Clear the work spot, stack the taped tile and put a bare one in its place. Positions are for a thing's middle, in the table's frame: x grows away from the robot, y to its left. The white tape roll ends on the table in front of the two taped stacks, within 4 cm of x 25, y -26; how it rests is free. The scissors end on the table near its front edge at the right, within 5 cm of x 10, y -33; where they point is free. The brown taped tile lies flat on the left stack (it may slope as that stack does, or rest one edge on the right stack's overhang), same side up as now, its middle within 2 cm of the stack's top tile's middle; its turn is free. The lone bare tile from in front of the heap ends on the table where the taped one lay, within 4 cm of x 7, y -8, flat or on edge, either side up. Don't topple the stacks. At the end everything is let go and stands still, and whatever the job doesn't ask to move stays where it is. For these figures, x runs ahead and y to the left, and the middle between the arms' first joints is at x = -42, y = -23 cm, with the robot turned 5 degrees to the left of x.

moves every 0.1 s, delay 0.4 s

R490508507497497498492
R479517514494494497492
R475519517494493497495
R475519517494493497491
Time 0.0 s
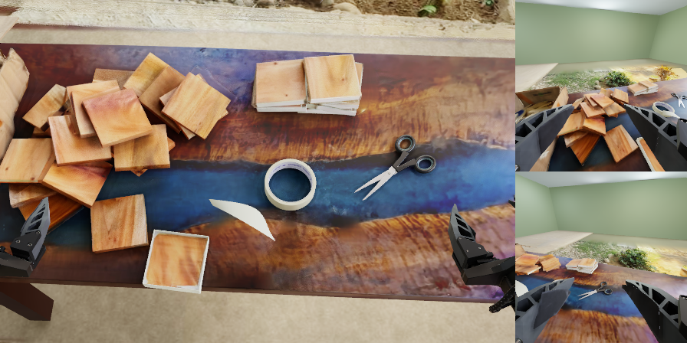C564 R575676324479528594598500522080e561699204 L420676328525529592596502473079e425699204

R475519517493493496492
R476518517494493496500
R476518517494493496492
R475520517493492496492
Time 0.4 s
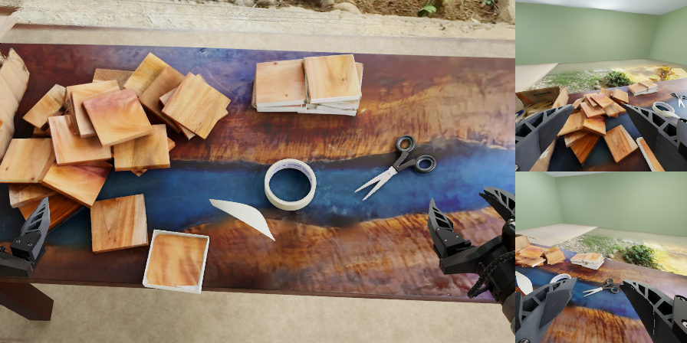C564 R568682329473536590596498529070e564698208 L420676328525529592596502473079e425699204

R475518516494492497495
R476518517494493497492
R475519517493493496492
R475518516494493496495
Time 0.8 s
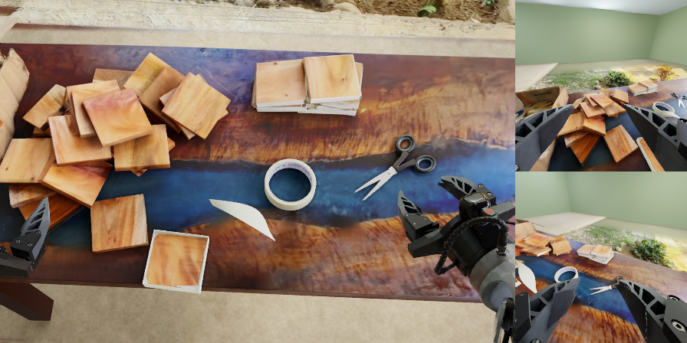C564 R558690336467546583592496539060e568696215 L420676328525529592596502473079e425699204

R475517517494493497492
R475518517494493497492
R477517517494493496500
R476518517494493496492
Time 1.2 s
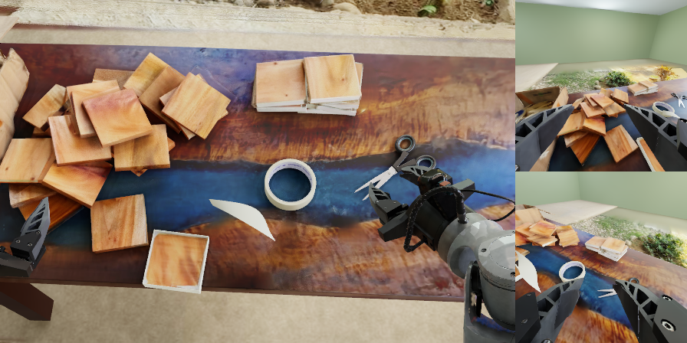C564 R548698343461555574587496548051e571694224 L420676328525529592596502473079e425699204

R476517517494493496492e489490529
R476516515494493497495e486490527
R484508511497496499500
R488507509498497499492
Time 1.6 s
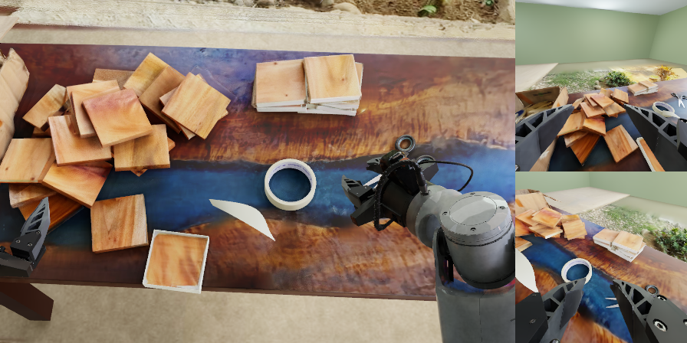C564 R539706350457563565582497557042e570690235 L420676328525529592596502473079e425699204

R488508508497496498492
R487508507497496498500
R490506507498497499500
R491505505498498499500
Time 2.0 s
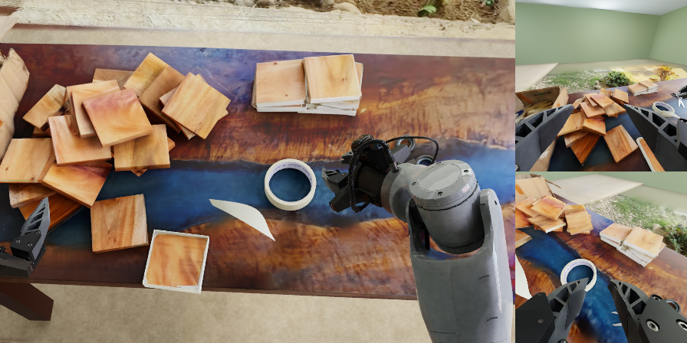C564 R532712356455569557578498563034e567687244 L420676328525529592596502473079e425699204

R493504504498498499500
R494503503
R495504503499499499500
R495504503499498499500
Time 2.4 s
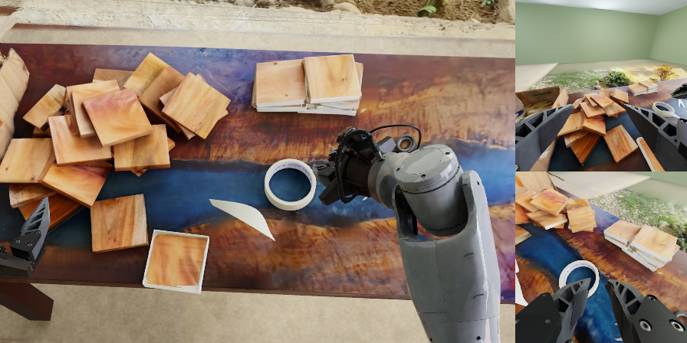C564 R528715358455572552575499566029e565684249 L420676328525529592596502473079e425699204

R494503503
R496502503e491499504
R497501501e492500503
R498500500
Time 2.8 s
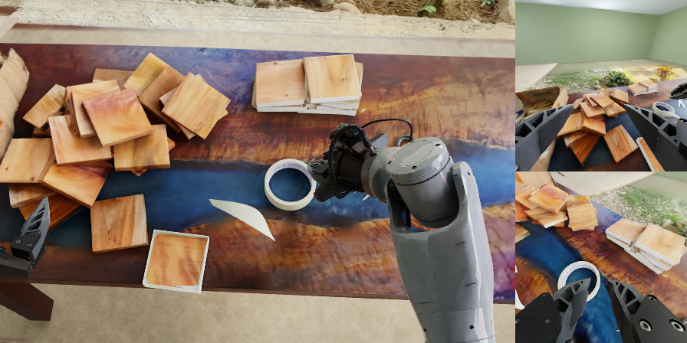C564 R526716360454574550573500568029e564682251 L420676328525529592596502473079e425699204

hold
hold
hold
R496511503
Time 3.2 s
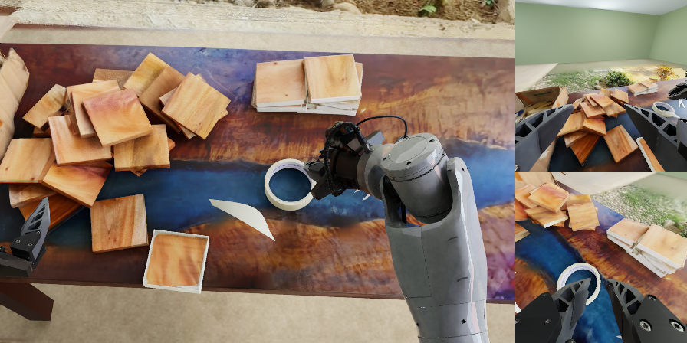C564 R525717361454574549573499569029e562682253 L420676328525529592596502473079e425699204

R494520506
R494521505
R497510503
R497508503
R497509505
R497510503
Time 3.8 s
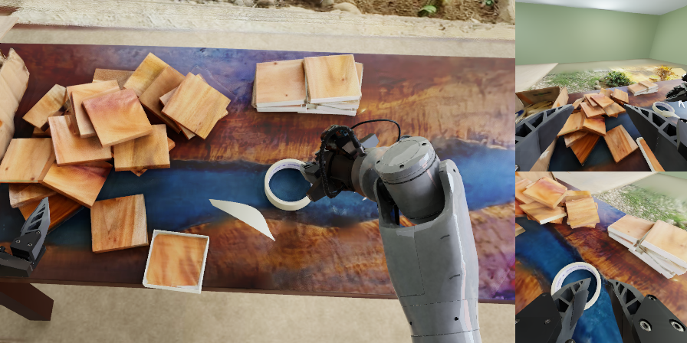C564 R523722362454574549573499569029e560682253 L420676328525529592596502473079e425699204

R498507503
R499506503
R499505503
R499505503
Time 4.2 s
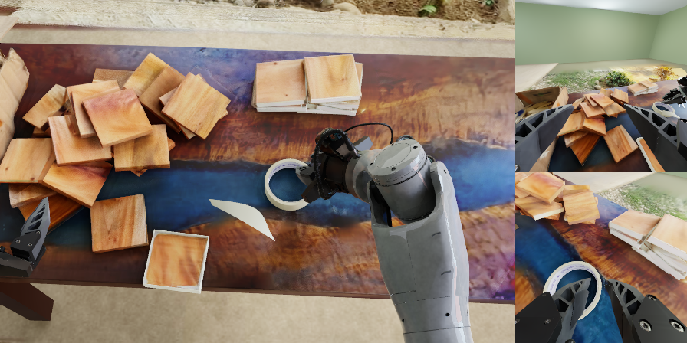C564 R522727363454574549573500569029e558682254 L420676328525529592596502473079e425699204

R498505502
R498504502
R499502502499500500471
R500500501499500500471
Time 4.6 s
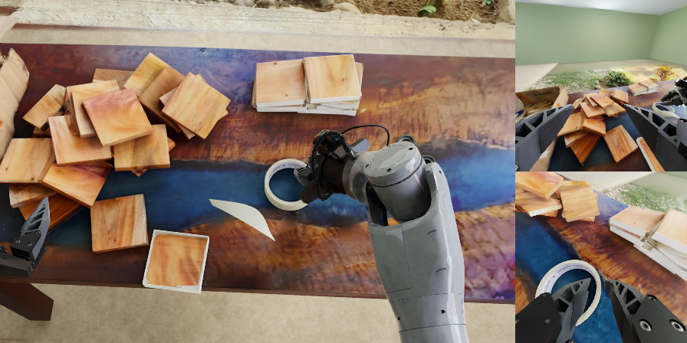C564 R521729364454574549573500569029e557682255 L420676328525529592596502473079e425699204

R500499501500500500486
R500500500500500500492
R500500500500500500492
R500499500500500500492
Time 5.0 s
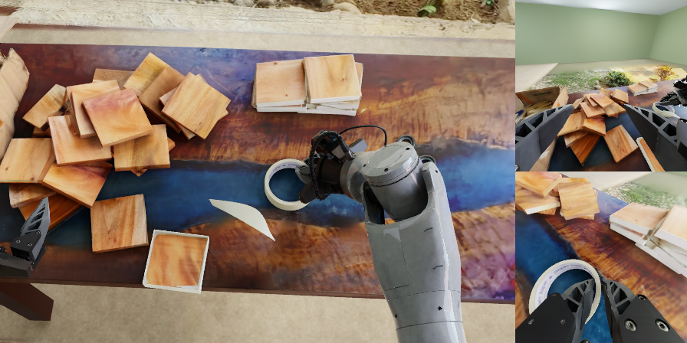C564 R521731365454574549573500569012e556681255 L420676328525529592596502473079e425699204

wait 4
R504484509500505500492
R507468518500510500492
R509474528502510500492
R509491529502507500492
R509503524500506500492
R506500520500505500492
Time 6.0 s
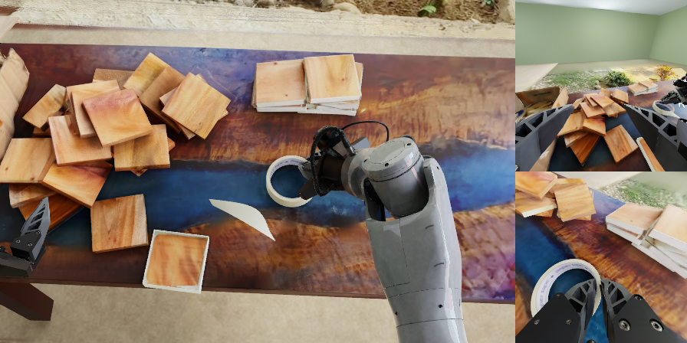C564 R522728366457575550576501565009e555680257 L420676328525529592596502473079e425699204

R503504512
R501508506
R501511503
R500508503
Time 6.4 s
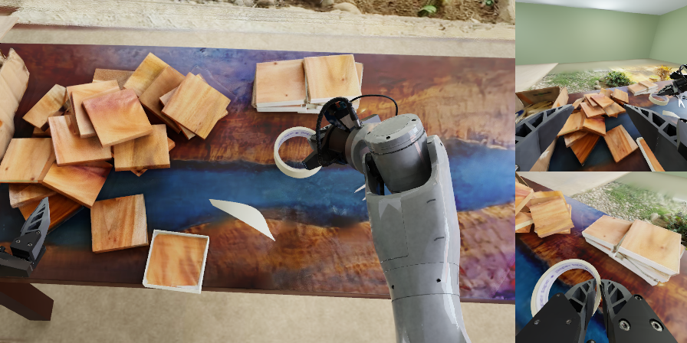C564 R526724377463575555583500556009e552674263 L420676328525529592596502473079e425699204

R500506503
R500505503
R500505502
R500505502
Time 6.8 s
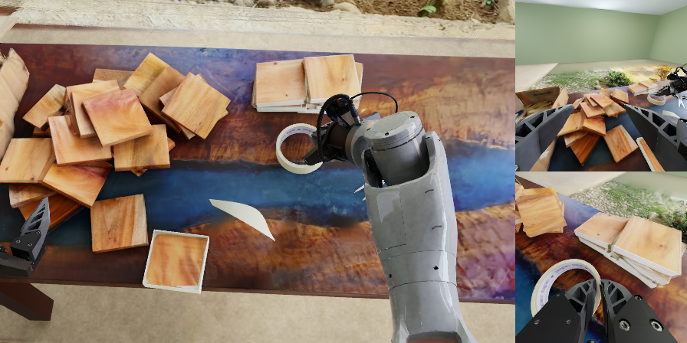C564 R527727379463575556583500555009e551671266 L420676328525529592596502473079e425699204

R500505502
R499502502
hold
hold
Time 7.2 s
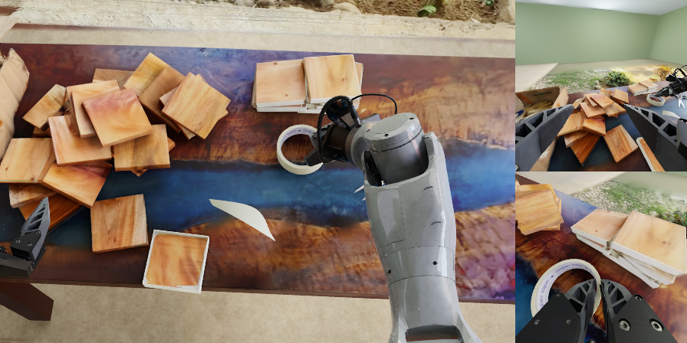C564 R528730380463575556583500555009e550669267 L420676328525529592596502473079e425699204

hold
hold
R500500500500500500517
R500500500500500500517
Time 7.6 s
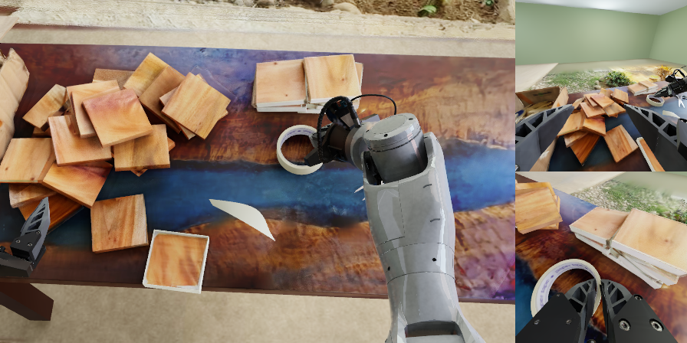C564 R528731380463575556583500555009e550668268 L420676328525529592596502473079e425699204

R500500500500500500513
hold
hold
hold
hold
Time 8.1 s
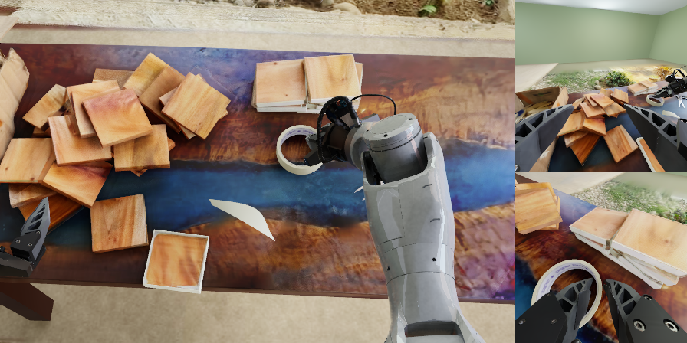C564 R528731381463574556583500555024e550668267 L420676328525529592596502473079e425699204

R505477492
R511455485
R510467492
R504492498
R500504498
R501502498
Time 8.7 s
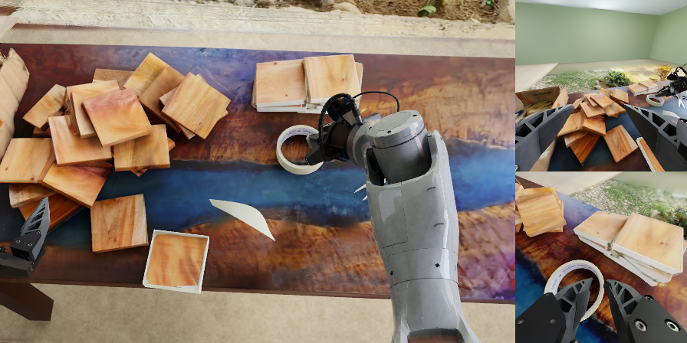C564 R528724378463575555583501555024e552670266 L420676328525529592596502473079e425699204

R500502499
R500501499
hold
hold
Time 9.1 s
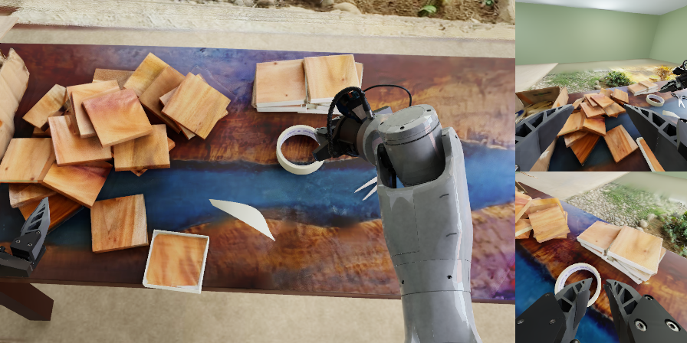C564 R530719377463574556583500555024e555673263 L420676328525529592596502473079e425699204

hold
R516501499500503500510
R531501498499507500510
R533501498499508500505
R531500499500507500510
R534501499500508500510
R533501499499507500506
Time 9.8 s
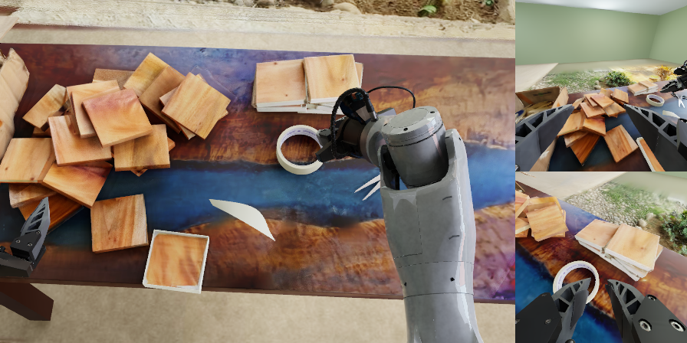C564 R534719376465575556585500553031e556674262 L420676328525529592596502473079e425699204

R532501498499507500510
R533501498499507500510
R530501499500507500505
R518500500500504500500
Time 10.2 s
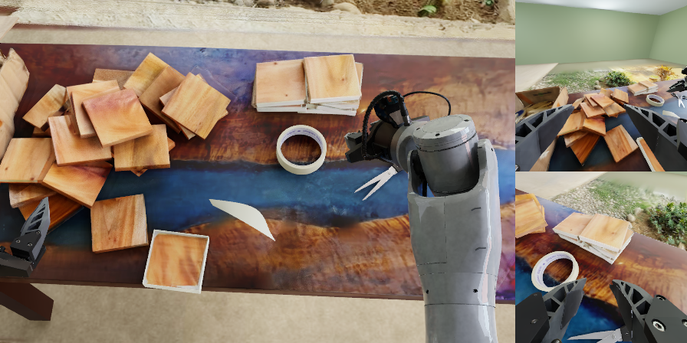C564 R547720375472575559590500543042e560676260 L420676328525529592596502473079e425699204

R514500499500503500510
R515500499500504500510e499501499
R516500499499504500505e498501500
R509500499499503501500
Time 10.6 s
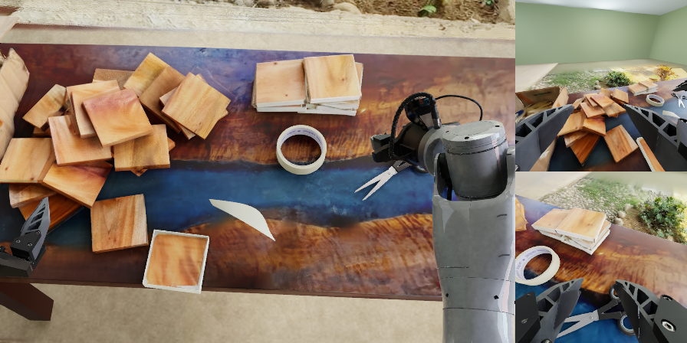C564 R559720375477576561594500535051e563676258 L420676328525529592596502473079e425699204

R508500500
R507500500500502500500
R508500500
R507500500
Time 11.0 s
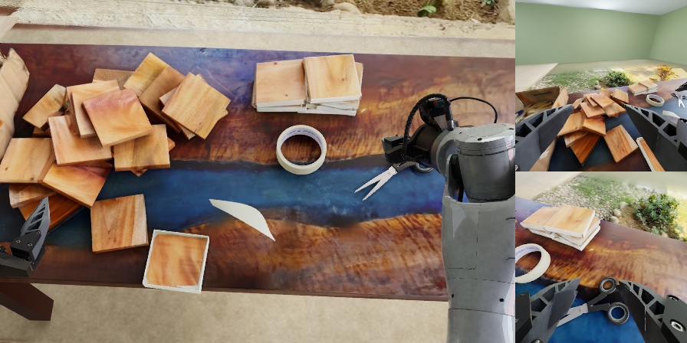C564 R565720374481577561595500531060e563676258 L420676328525529592596502473079e425699204

R508500500500502500500
R507500500
R505500500
R502500500
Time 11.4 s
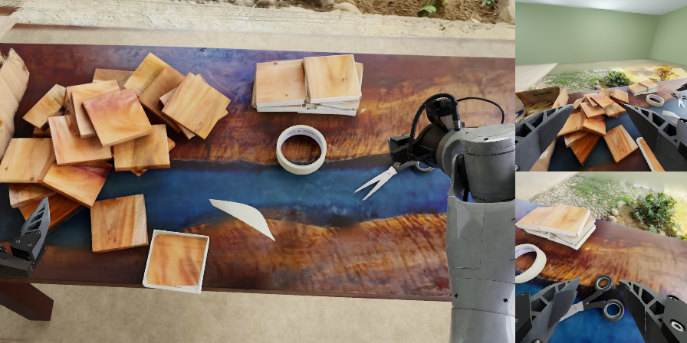C564 R568720374482577561596500529060e564676258 L420676328525529592596502473079e425699204

hold
hold
hold
R499511504
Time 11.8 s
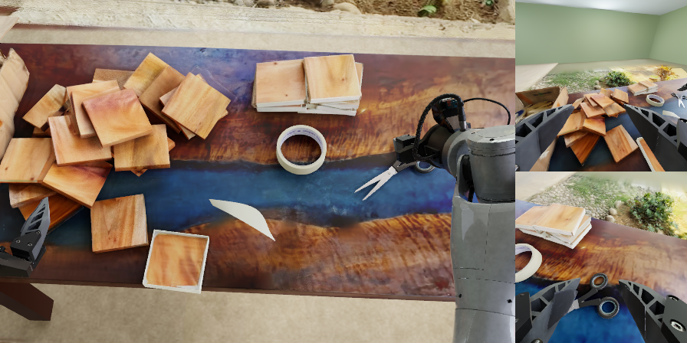C564 R570720374483577562596499527060e564676258 L420676328525529592596502473079e425699204

R498519507
R496521506
R497510504
R498508503
R498509504
R497510503
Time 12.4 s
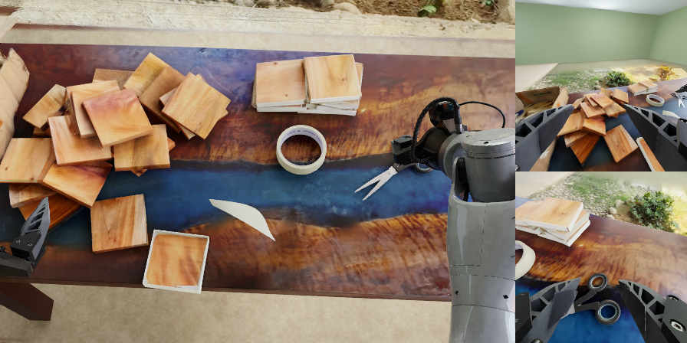C564 R570725375483577562596499527060e563675259 L420676328525529592596502473079e425699204

R498508503
R499506503
R498505502
R498505502
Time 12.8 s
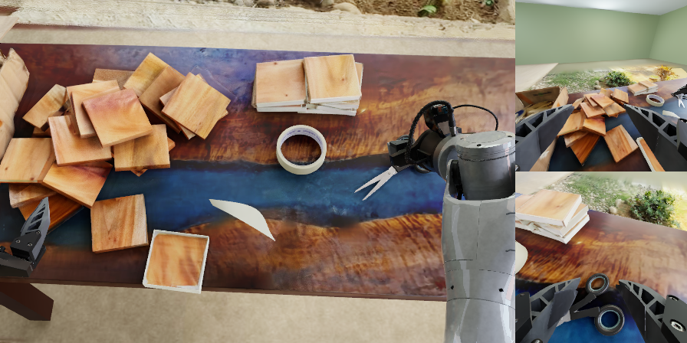C564 R569729377483577562596499527060e562673261 L420676328525529592596502473079e425699204

R498505503
R499505502
R498502502500500501460
R499501500500500501460
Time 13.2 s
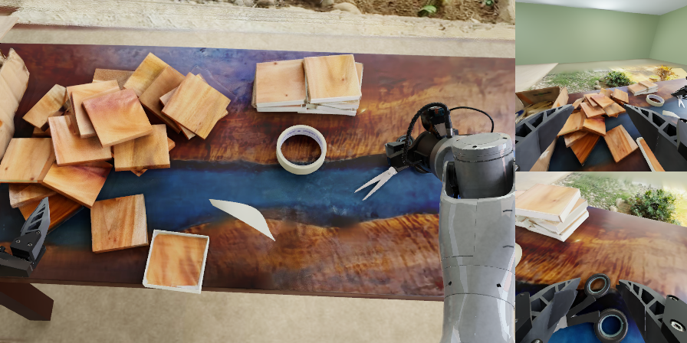C564 R569732377483577562596499527060e562672262 L420676328525529592596502473079e425699204

R500501500500501500460
R500501499500500500461
R499501499500500500462
R500501500500500500462
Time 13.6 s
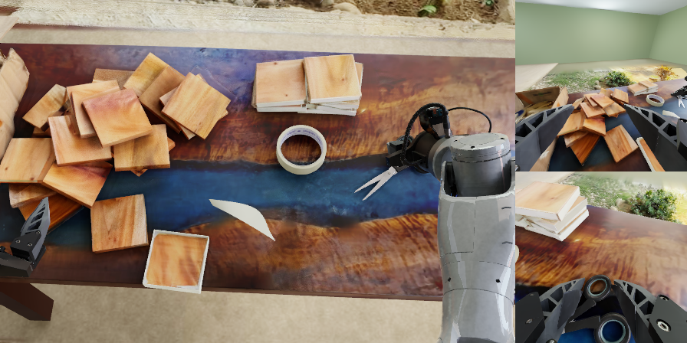C564 R568733378482577562596500527043e561671263 L420676328525529592596502473079e425699204

hold
hold
hold
hold
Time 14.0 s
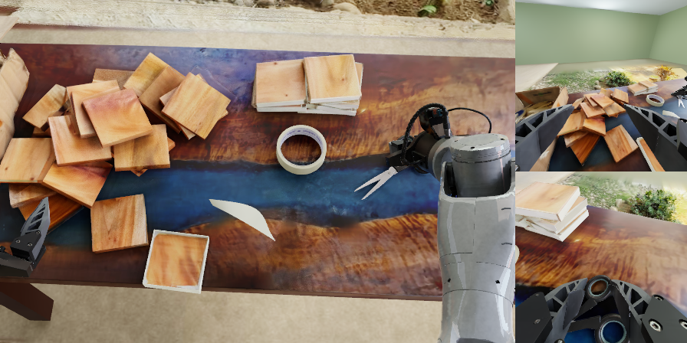C564 R568733378482576562596500527039e561671263 L420676328525529592596502473079e425699204

R497489496500498500490
R493478493500495500490
R491478492501494499490
R489486489501495499490
R485494484500495499490
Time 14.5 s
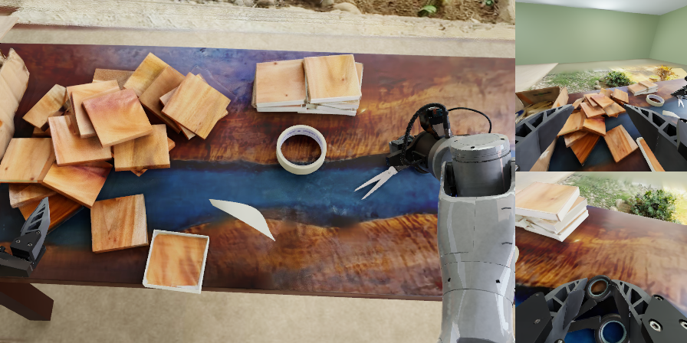C564 R568733378482577562596501527039e561671263 L420676328525529592596502473079e425699204

R483496483501494499490
R479497480501494500490
R477498476500494500490
R475498475500494500490
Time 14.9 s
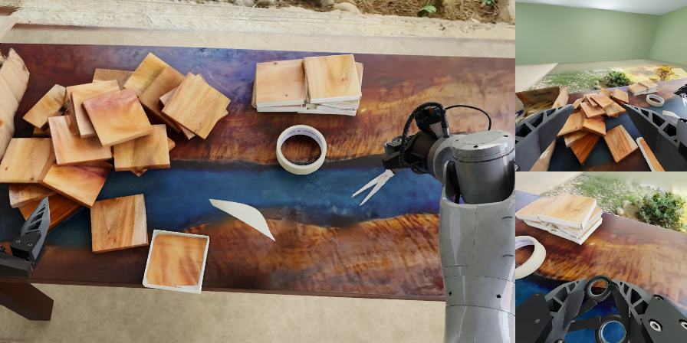C564 R563727373478577560594501534039e563676258 L420676328525529592596502473079e425699204

R475499475500495499490
R484499484501497499490
R482499483501496500490e492511487
R479498480500495500490e491512485
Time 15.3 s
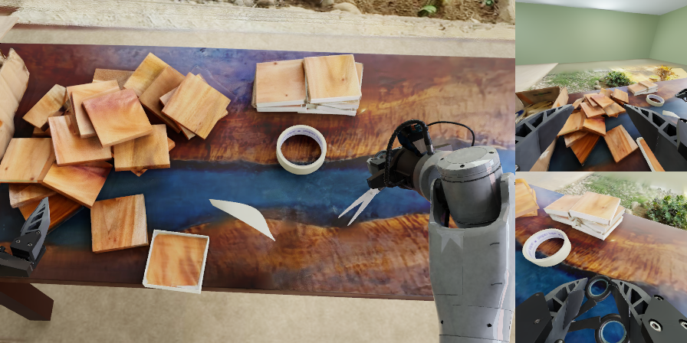C564 R554726365473577558591501542039e563683251 L420676328525529592596502473079e425699204

R481498485500496501490
R487503488
R487506488500498500490
R487507488
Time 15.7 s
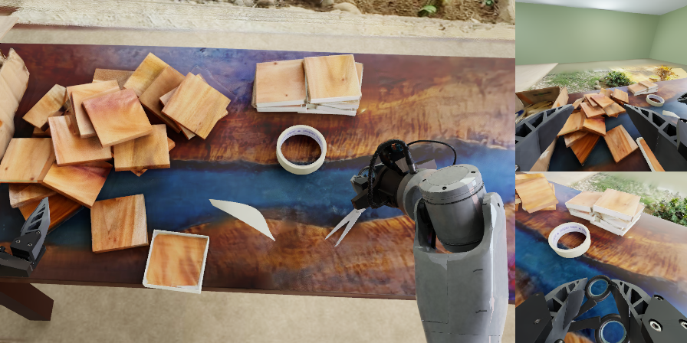C564 R546726357470577556588499547039e561688244 L420676328525529592596502473079e425699204

R493503494
R495504497e489504496
R496505498e487504496
R494505497
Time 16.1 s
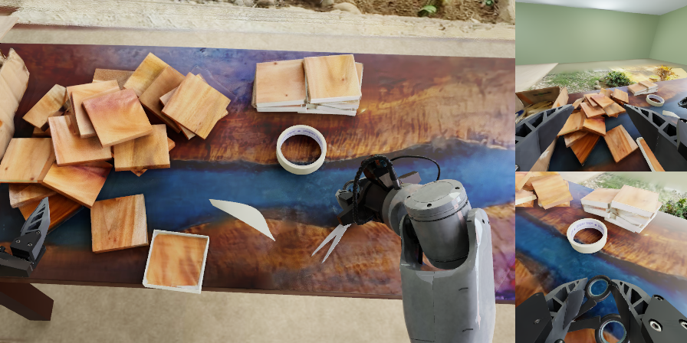C564 R540728352468577555586500550039e559692240 L420676328525529592596502473079e425699204

R496504498
R497503499
R497503499
R498503498
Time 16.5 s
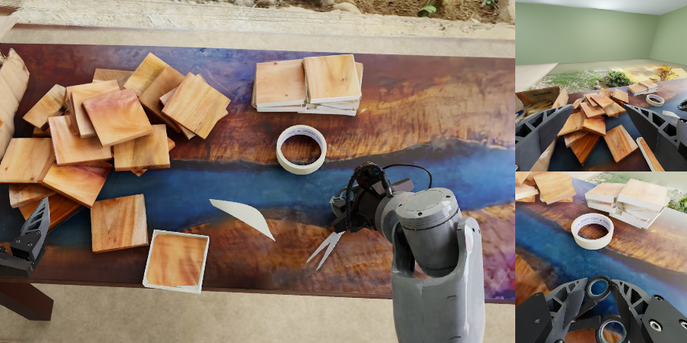C564 R538731350468577555586500550039e556693238 L420676328525529592596502473079e425699204

R498503499e489503497
Re490502499
hold
hold
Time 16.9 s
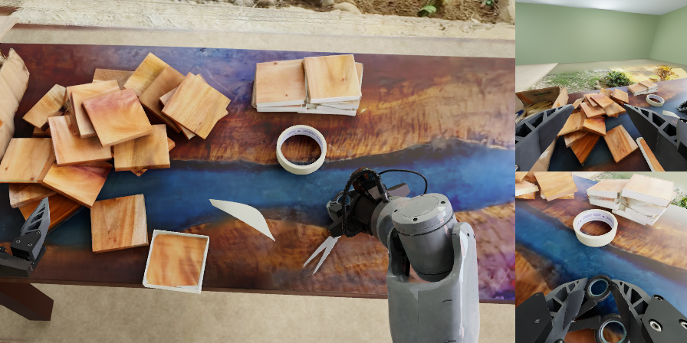C564 R537733349468577555586500550039e554694237 L420676328525529592596502473079e425699204

hold
R500500500500499501517
R500500500500499501517
R501500500500500500514
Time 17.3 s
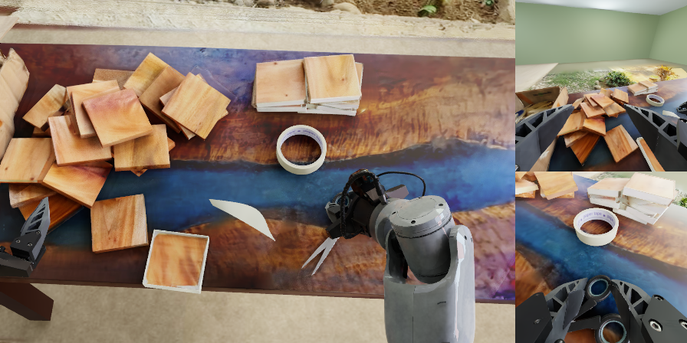C564 R537733349468577555586500550039e552695236 L420676328525529592596502473079e425699204

hold
hold
hold
hold
R505477492
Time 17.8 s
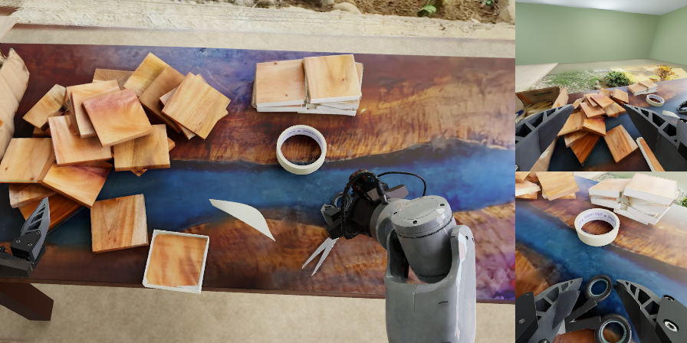C564 R537733349467577555586500551054e552694236 L420676328525529592596502473079e425699204

R509454485
R507464493
R502488499
R498500499
Re495501500
hold
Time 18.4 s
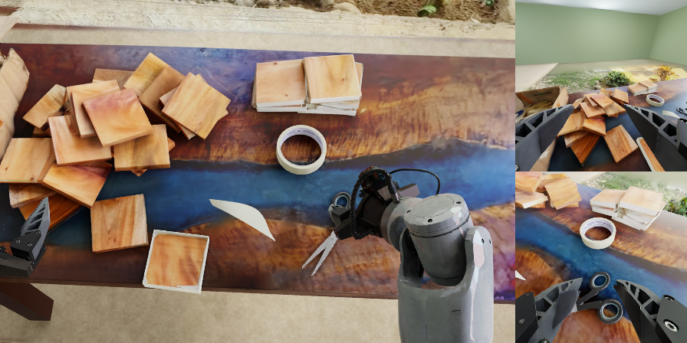C564 R539723345467577555586501551054e556694235 L420676328525529592596502473079e425699204

R498498501
hold
hold
hold
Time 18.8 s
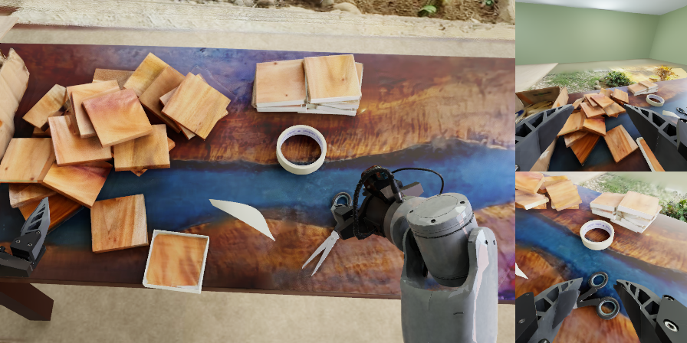C564 R539722345468577555586500551054e557694235 L420676328525529592596502473079e425699204

hold
hold
hold
hold
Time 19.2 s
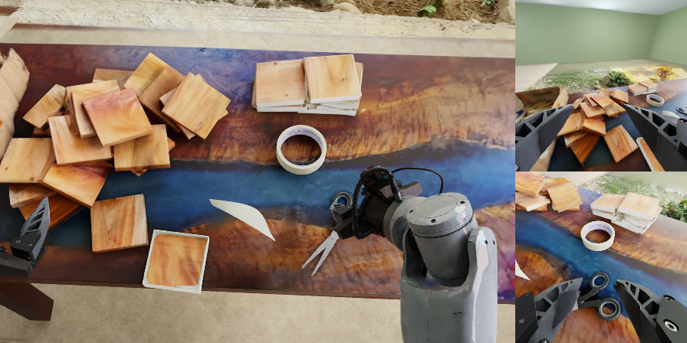C564 R539722345467577555586500551054e556694235 L420676328525529592596502473079e425699204

R492498491506497496500 L505503501501506505500
R484495482512494492500 L510506502502513510500
R478497475513493491496 L511510502501515512500
R479497474513493491500e482513459 L511511502500514512500
R479497474513493492494e481510458 L511511501501514512495
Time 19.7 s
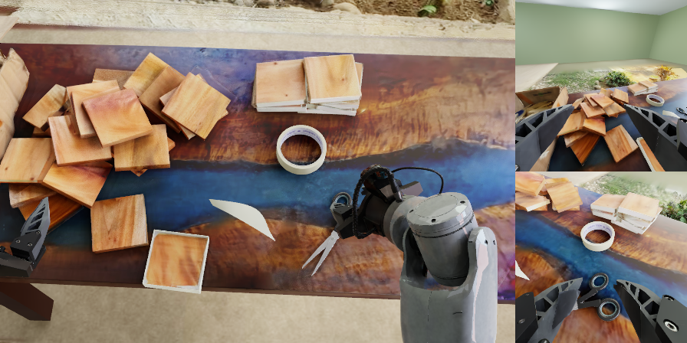C564 R539721345468576557586498552054e555695234 L420675328527528592596504471079e424699204

R478497475513494492500 L511510501501515512495
R479498475512493491495 L511511502501515512495
R478498474512492492500 L510508503501515512500
R479499475513493491495 L511509502501514512500
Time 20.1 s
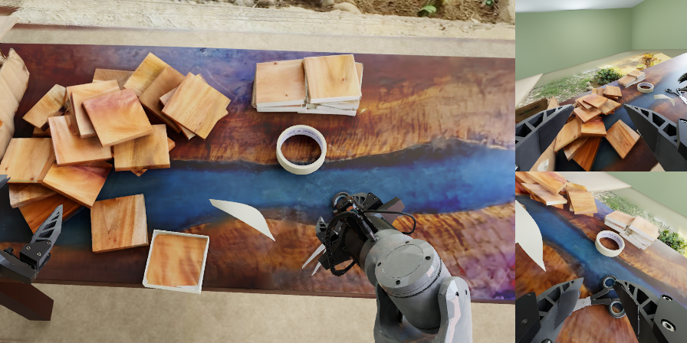C564 R531718337472568568578475557050e551700220 L425678329540531586586521453078e413695204

R479501475512493491500 L510508503502514513500
R477503475512493491495 L511509502501515512500
R478504476512493491500 L511508503501515512500
R476507476512493491500 L511508503502515512495
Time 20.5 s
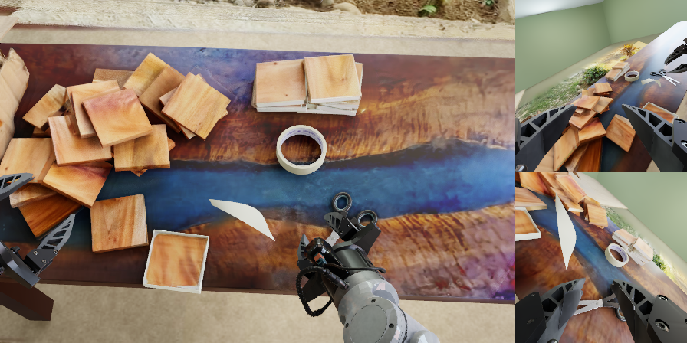C564 R523715329474556578568453557045e548701204 L430682329553537577568536436072e404690207

R477507478512493491500 L511508503502515512495
R475511478511492491500 L510509503501514512500
R475512479512492491500 L511508502502514512500
R475515480512493491500 L511508502502515512500
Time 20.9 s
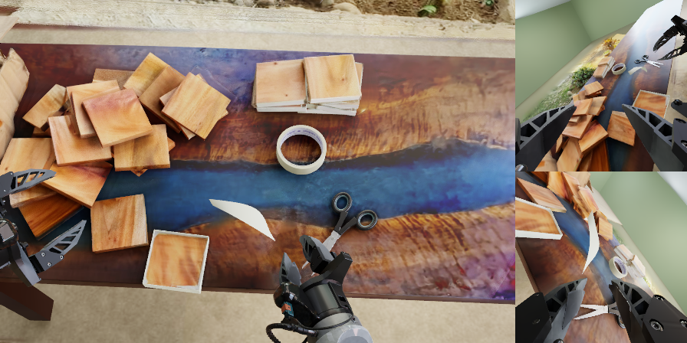C564 R514714321473543586554433551040e549699190 L435685330561545565545549425071e397684213

R475516480511493491500 L511509503501515513500
R474516480511492491500 L510509503502515513495
R474515481512492491500 L511509503502515512495e491483520
R475516482512493491500 L511510503502514512500e491481520
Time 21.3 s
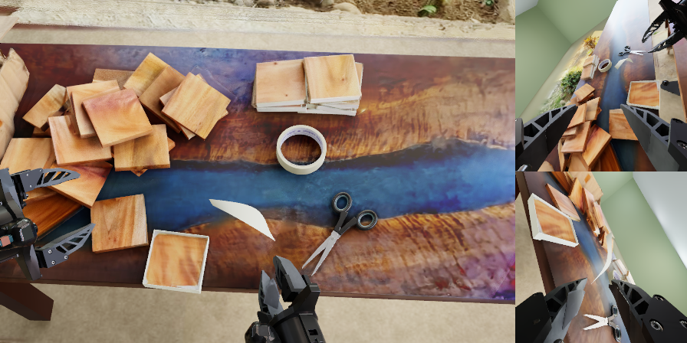C564 R505716314470529591539417540040e552696182 L439689330565554553518557420068e392679220

R475516482512493491500 L510510503502515512500
R475515482512493490500 L510510502501515512500
R475514482513493490500 L511509503502514512500
R476513483513493491500 L512509503502515512500e500485522
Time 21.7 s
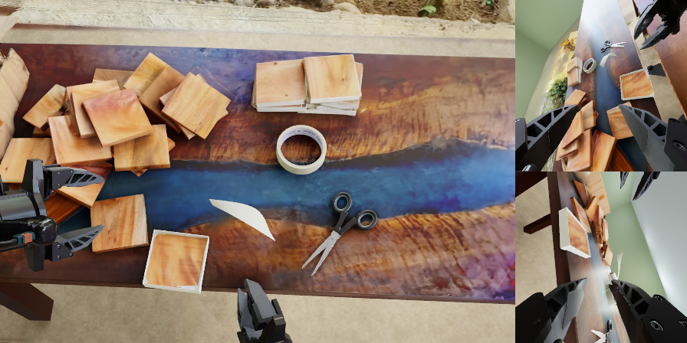C564 R495720307464516592523406526040e555695180 L444693331565564541490560421063e390674229

R476514484512493491500 L512510503502515512500e499482522
R486510491507496494500 L509511503502515512500
R495505497 L511512502501515512500
L512511503502514512500
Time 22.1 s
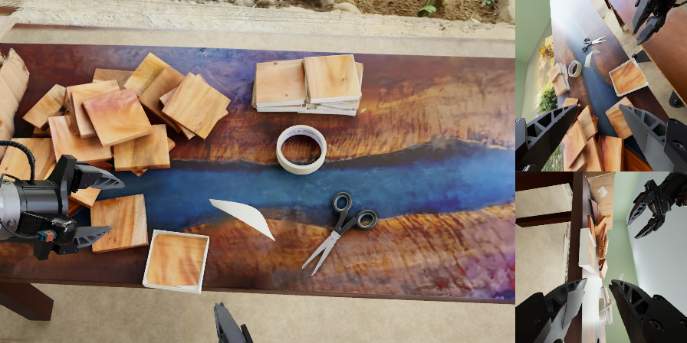C564 R484725301457504590507401508040e555696181 L448697331560575529462558428063e391670238

L512510503502515512500e505485521
L511512503502515512500e504481521
L509512503502515513500
L511513502501515512500
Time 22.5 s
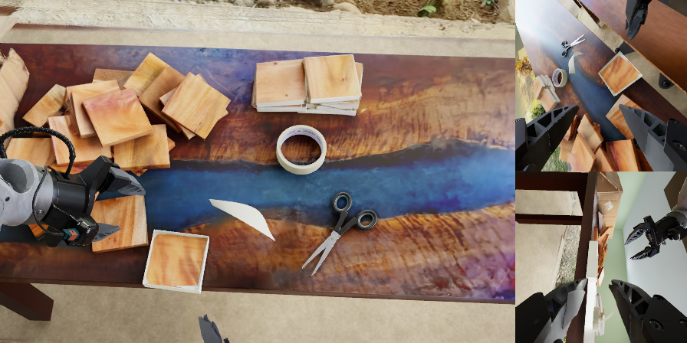C564 R479728298452500588500400500040e555696184 L452702332551584519438551441063e394666247

L512512503502515512500
L510512503502515512500e509485519
L511512502502515512500e509482519
L508512503502515513500
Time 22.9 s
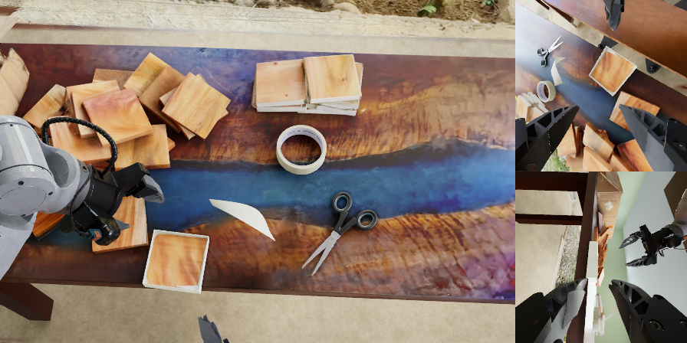C564 R479728298452500588500400499040e555696184 L457708333539591512418540459063e397661255

L511512503501515512500
L510511503501513511500
L508509502502511509500e509485513
L506508501501509508500e505482511
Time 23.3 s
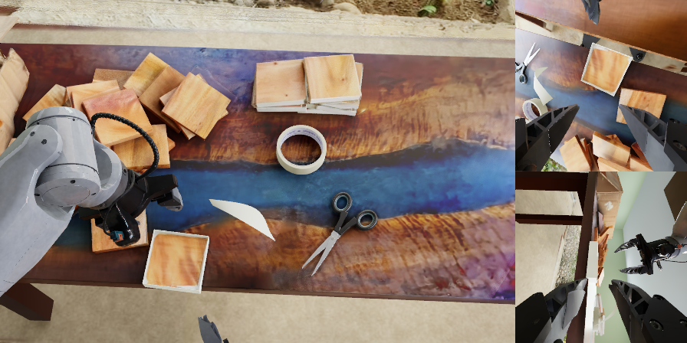C564 R479728298452500588500400499040e555696184 L461713334524597508405526480063e402657262

L500504502501505506500
L502503502501504504500
L503504501501505504500
L504504501501506504500e504484508
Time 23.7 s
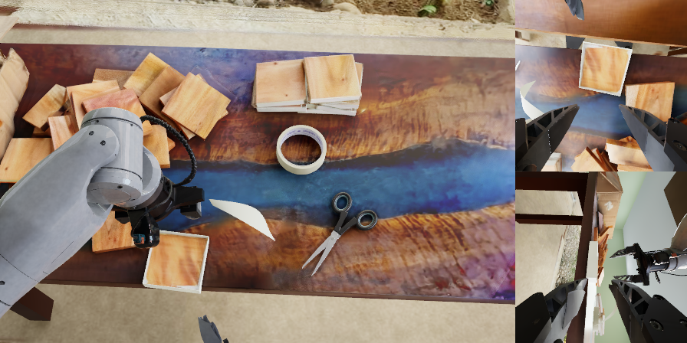C564 R479728298452500588500400499040e555696184 L465717334512599507401512498063e408655267

L503504501501506505500e504480509
L500503502501505506500
L503503501500504504500
L501502501
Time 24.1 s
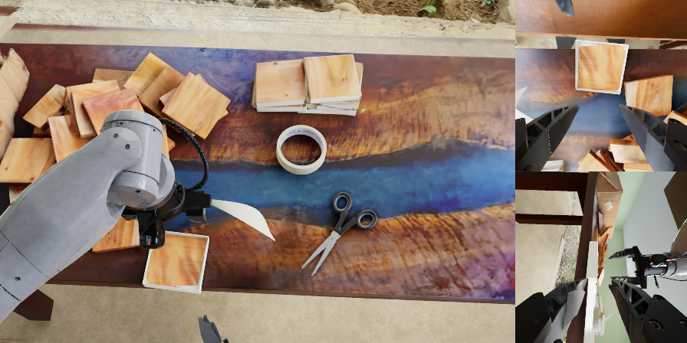C564 R479728298452500588500400499040e555696184 L467719334507599508400506505063e411652269

Le500492502
Le499492502
L498499501
hold
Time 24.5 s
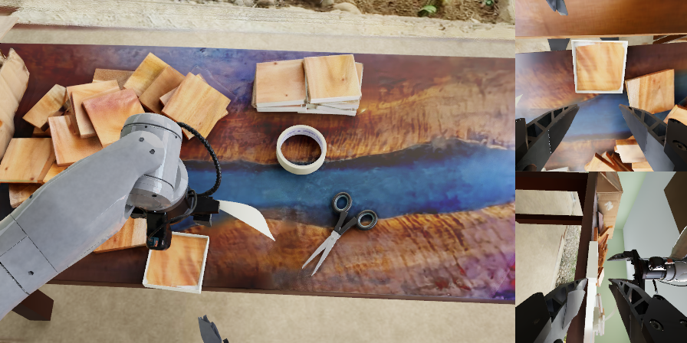C564 R479728298452500588500400499040e555696184 L468721335501600508401500512063e413648272

hold
hold
hold
hold
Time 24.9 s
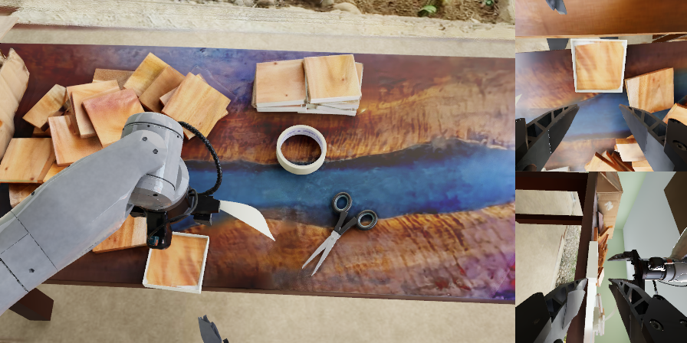C564 R479728298452500588500400499040e555696184 L468720335501600508401500512063e413646272

hold
hold
hold
L500512501
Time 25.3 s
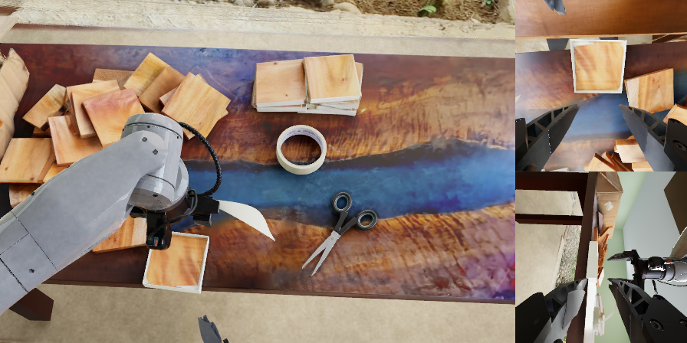C564 R479728298452500588500400499040e555696184 L468721335501600508401500512063e413646272

L500525502
L501532498
L501529497e505505501
L501519498e503499502
L496507494500497501500
L497501489501494500500
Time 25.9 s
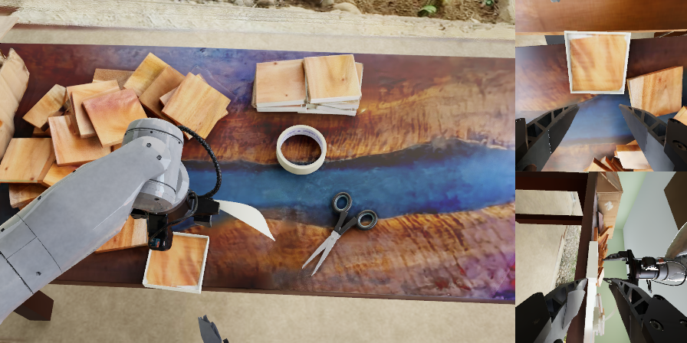C564 R479728298452500588500400499040e555696184 L467726336501600509401500512063e414648272

L498501491500496500500
L499501491499493500500
L497501491500490500500
L497501491500491500500
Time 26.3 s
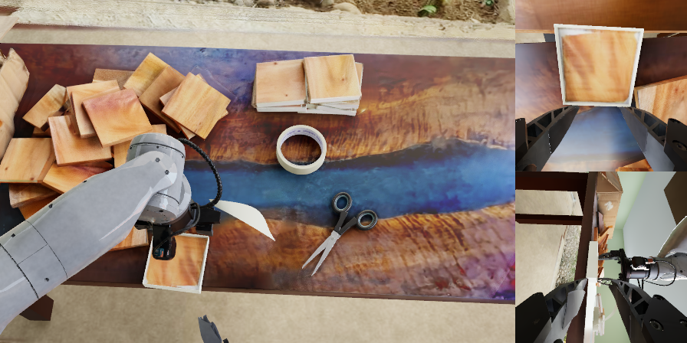C564 R479728298452500588500400499040e555696184 L467733335501600509400500509063e414649272

L499501494499495500500e498494500
L500501495500495500500e499493501
L498500495500493501500
L498500493500493501500
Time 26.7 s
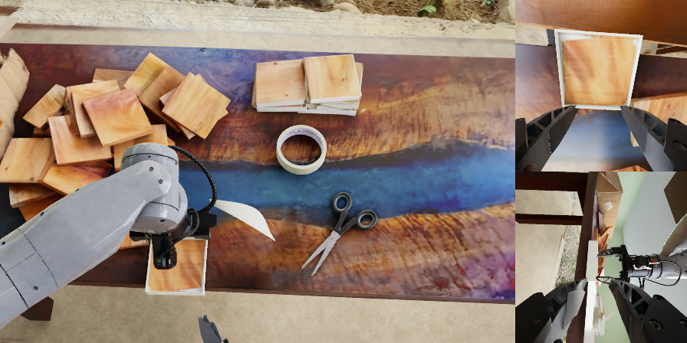C564 R479728298452500588500400499040e555696184 L465733331500600509400500496063e411649271

L498500494500493500500
L499501494499495500500
L500501496
L501500498
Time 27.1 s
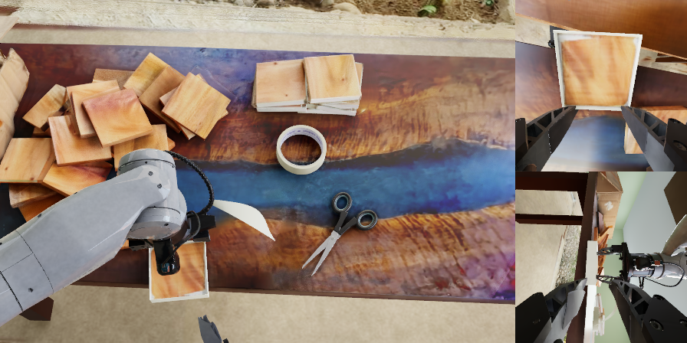C564 R479728298452500588500400499040e555696184 L465733329499600509401500486063e410648270

L501500498
L501501498
hold
hold
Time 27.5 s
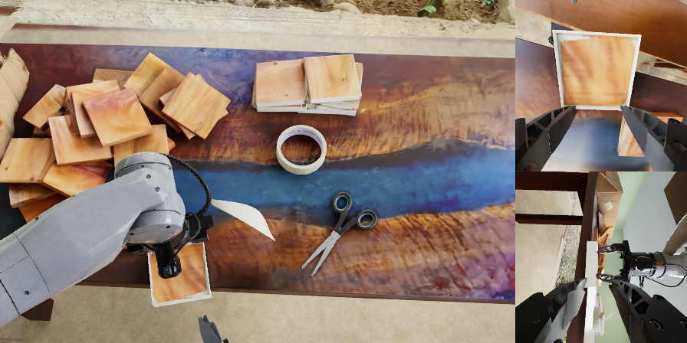C564 R479728298452500588500400499040e555696184 L464733328498600508402500480063e409648270

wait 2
R492507508500498500500 L498491504500498500500
R483514516500497500500 L496481508500496499500
R481511519500497500500 L494477510500489498500
R483505517 L491479507499483497500
R486502515 L491482504499482496500e493485499
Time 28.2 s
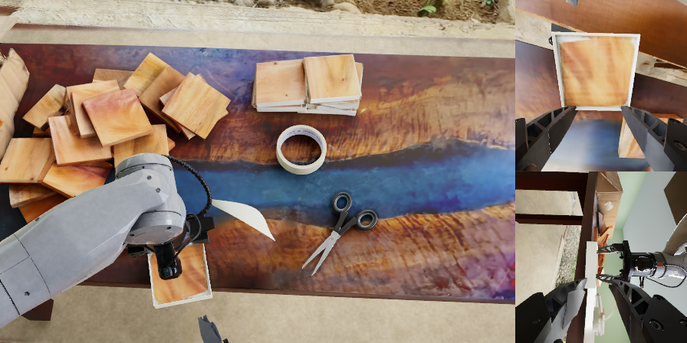C564 R479728298452500588500400500040e554697185 L464733327498600508402500479063e409648270

R487500513 L490482504499482497500e493483499
R491500509 L487484504499482498500
R494500507 L487487504498482497500
R498501504500500500488 L485490504498482497500
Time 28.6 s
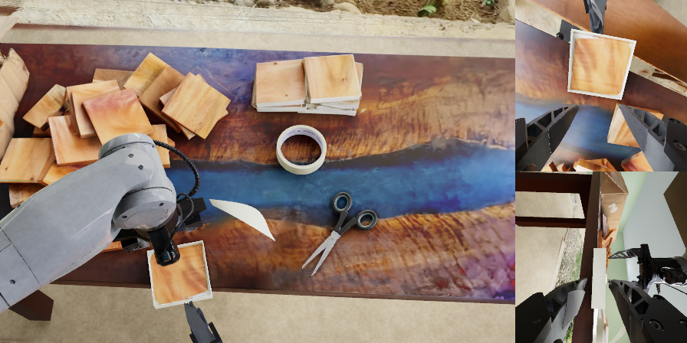C564 R472732305449500586499400499040e550699192 L462725329501600505408503462063e407645270

R499500502500500500488 L484492504499482497500
R500500500500500500478 L482496503498482497493e490490494
R500500500500500500483 L481499502498482496493e490489494
R500500500500500500479 L478500504499482498493
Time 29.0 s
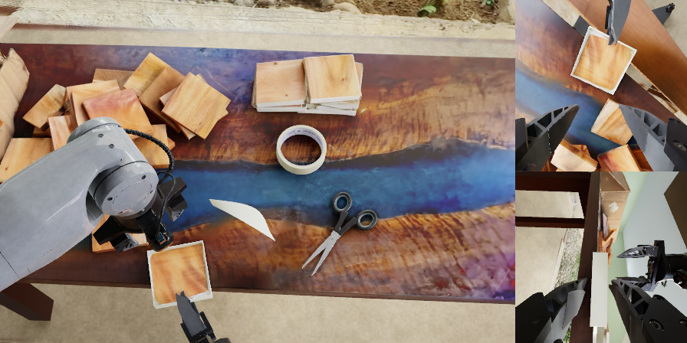C564 R469732308449500586500400499037e547700196 L457720330504600503421505439063e404641269

R500500500500500500486 L478501502498481498500
R500500500500500500490 L480501502498481497500
R500500500500500500489 L479502502499482496500
R500500500500500500489 L480502502499482496494
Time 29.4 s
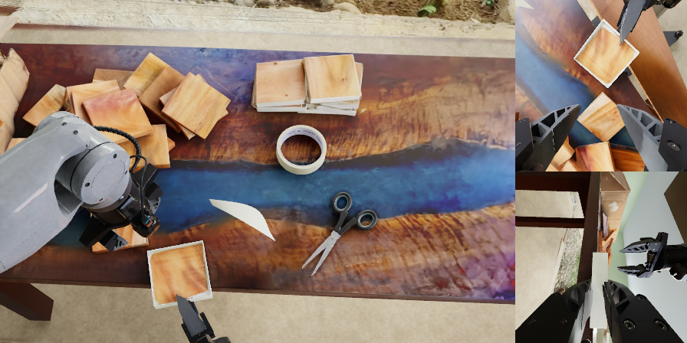C564 R469732309449500586500400499012e547700196 L451718331508600501441506420056e401639266

L480502502498482497494
L480502502498482497494e493496494
L480502502498481496500e492496493
L485500503499489499500
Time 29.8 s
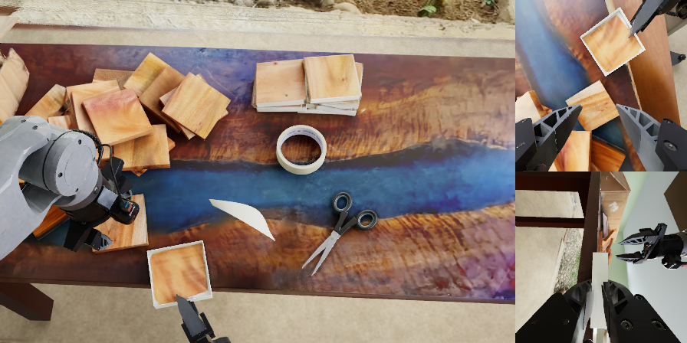C564 R469732309449500586500400499011e547700196 L442719332512599501465505407052e397639263

L488500503500491499500
L488501502499489498500
L486501501499489498500
L492501501500494499500
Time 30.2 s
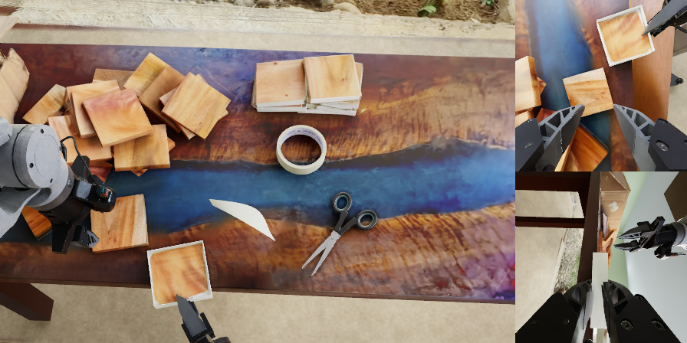C564 R469732309449500586500400499011e547700196 L435720332517599501489503401045e393639260

L494501502500495499494
L494501502499494499494
L492500501500493499500
L493500501500494499500
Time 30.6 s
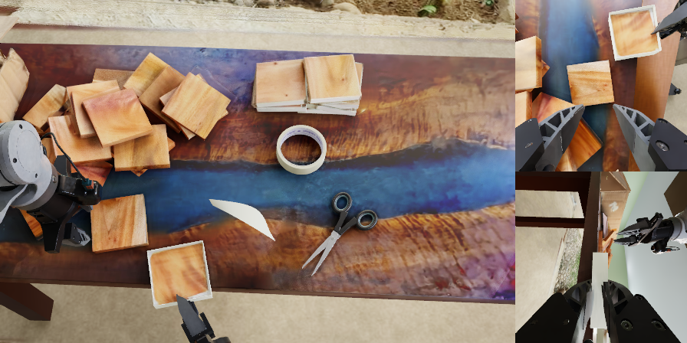C564 R469732309449500586500400499011e547700196 L431720333518598502503502400045e392639259

L493501501499494499500
L494501501499494499500
L496500501500496499500
L497500501
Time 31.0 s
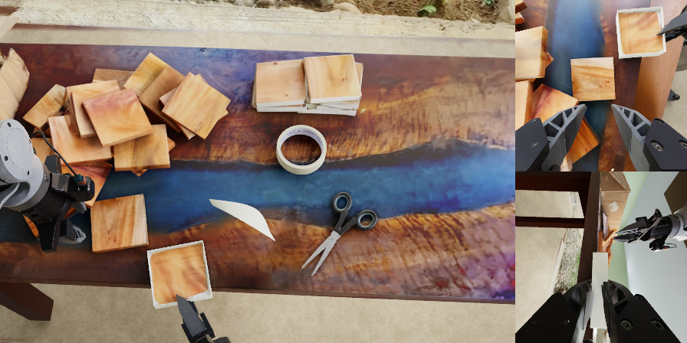C564 R469732309449500586500400499011e547700196 L428720333520598503511501401039e391640258

hold
hold
hold
R501477503497501499490
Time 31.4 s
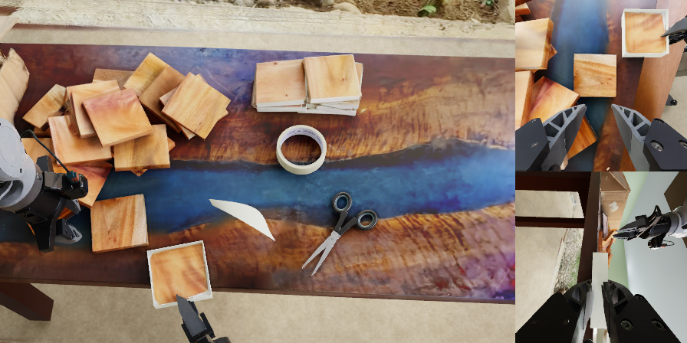C564 R469732309449500586500400499011e547700196 L427720333521598503517500402039e391640257

R502455506494502498490
R505444512496503499490
R508450518496503498490
R511465525496502498490
R513474531497502499490
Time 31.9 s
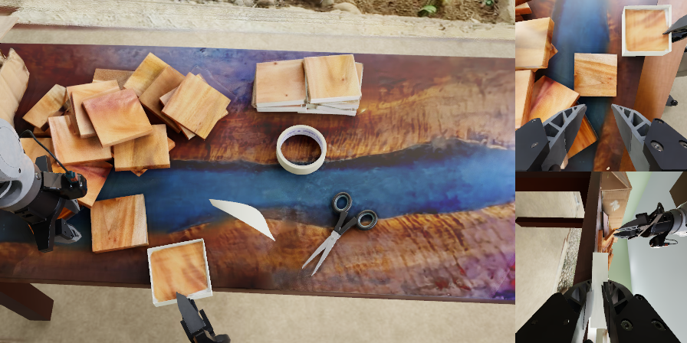C564 R469728310450505587498400504011e548700195 L426720333521598504518500402039e390640257

R513482531497502499490
R512483532498502499490
R513487534497502498490
R514489536497502498490
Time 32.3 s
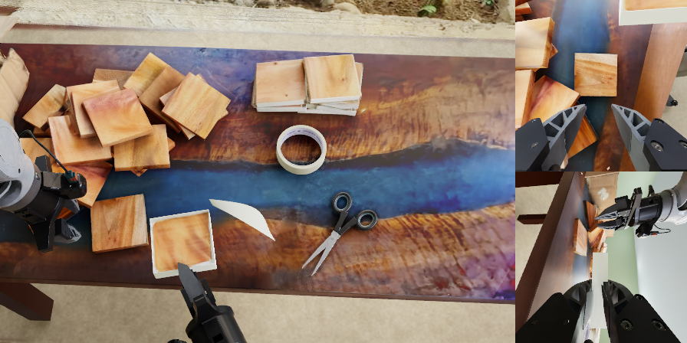C564 R473712317454514588495401513011e549700196 L426720333521598504518500402039e390640257

R509491522
R509495522499501499490
R510499529496501499490
R515496536497503498490
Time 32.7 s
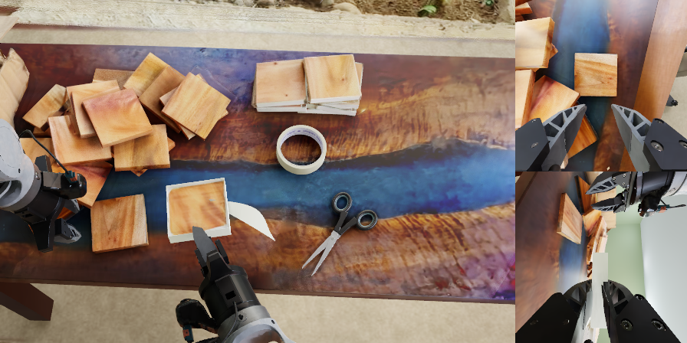C564 R478708330456520588493402519011e548701205 L426720333521598504518500402039e390640257

R509495522
R508497522498501499490
R510500529496501499490
R515497536497502499490
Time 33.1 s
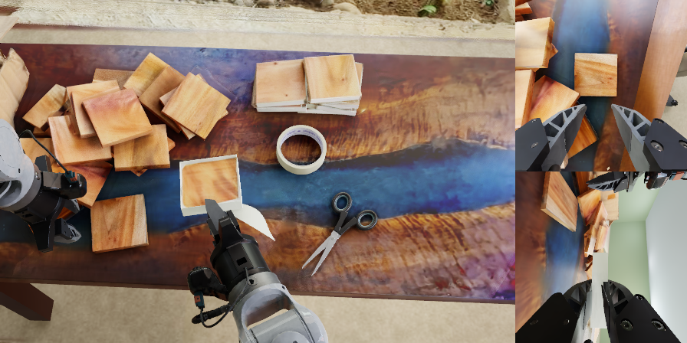C564 R483707340459524588492403523011e547701214 L426720333521598504518500402039e390640257

R509497523
R509498523498501499490
R511501529496501498490
R515498536497502498490
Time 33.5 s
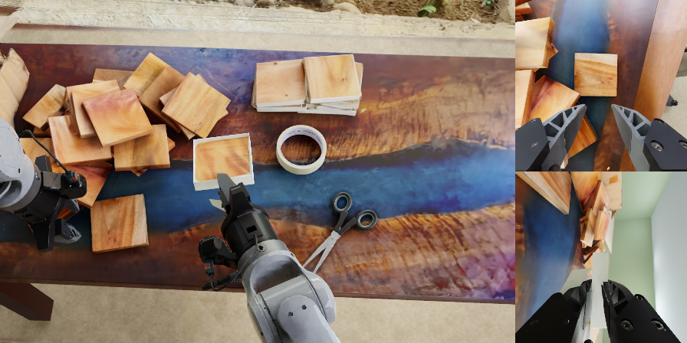C564 R487707351461529587491404527011e546699223 L426720333521598504518500402039e390640257

R509496523
R509497522498502499490
R511500529496502498490
R514498536496502498490
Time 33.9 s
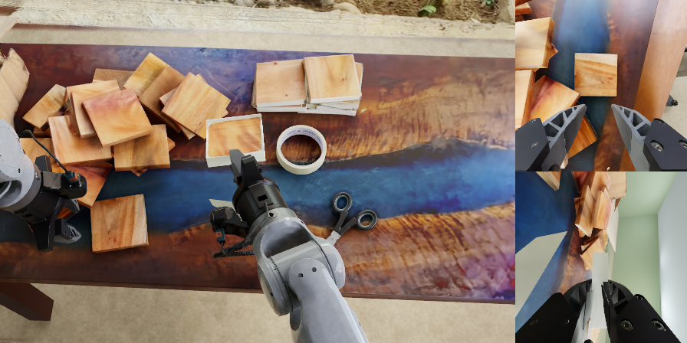C564 R492707361463534587489406532011e545697232 L426720333521598504518500402039e390640257

R508496523
R508497522498501499490
R510500528497501499490
R515498535496502498490
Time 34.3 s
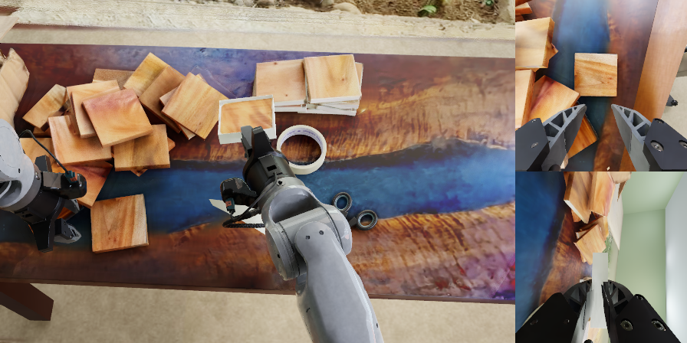C564 R497708372466538586488408536011e544692242 L426720333521598504518500402039e390640257

R509496523
R508496522498501499490
R509501525497501499490
R510498526
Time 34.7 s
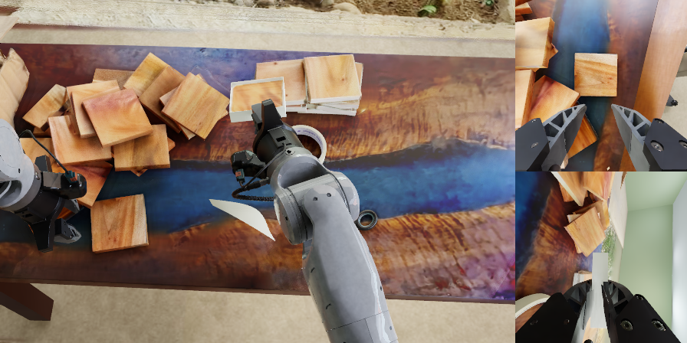C564 R501708382468543585487410541011e543686251 L426720333521598504518500402039e390640257

R507497521498501499490
R505498513
R502500509
R502506507
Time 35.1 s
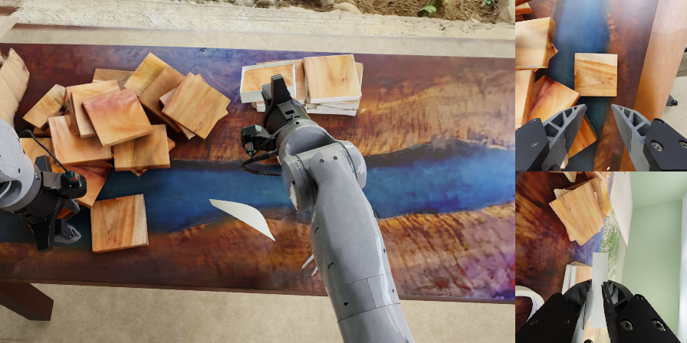C564 R505709392470547583486412545011e542677260 L426720333521598504518500402039e390640257

R502508505
R501505505
R500504504
R501504504
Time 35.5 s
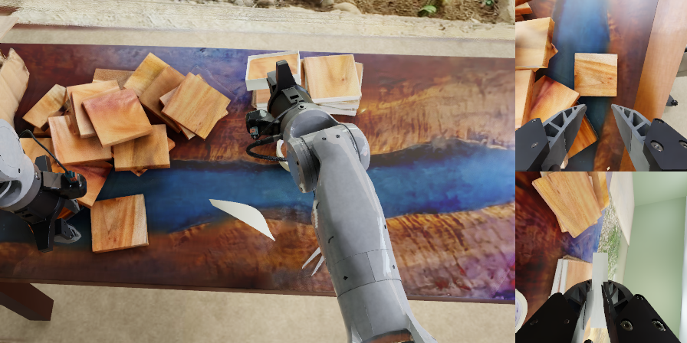C564 R507709397472548583486412546011e540670266 L426720333521598504518500402039e390640257

R501504504
R501503504
R500502503
hold
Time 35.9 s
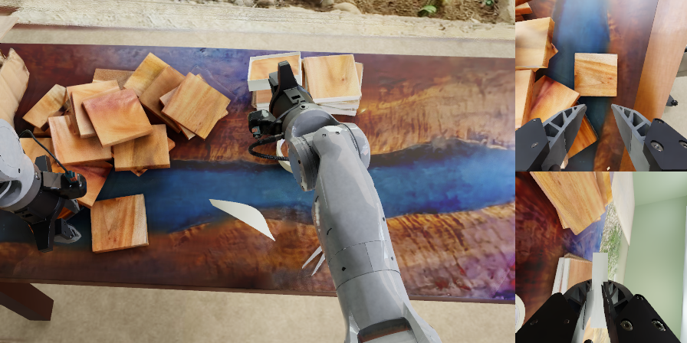C564 R508712399472548583486413546011e539667268 L426720333521598504518500402039e390640257

hold
R499498500
hold
hold
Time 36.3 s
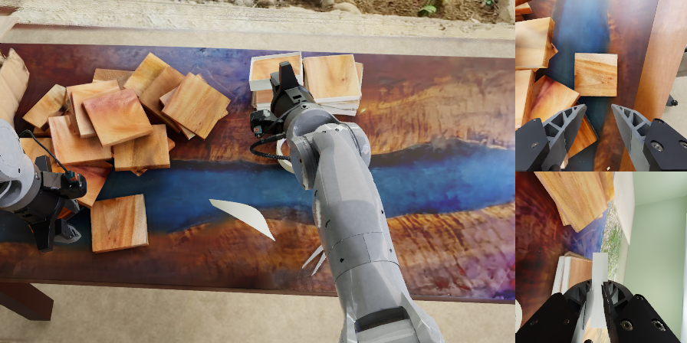C564 R509714400472549583486413546011e538663270 L426720333521598504518500402039e390640257

hold
hold
R501500500500500500540
R500500500500500500540
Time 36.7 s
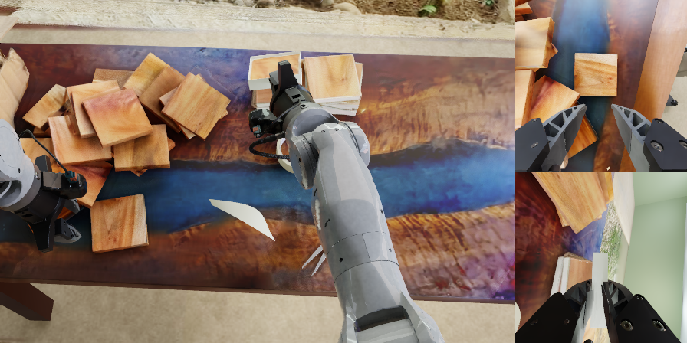C564 R508713400471548583486412546011e538663270 L426720333521598504518500402039e390640257

R500500500500500500540
R500500500500500500531
R500500500500500500517
R500500500500500500507
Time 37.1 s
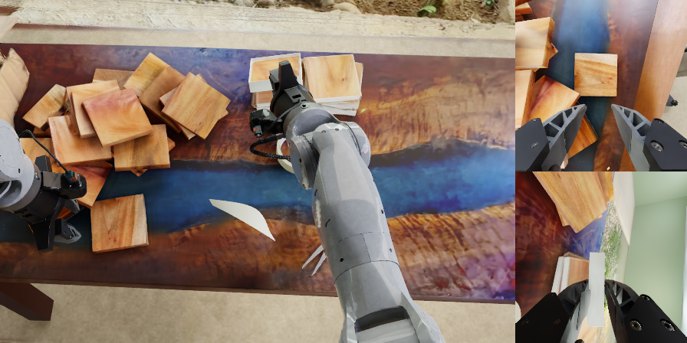C564 R508713400471548583486412546030e538663270 L426720333521598504518500402039e390640257

hold
hold
hold
R500500496
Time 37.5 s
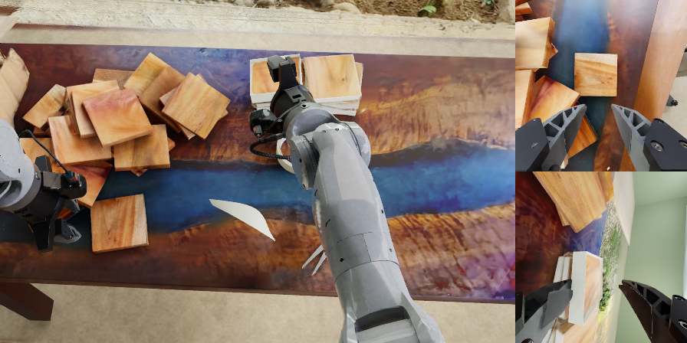C564 R508713400471548583486412546070e538664270 L426720333521598504518500402039e390640257

R501500491
R503501486
R503502484
R503496476
R504491472
R503493481
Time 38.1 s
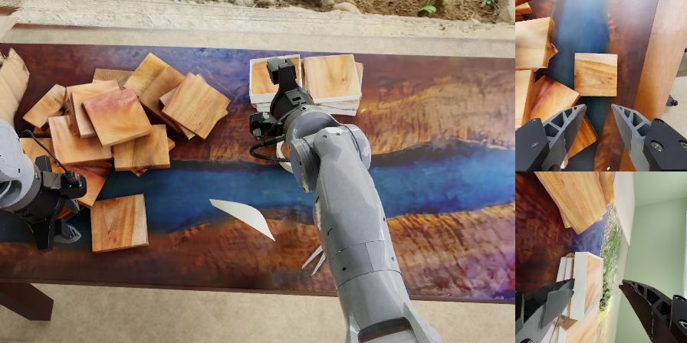C564 R508713398471549583485413546070e540669267 L426720333521598504518500402039e390640257

R504480480
R505462474
R503470484
R501491495
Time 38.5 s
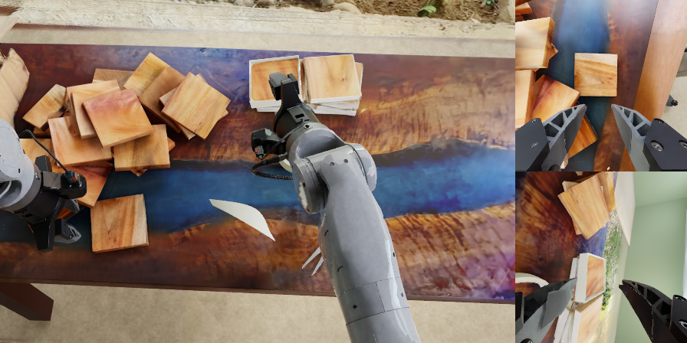C564 R509711389471549583485413546070e545680258 L426720333521598504518500402039e390640257

R501502499
hold
hold
hold
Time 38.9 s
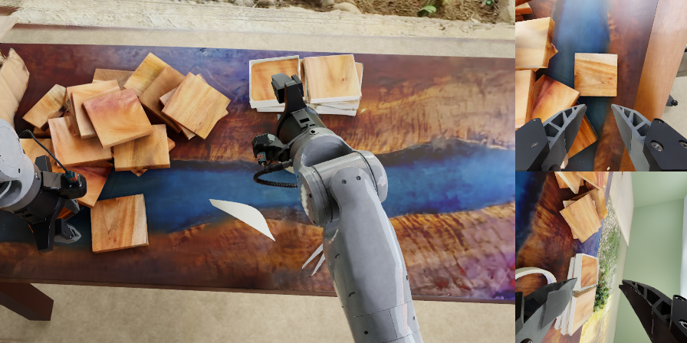C564 R510701382471548583485412546070e548685253 L426720333521598504518500402039e390640257

L500514500
L500528501500501500500
L502533499
L503530499
L513517503499507501500
L522506507499512501500
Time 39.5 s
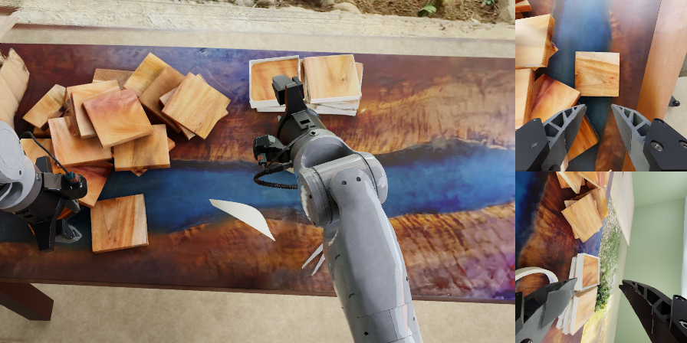C564 R510701381471548583485413546070e548685253 L426724334521598504518501402039e391641257

L528499512500516500500
L526499514500518500500
L525499512500519500500
L524499510500519500500
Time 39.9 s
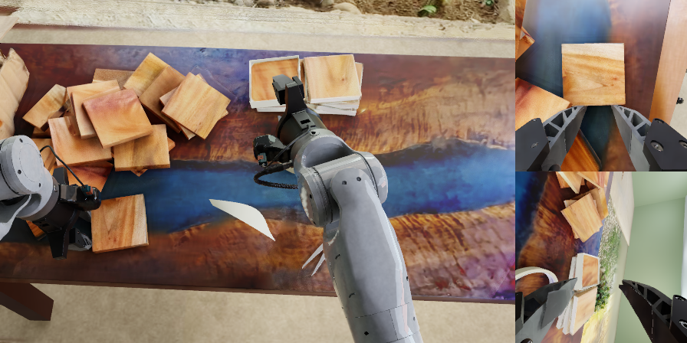C564 R510701381471548583485412546070e548685253 L430733334521598502511500401039e396645261

L526499504500510501500
L526499499
L524500497
L514500498
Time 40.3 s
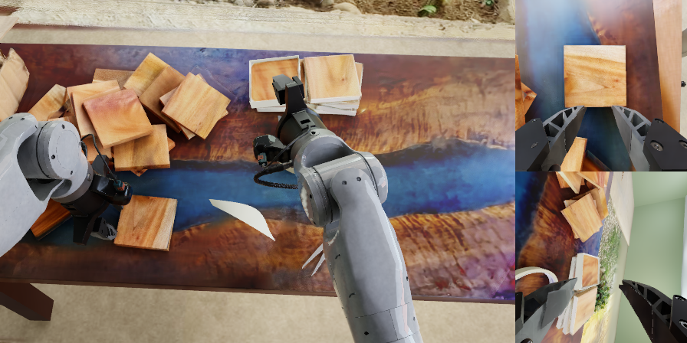C564 R510701381471548583486412546070e548685253 L441733339521598496483500401039e405646268

L511500498
L512500498
L514500497
L512500497
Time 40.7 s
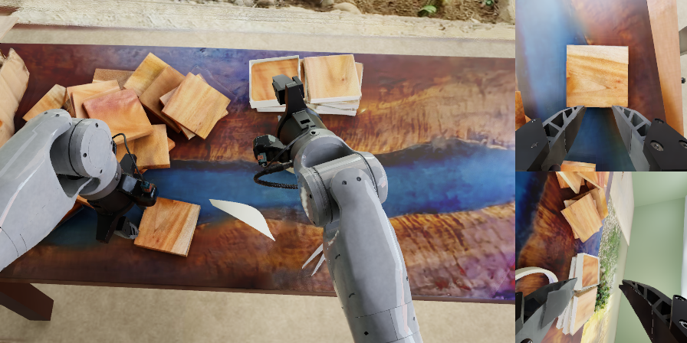C564 R510701381471548583486412546070e548685253 L450733338520598495479500402039e410646271

L509500498
L508500499
L508500499
L508500498
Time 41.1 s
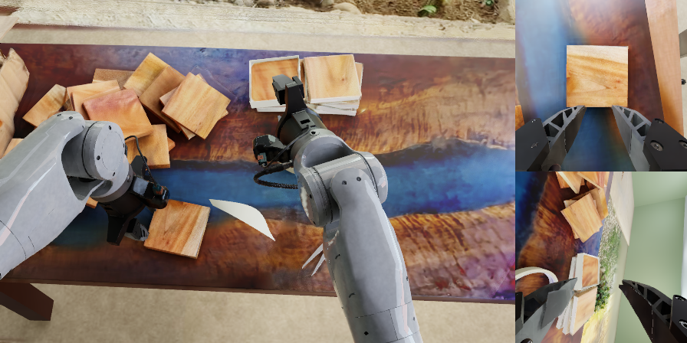C564 R510701381471548583486412546070e548685253 L454733338520598495479500402039e410646271

L508500498
L507500498
L504500499
L503500500
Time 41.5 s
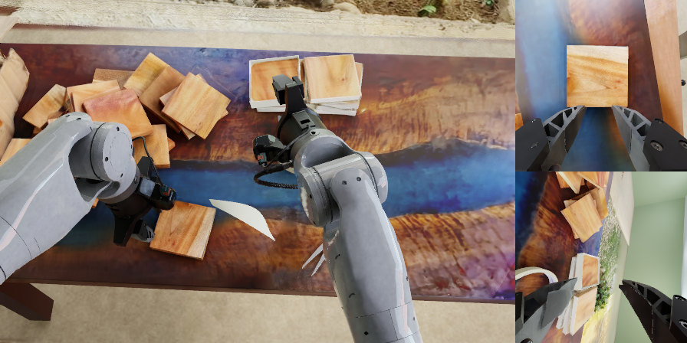C564 R510701381471548583486412546070e548685253 L457733337520598495479500402039e411646272

L502500500
hold
hold
hold
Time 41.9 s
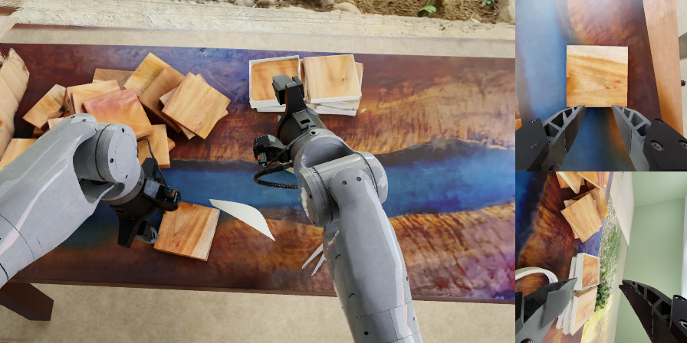C564 R510701381471548583486412546070e548685253 L458733337520598495478500402039e411645272

L494487501
L487474502
L484456505501500500524
L486446505501500500524
L492465505501500500512
L497488503
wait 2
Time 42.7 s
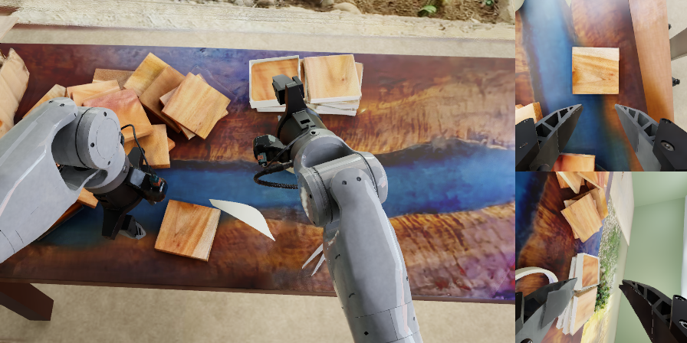C564 R510701381471548583486412546070e548685253 L454721337520598494478499402056e408641271

hold
hold
hold
hold
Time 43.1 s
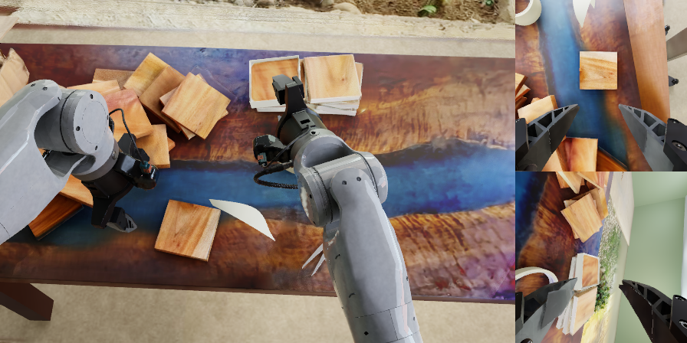C564 R510701381471548583486412546070e548685253 L453715338520598495478500402062e406638270

hold
hold
hold
hold
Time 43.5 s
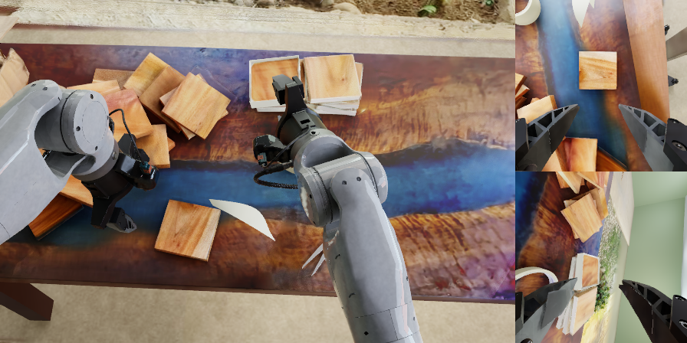C564 R510701381471548583486412546070e548685253 L453715338520598495478499402062e406638270

hold
hold
hold
hold
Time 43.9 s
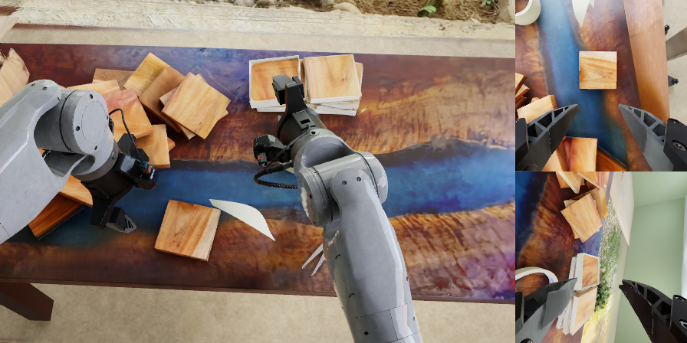C564 R510701381471548583486412546070e548685253 L452715338520598495478499402062e406638270

done
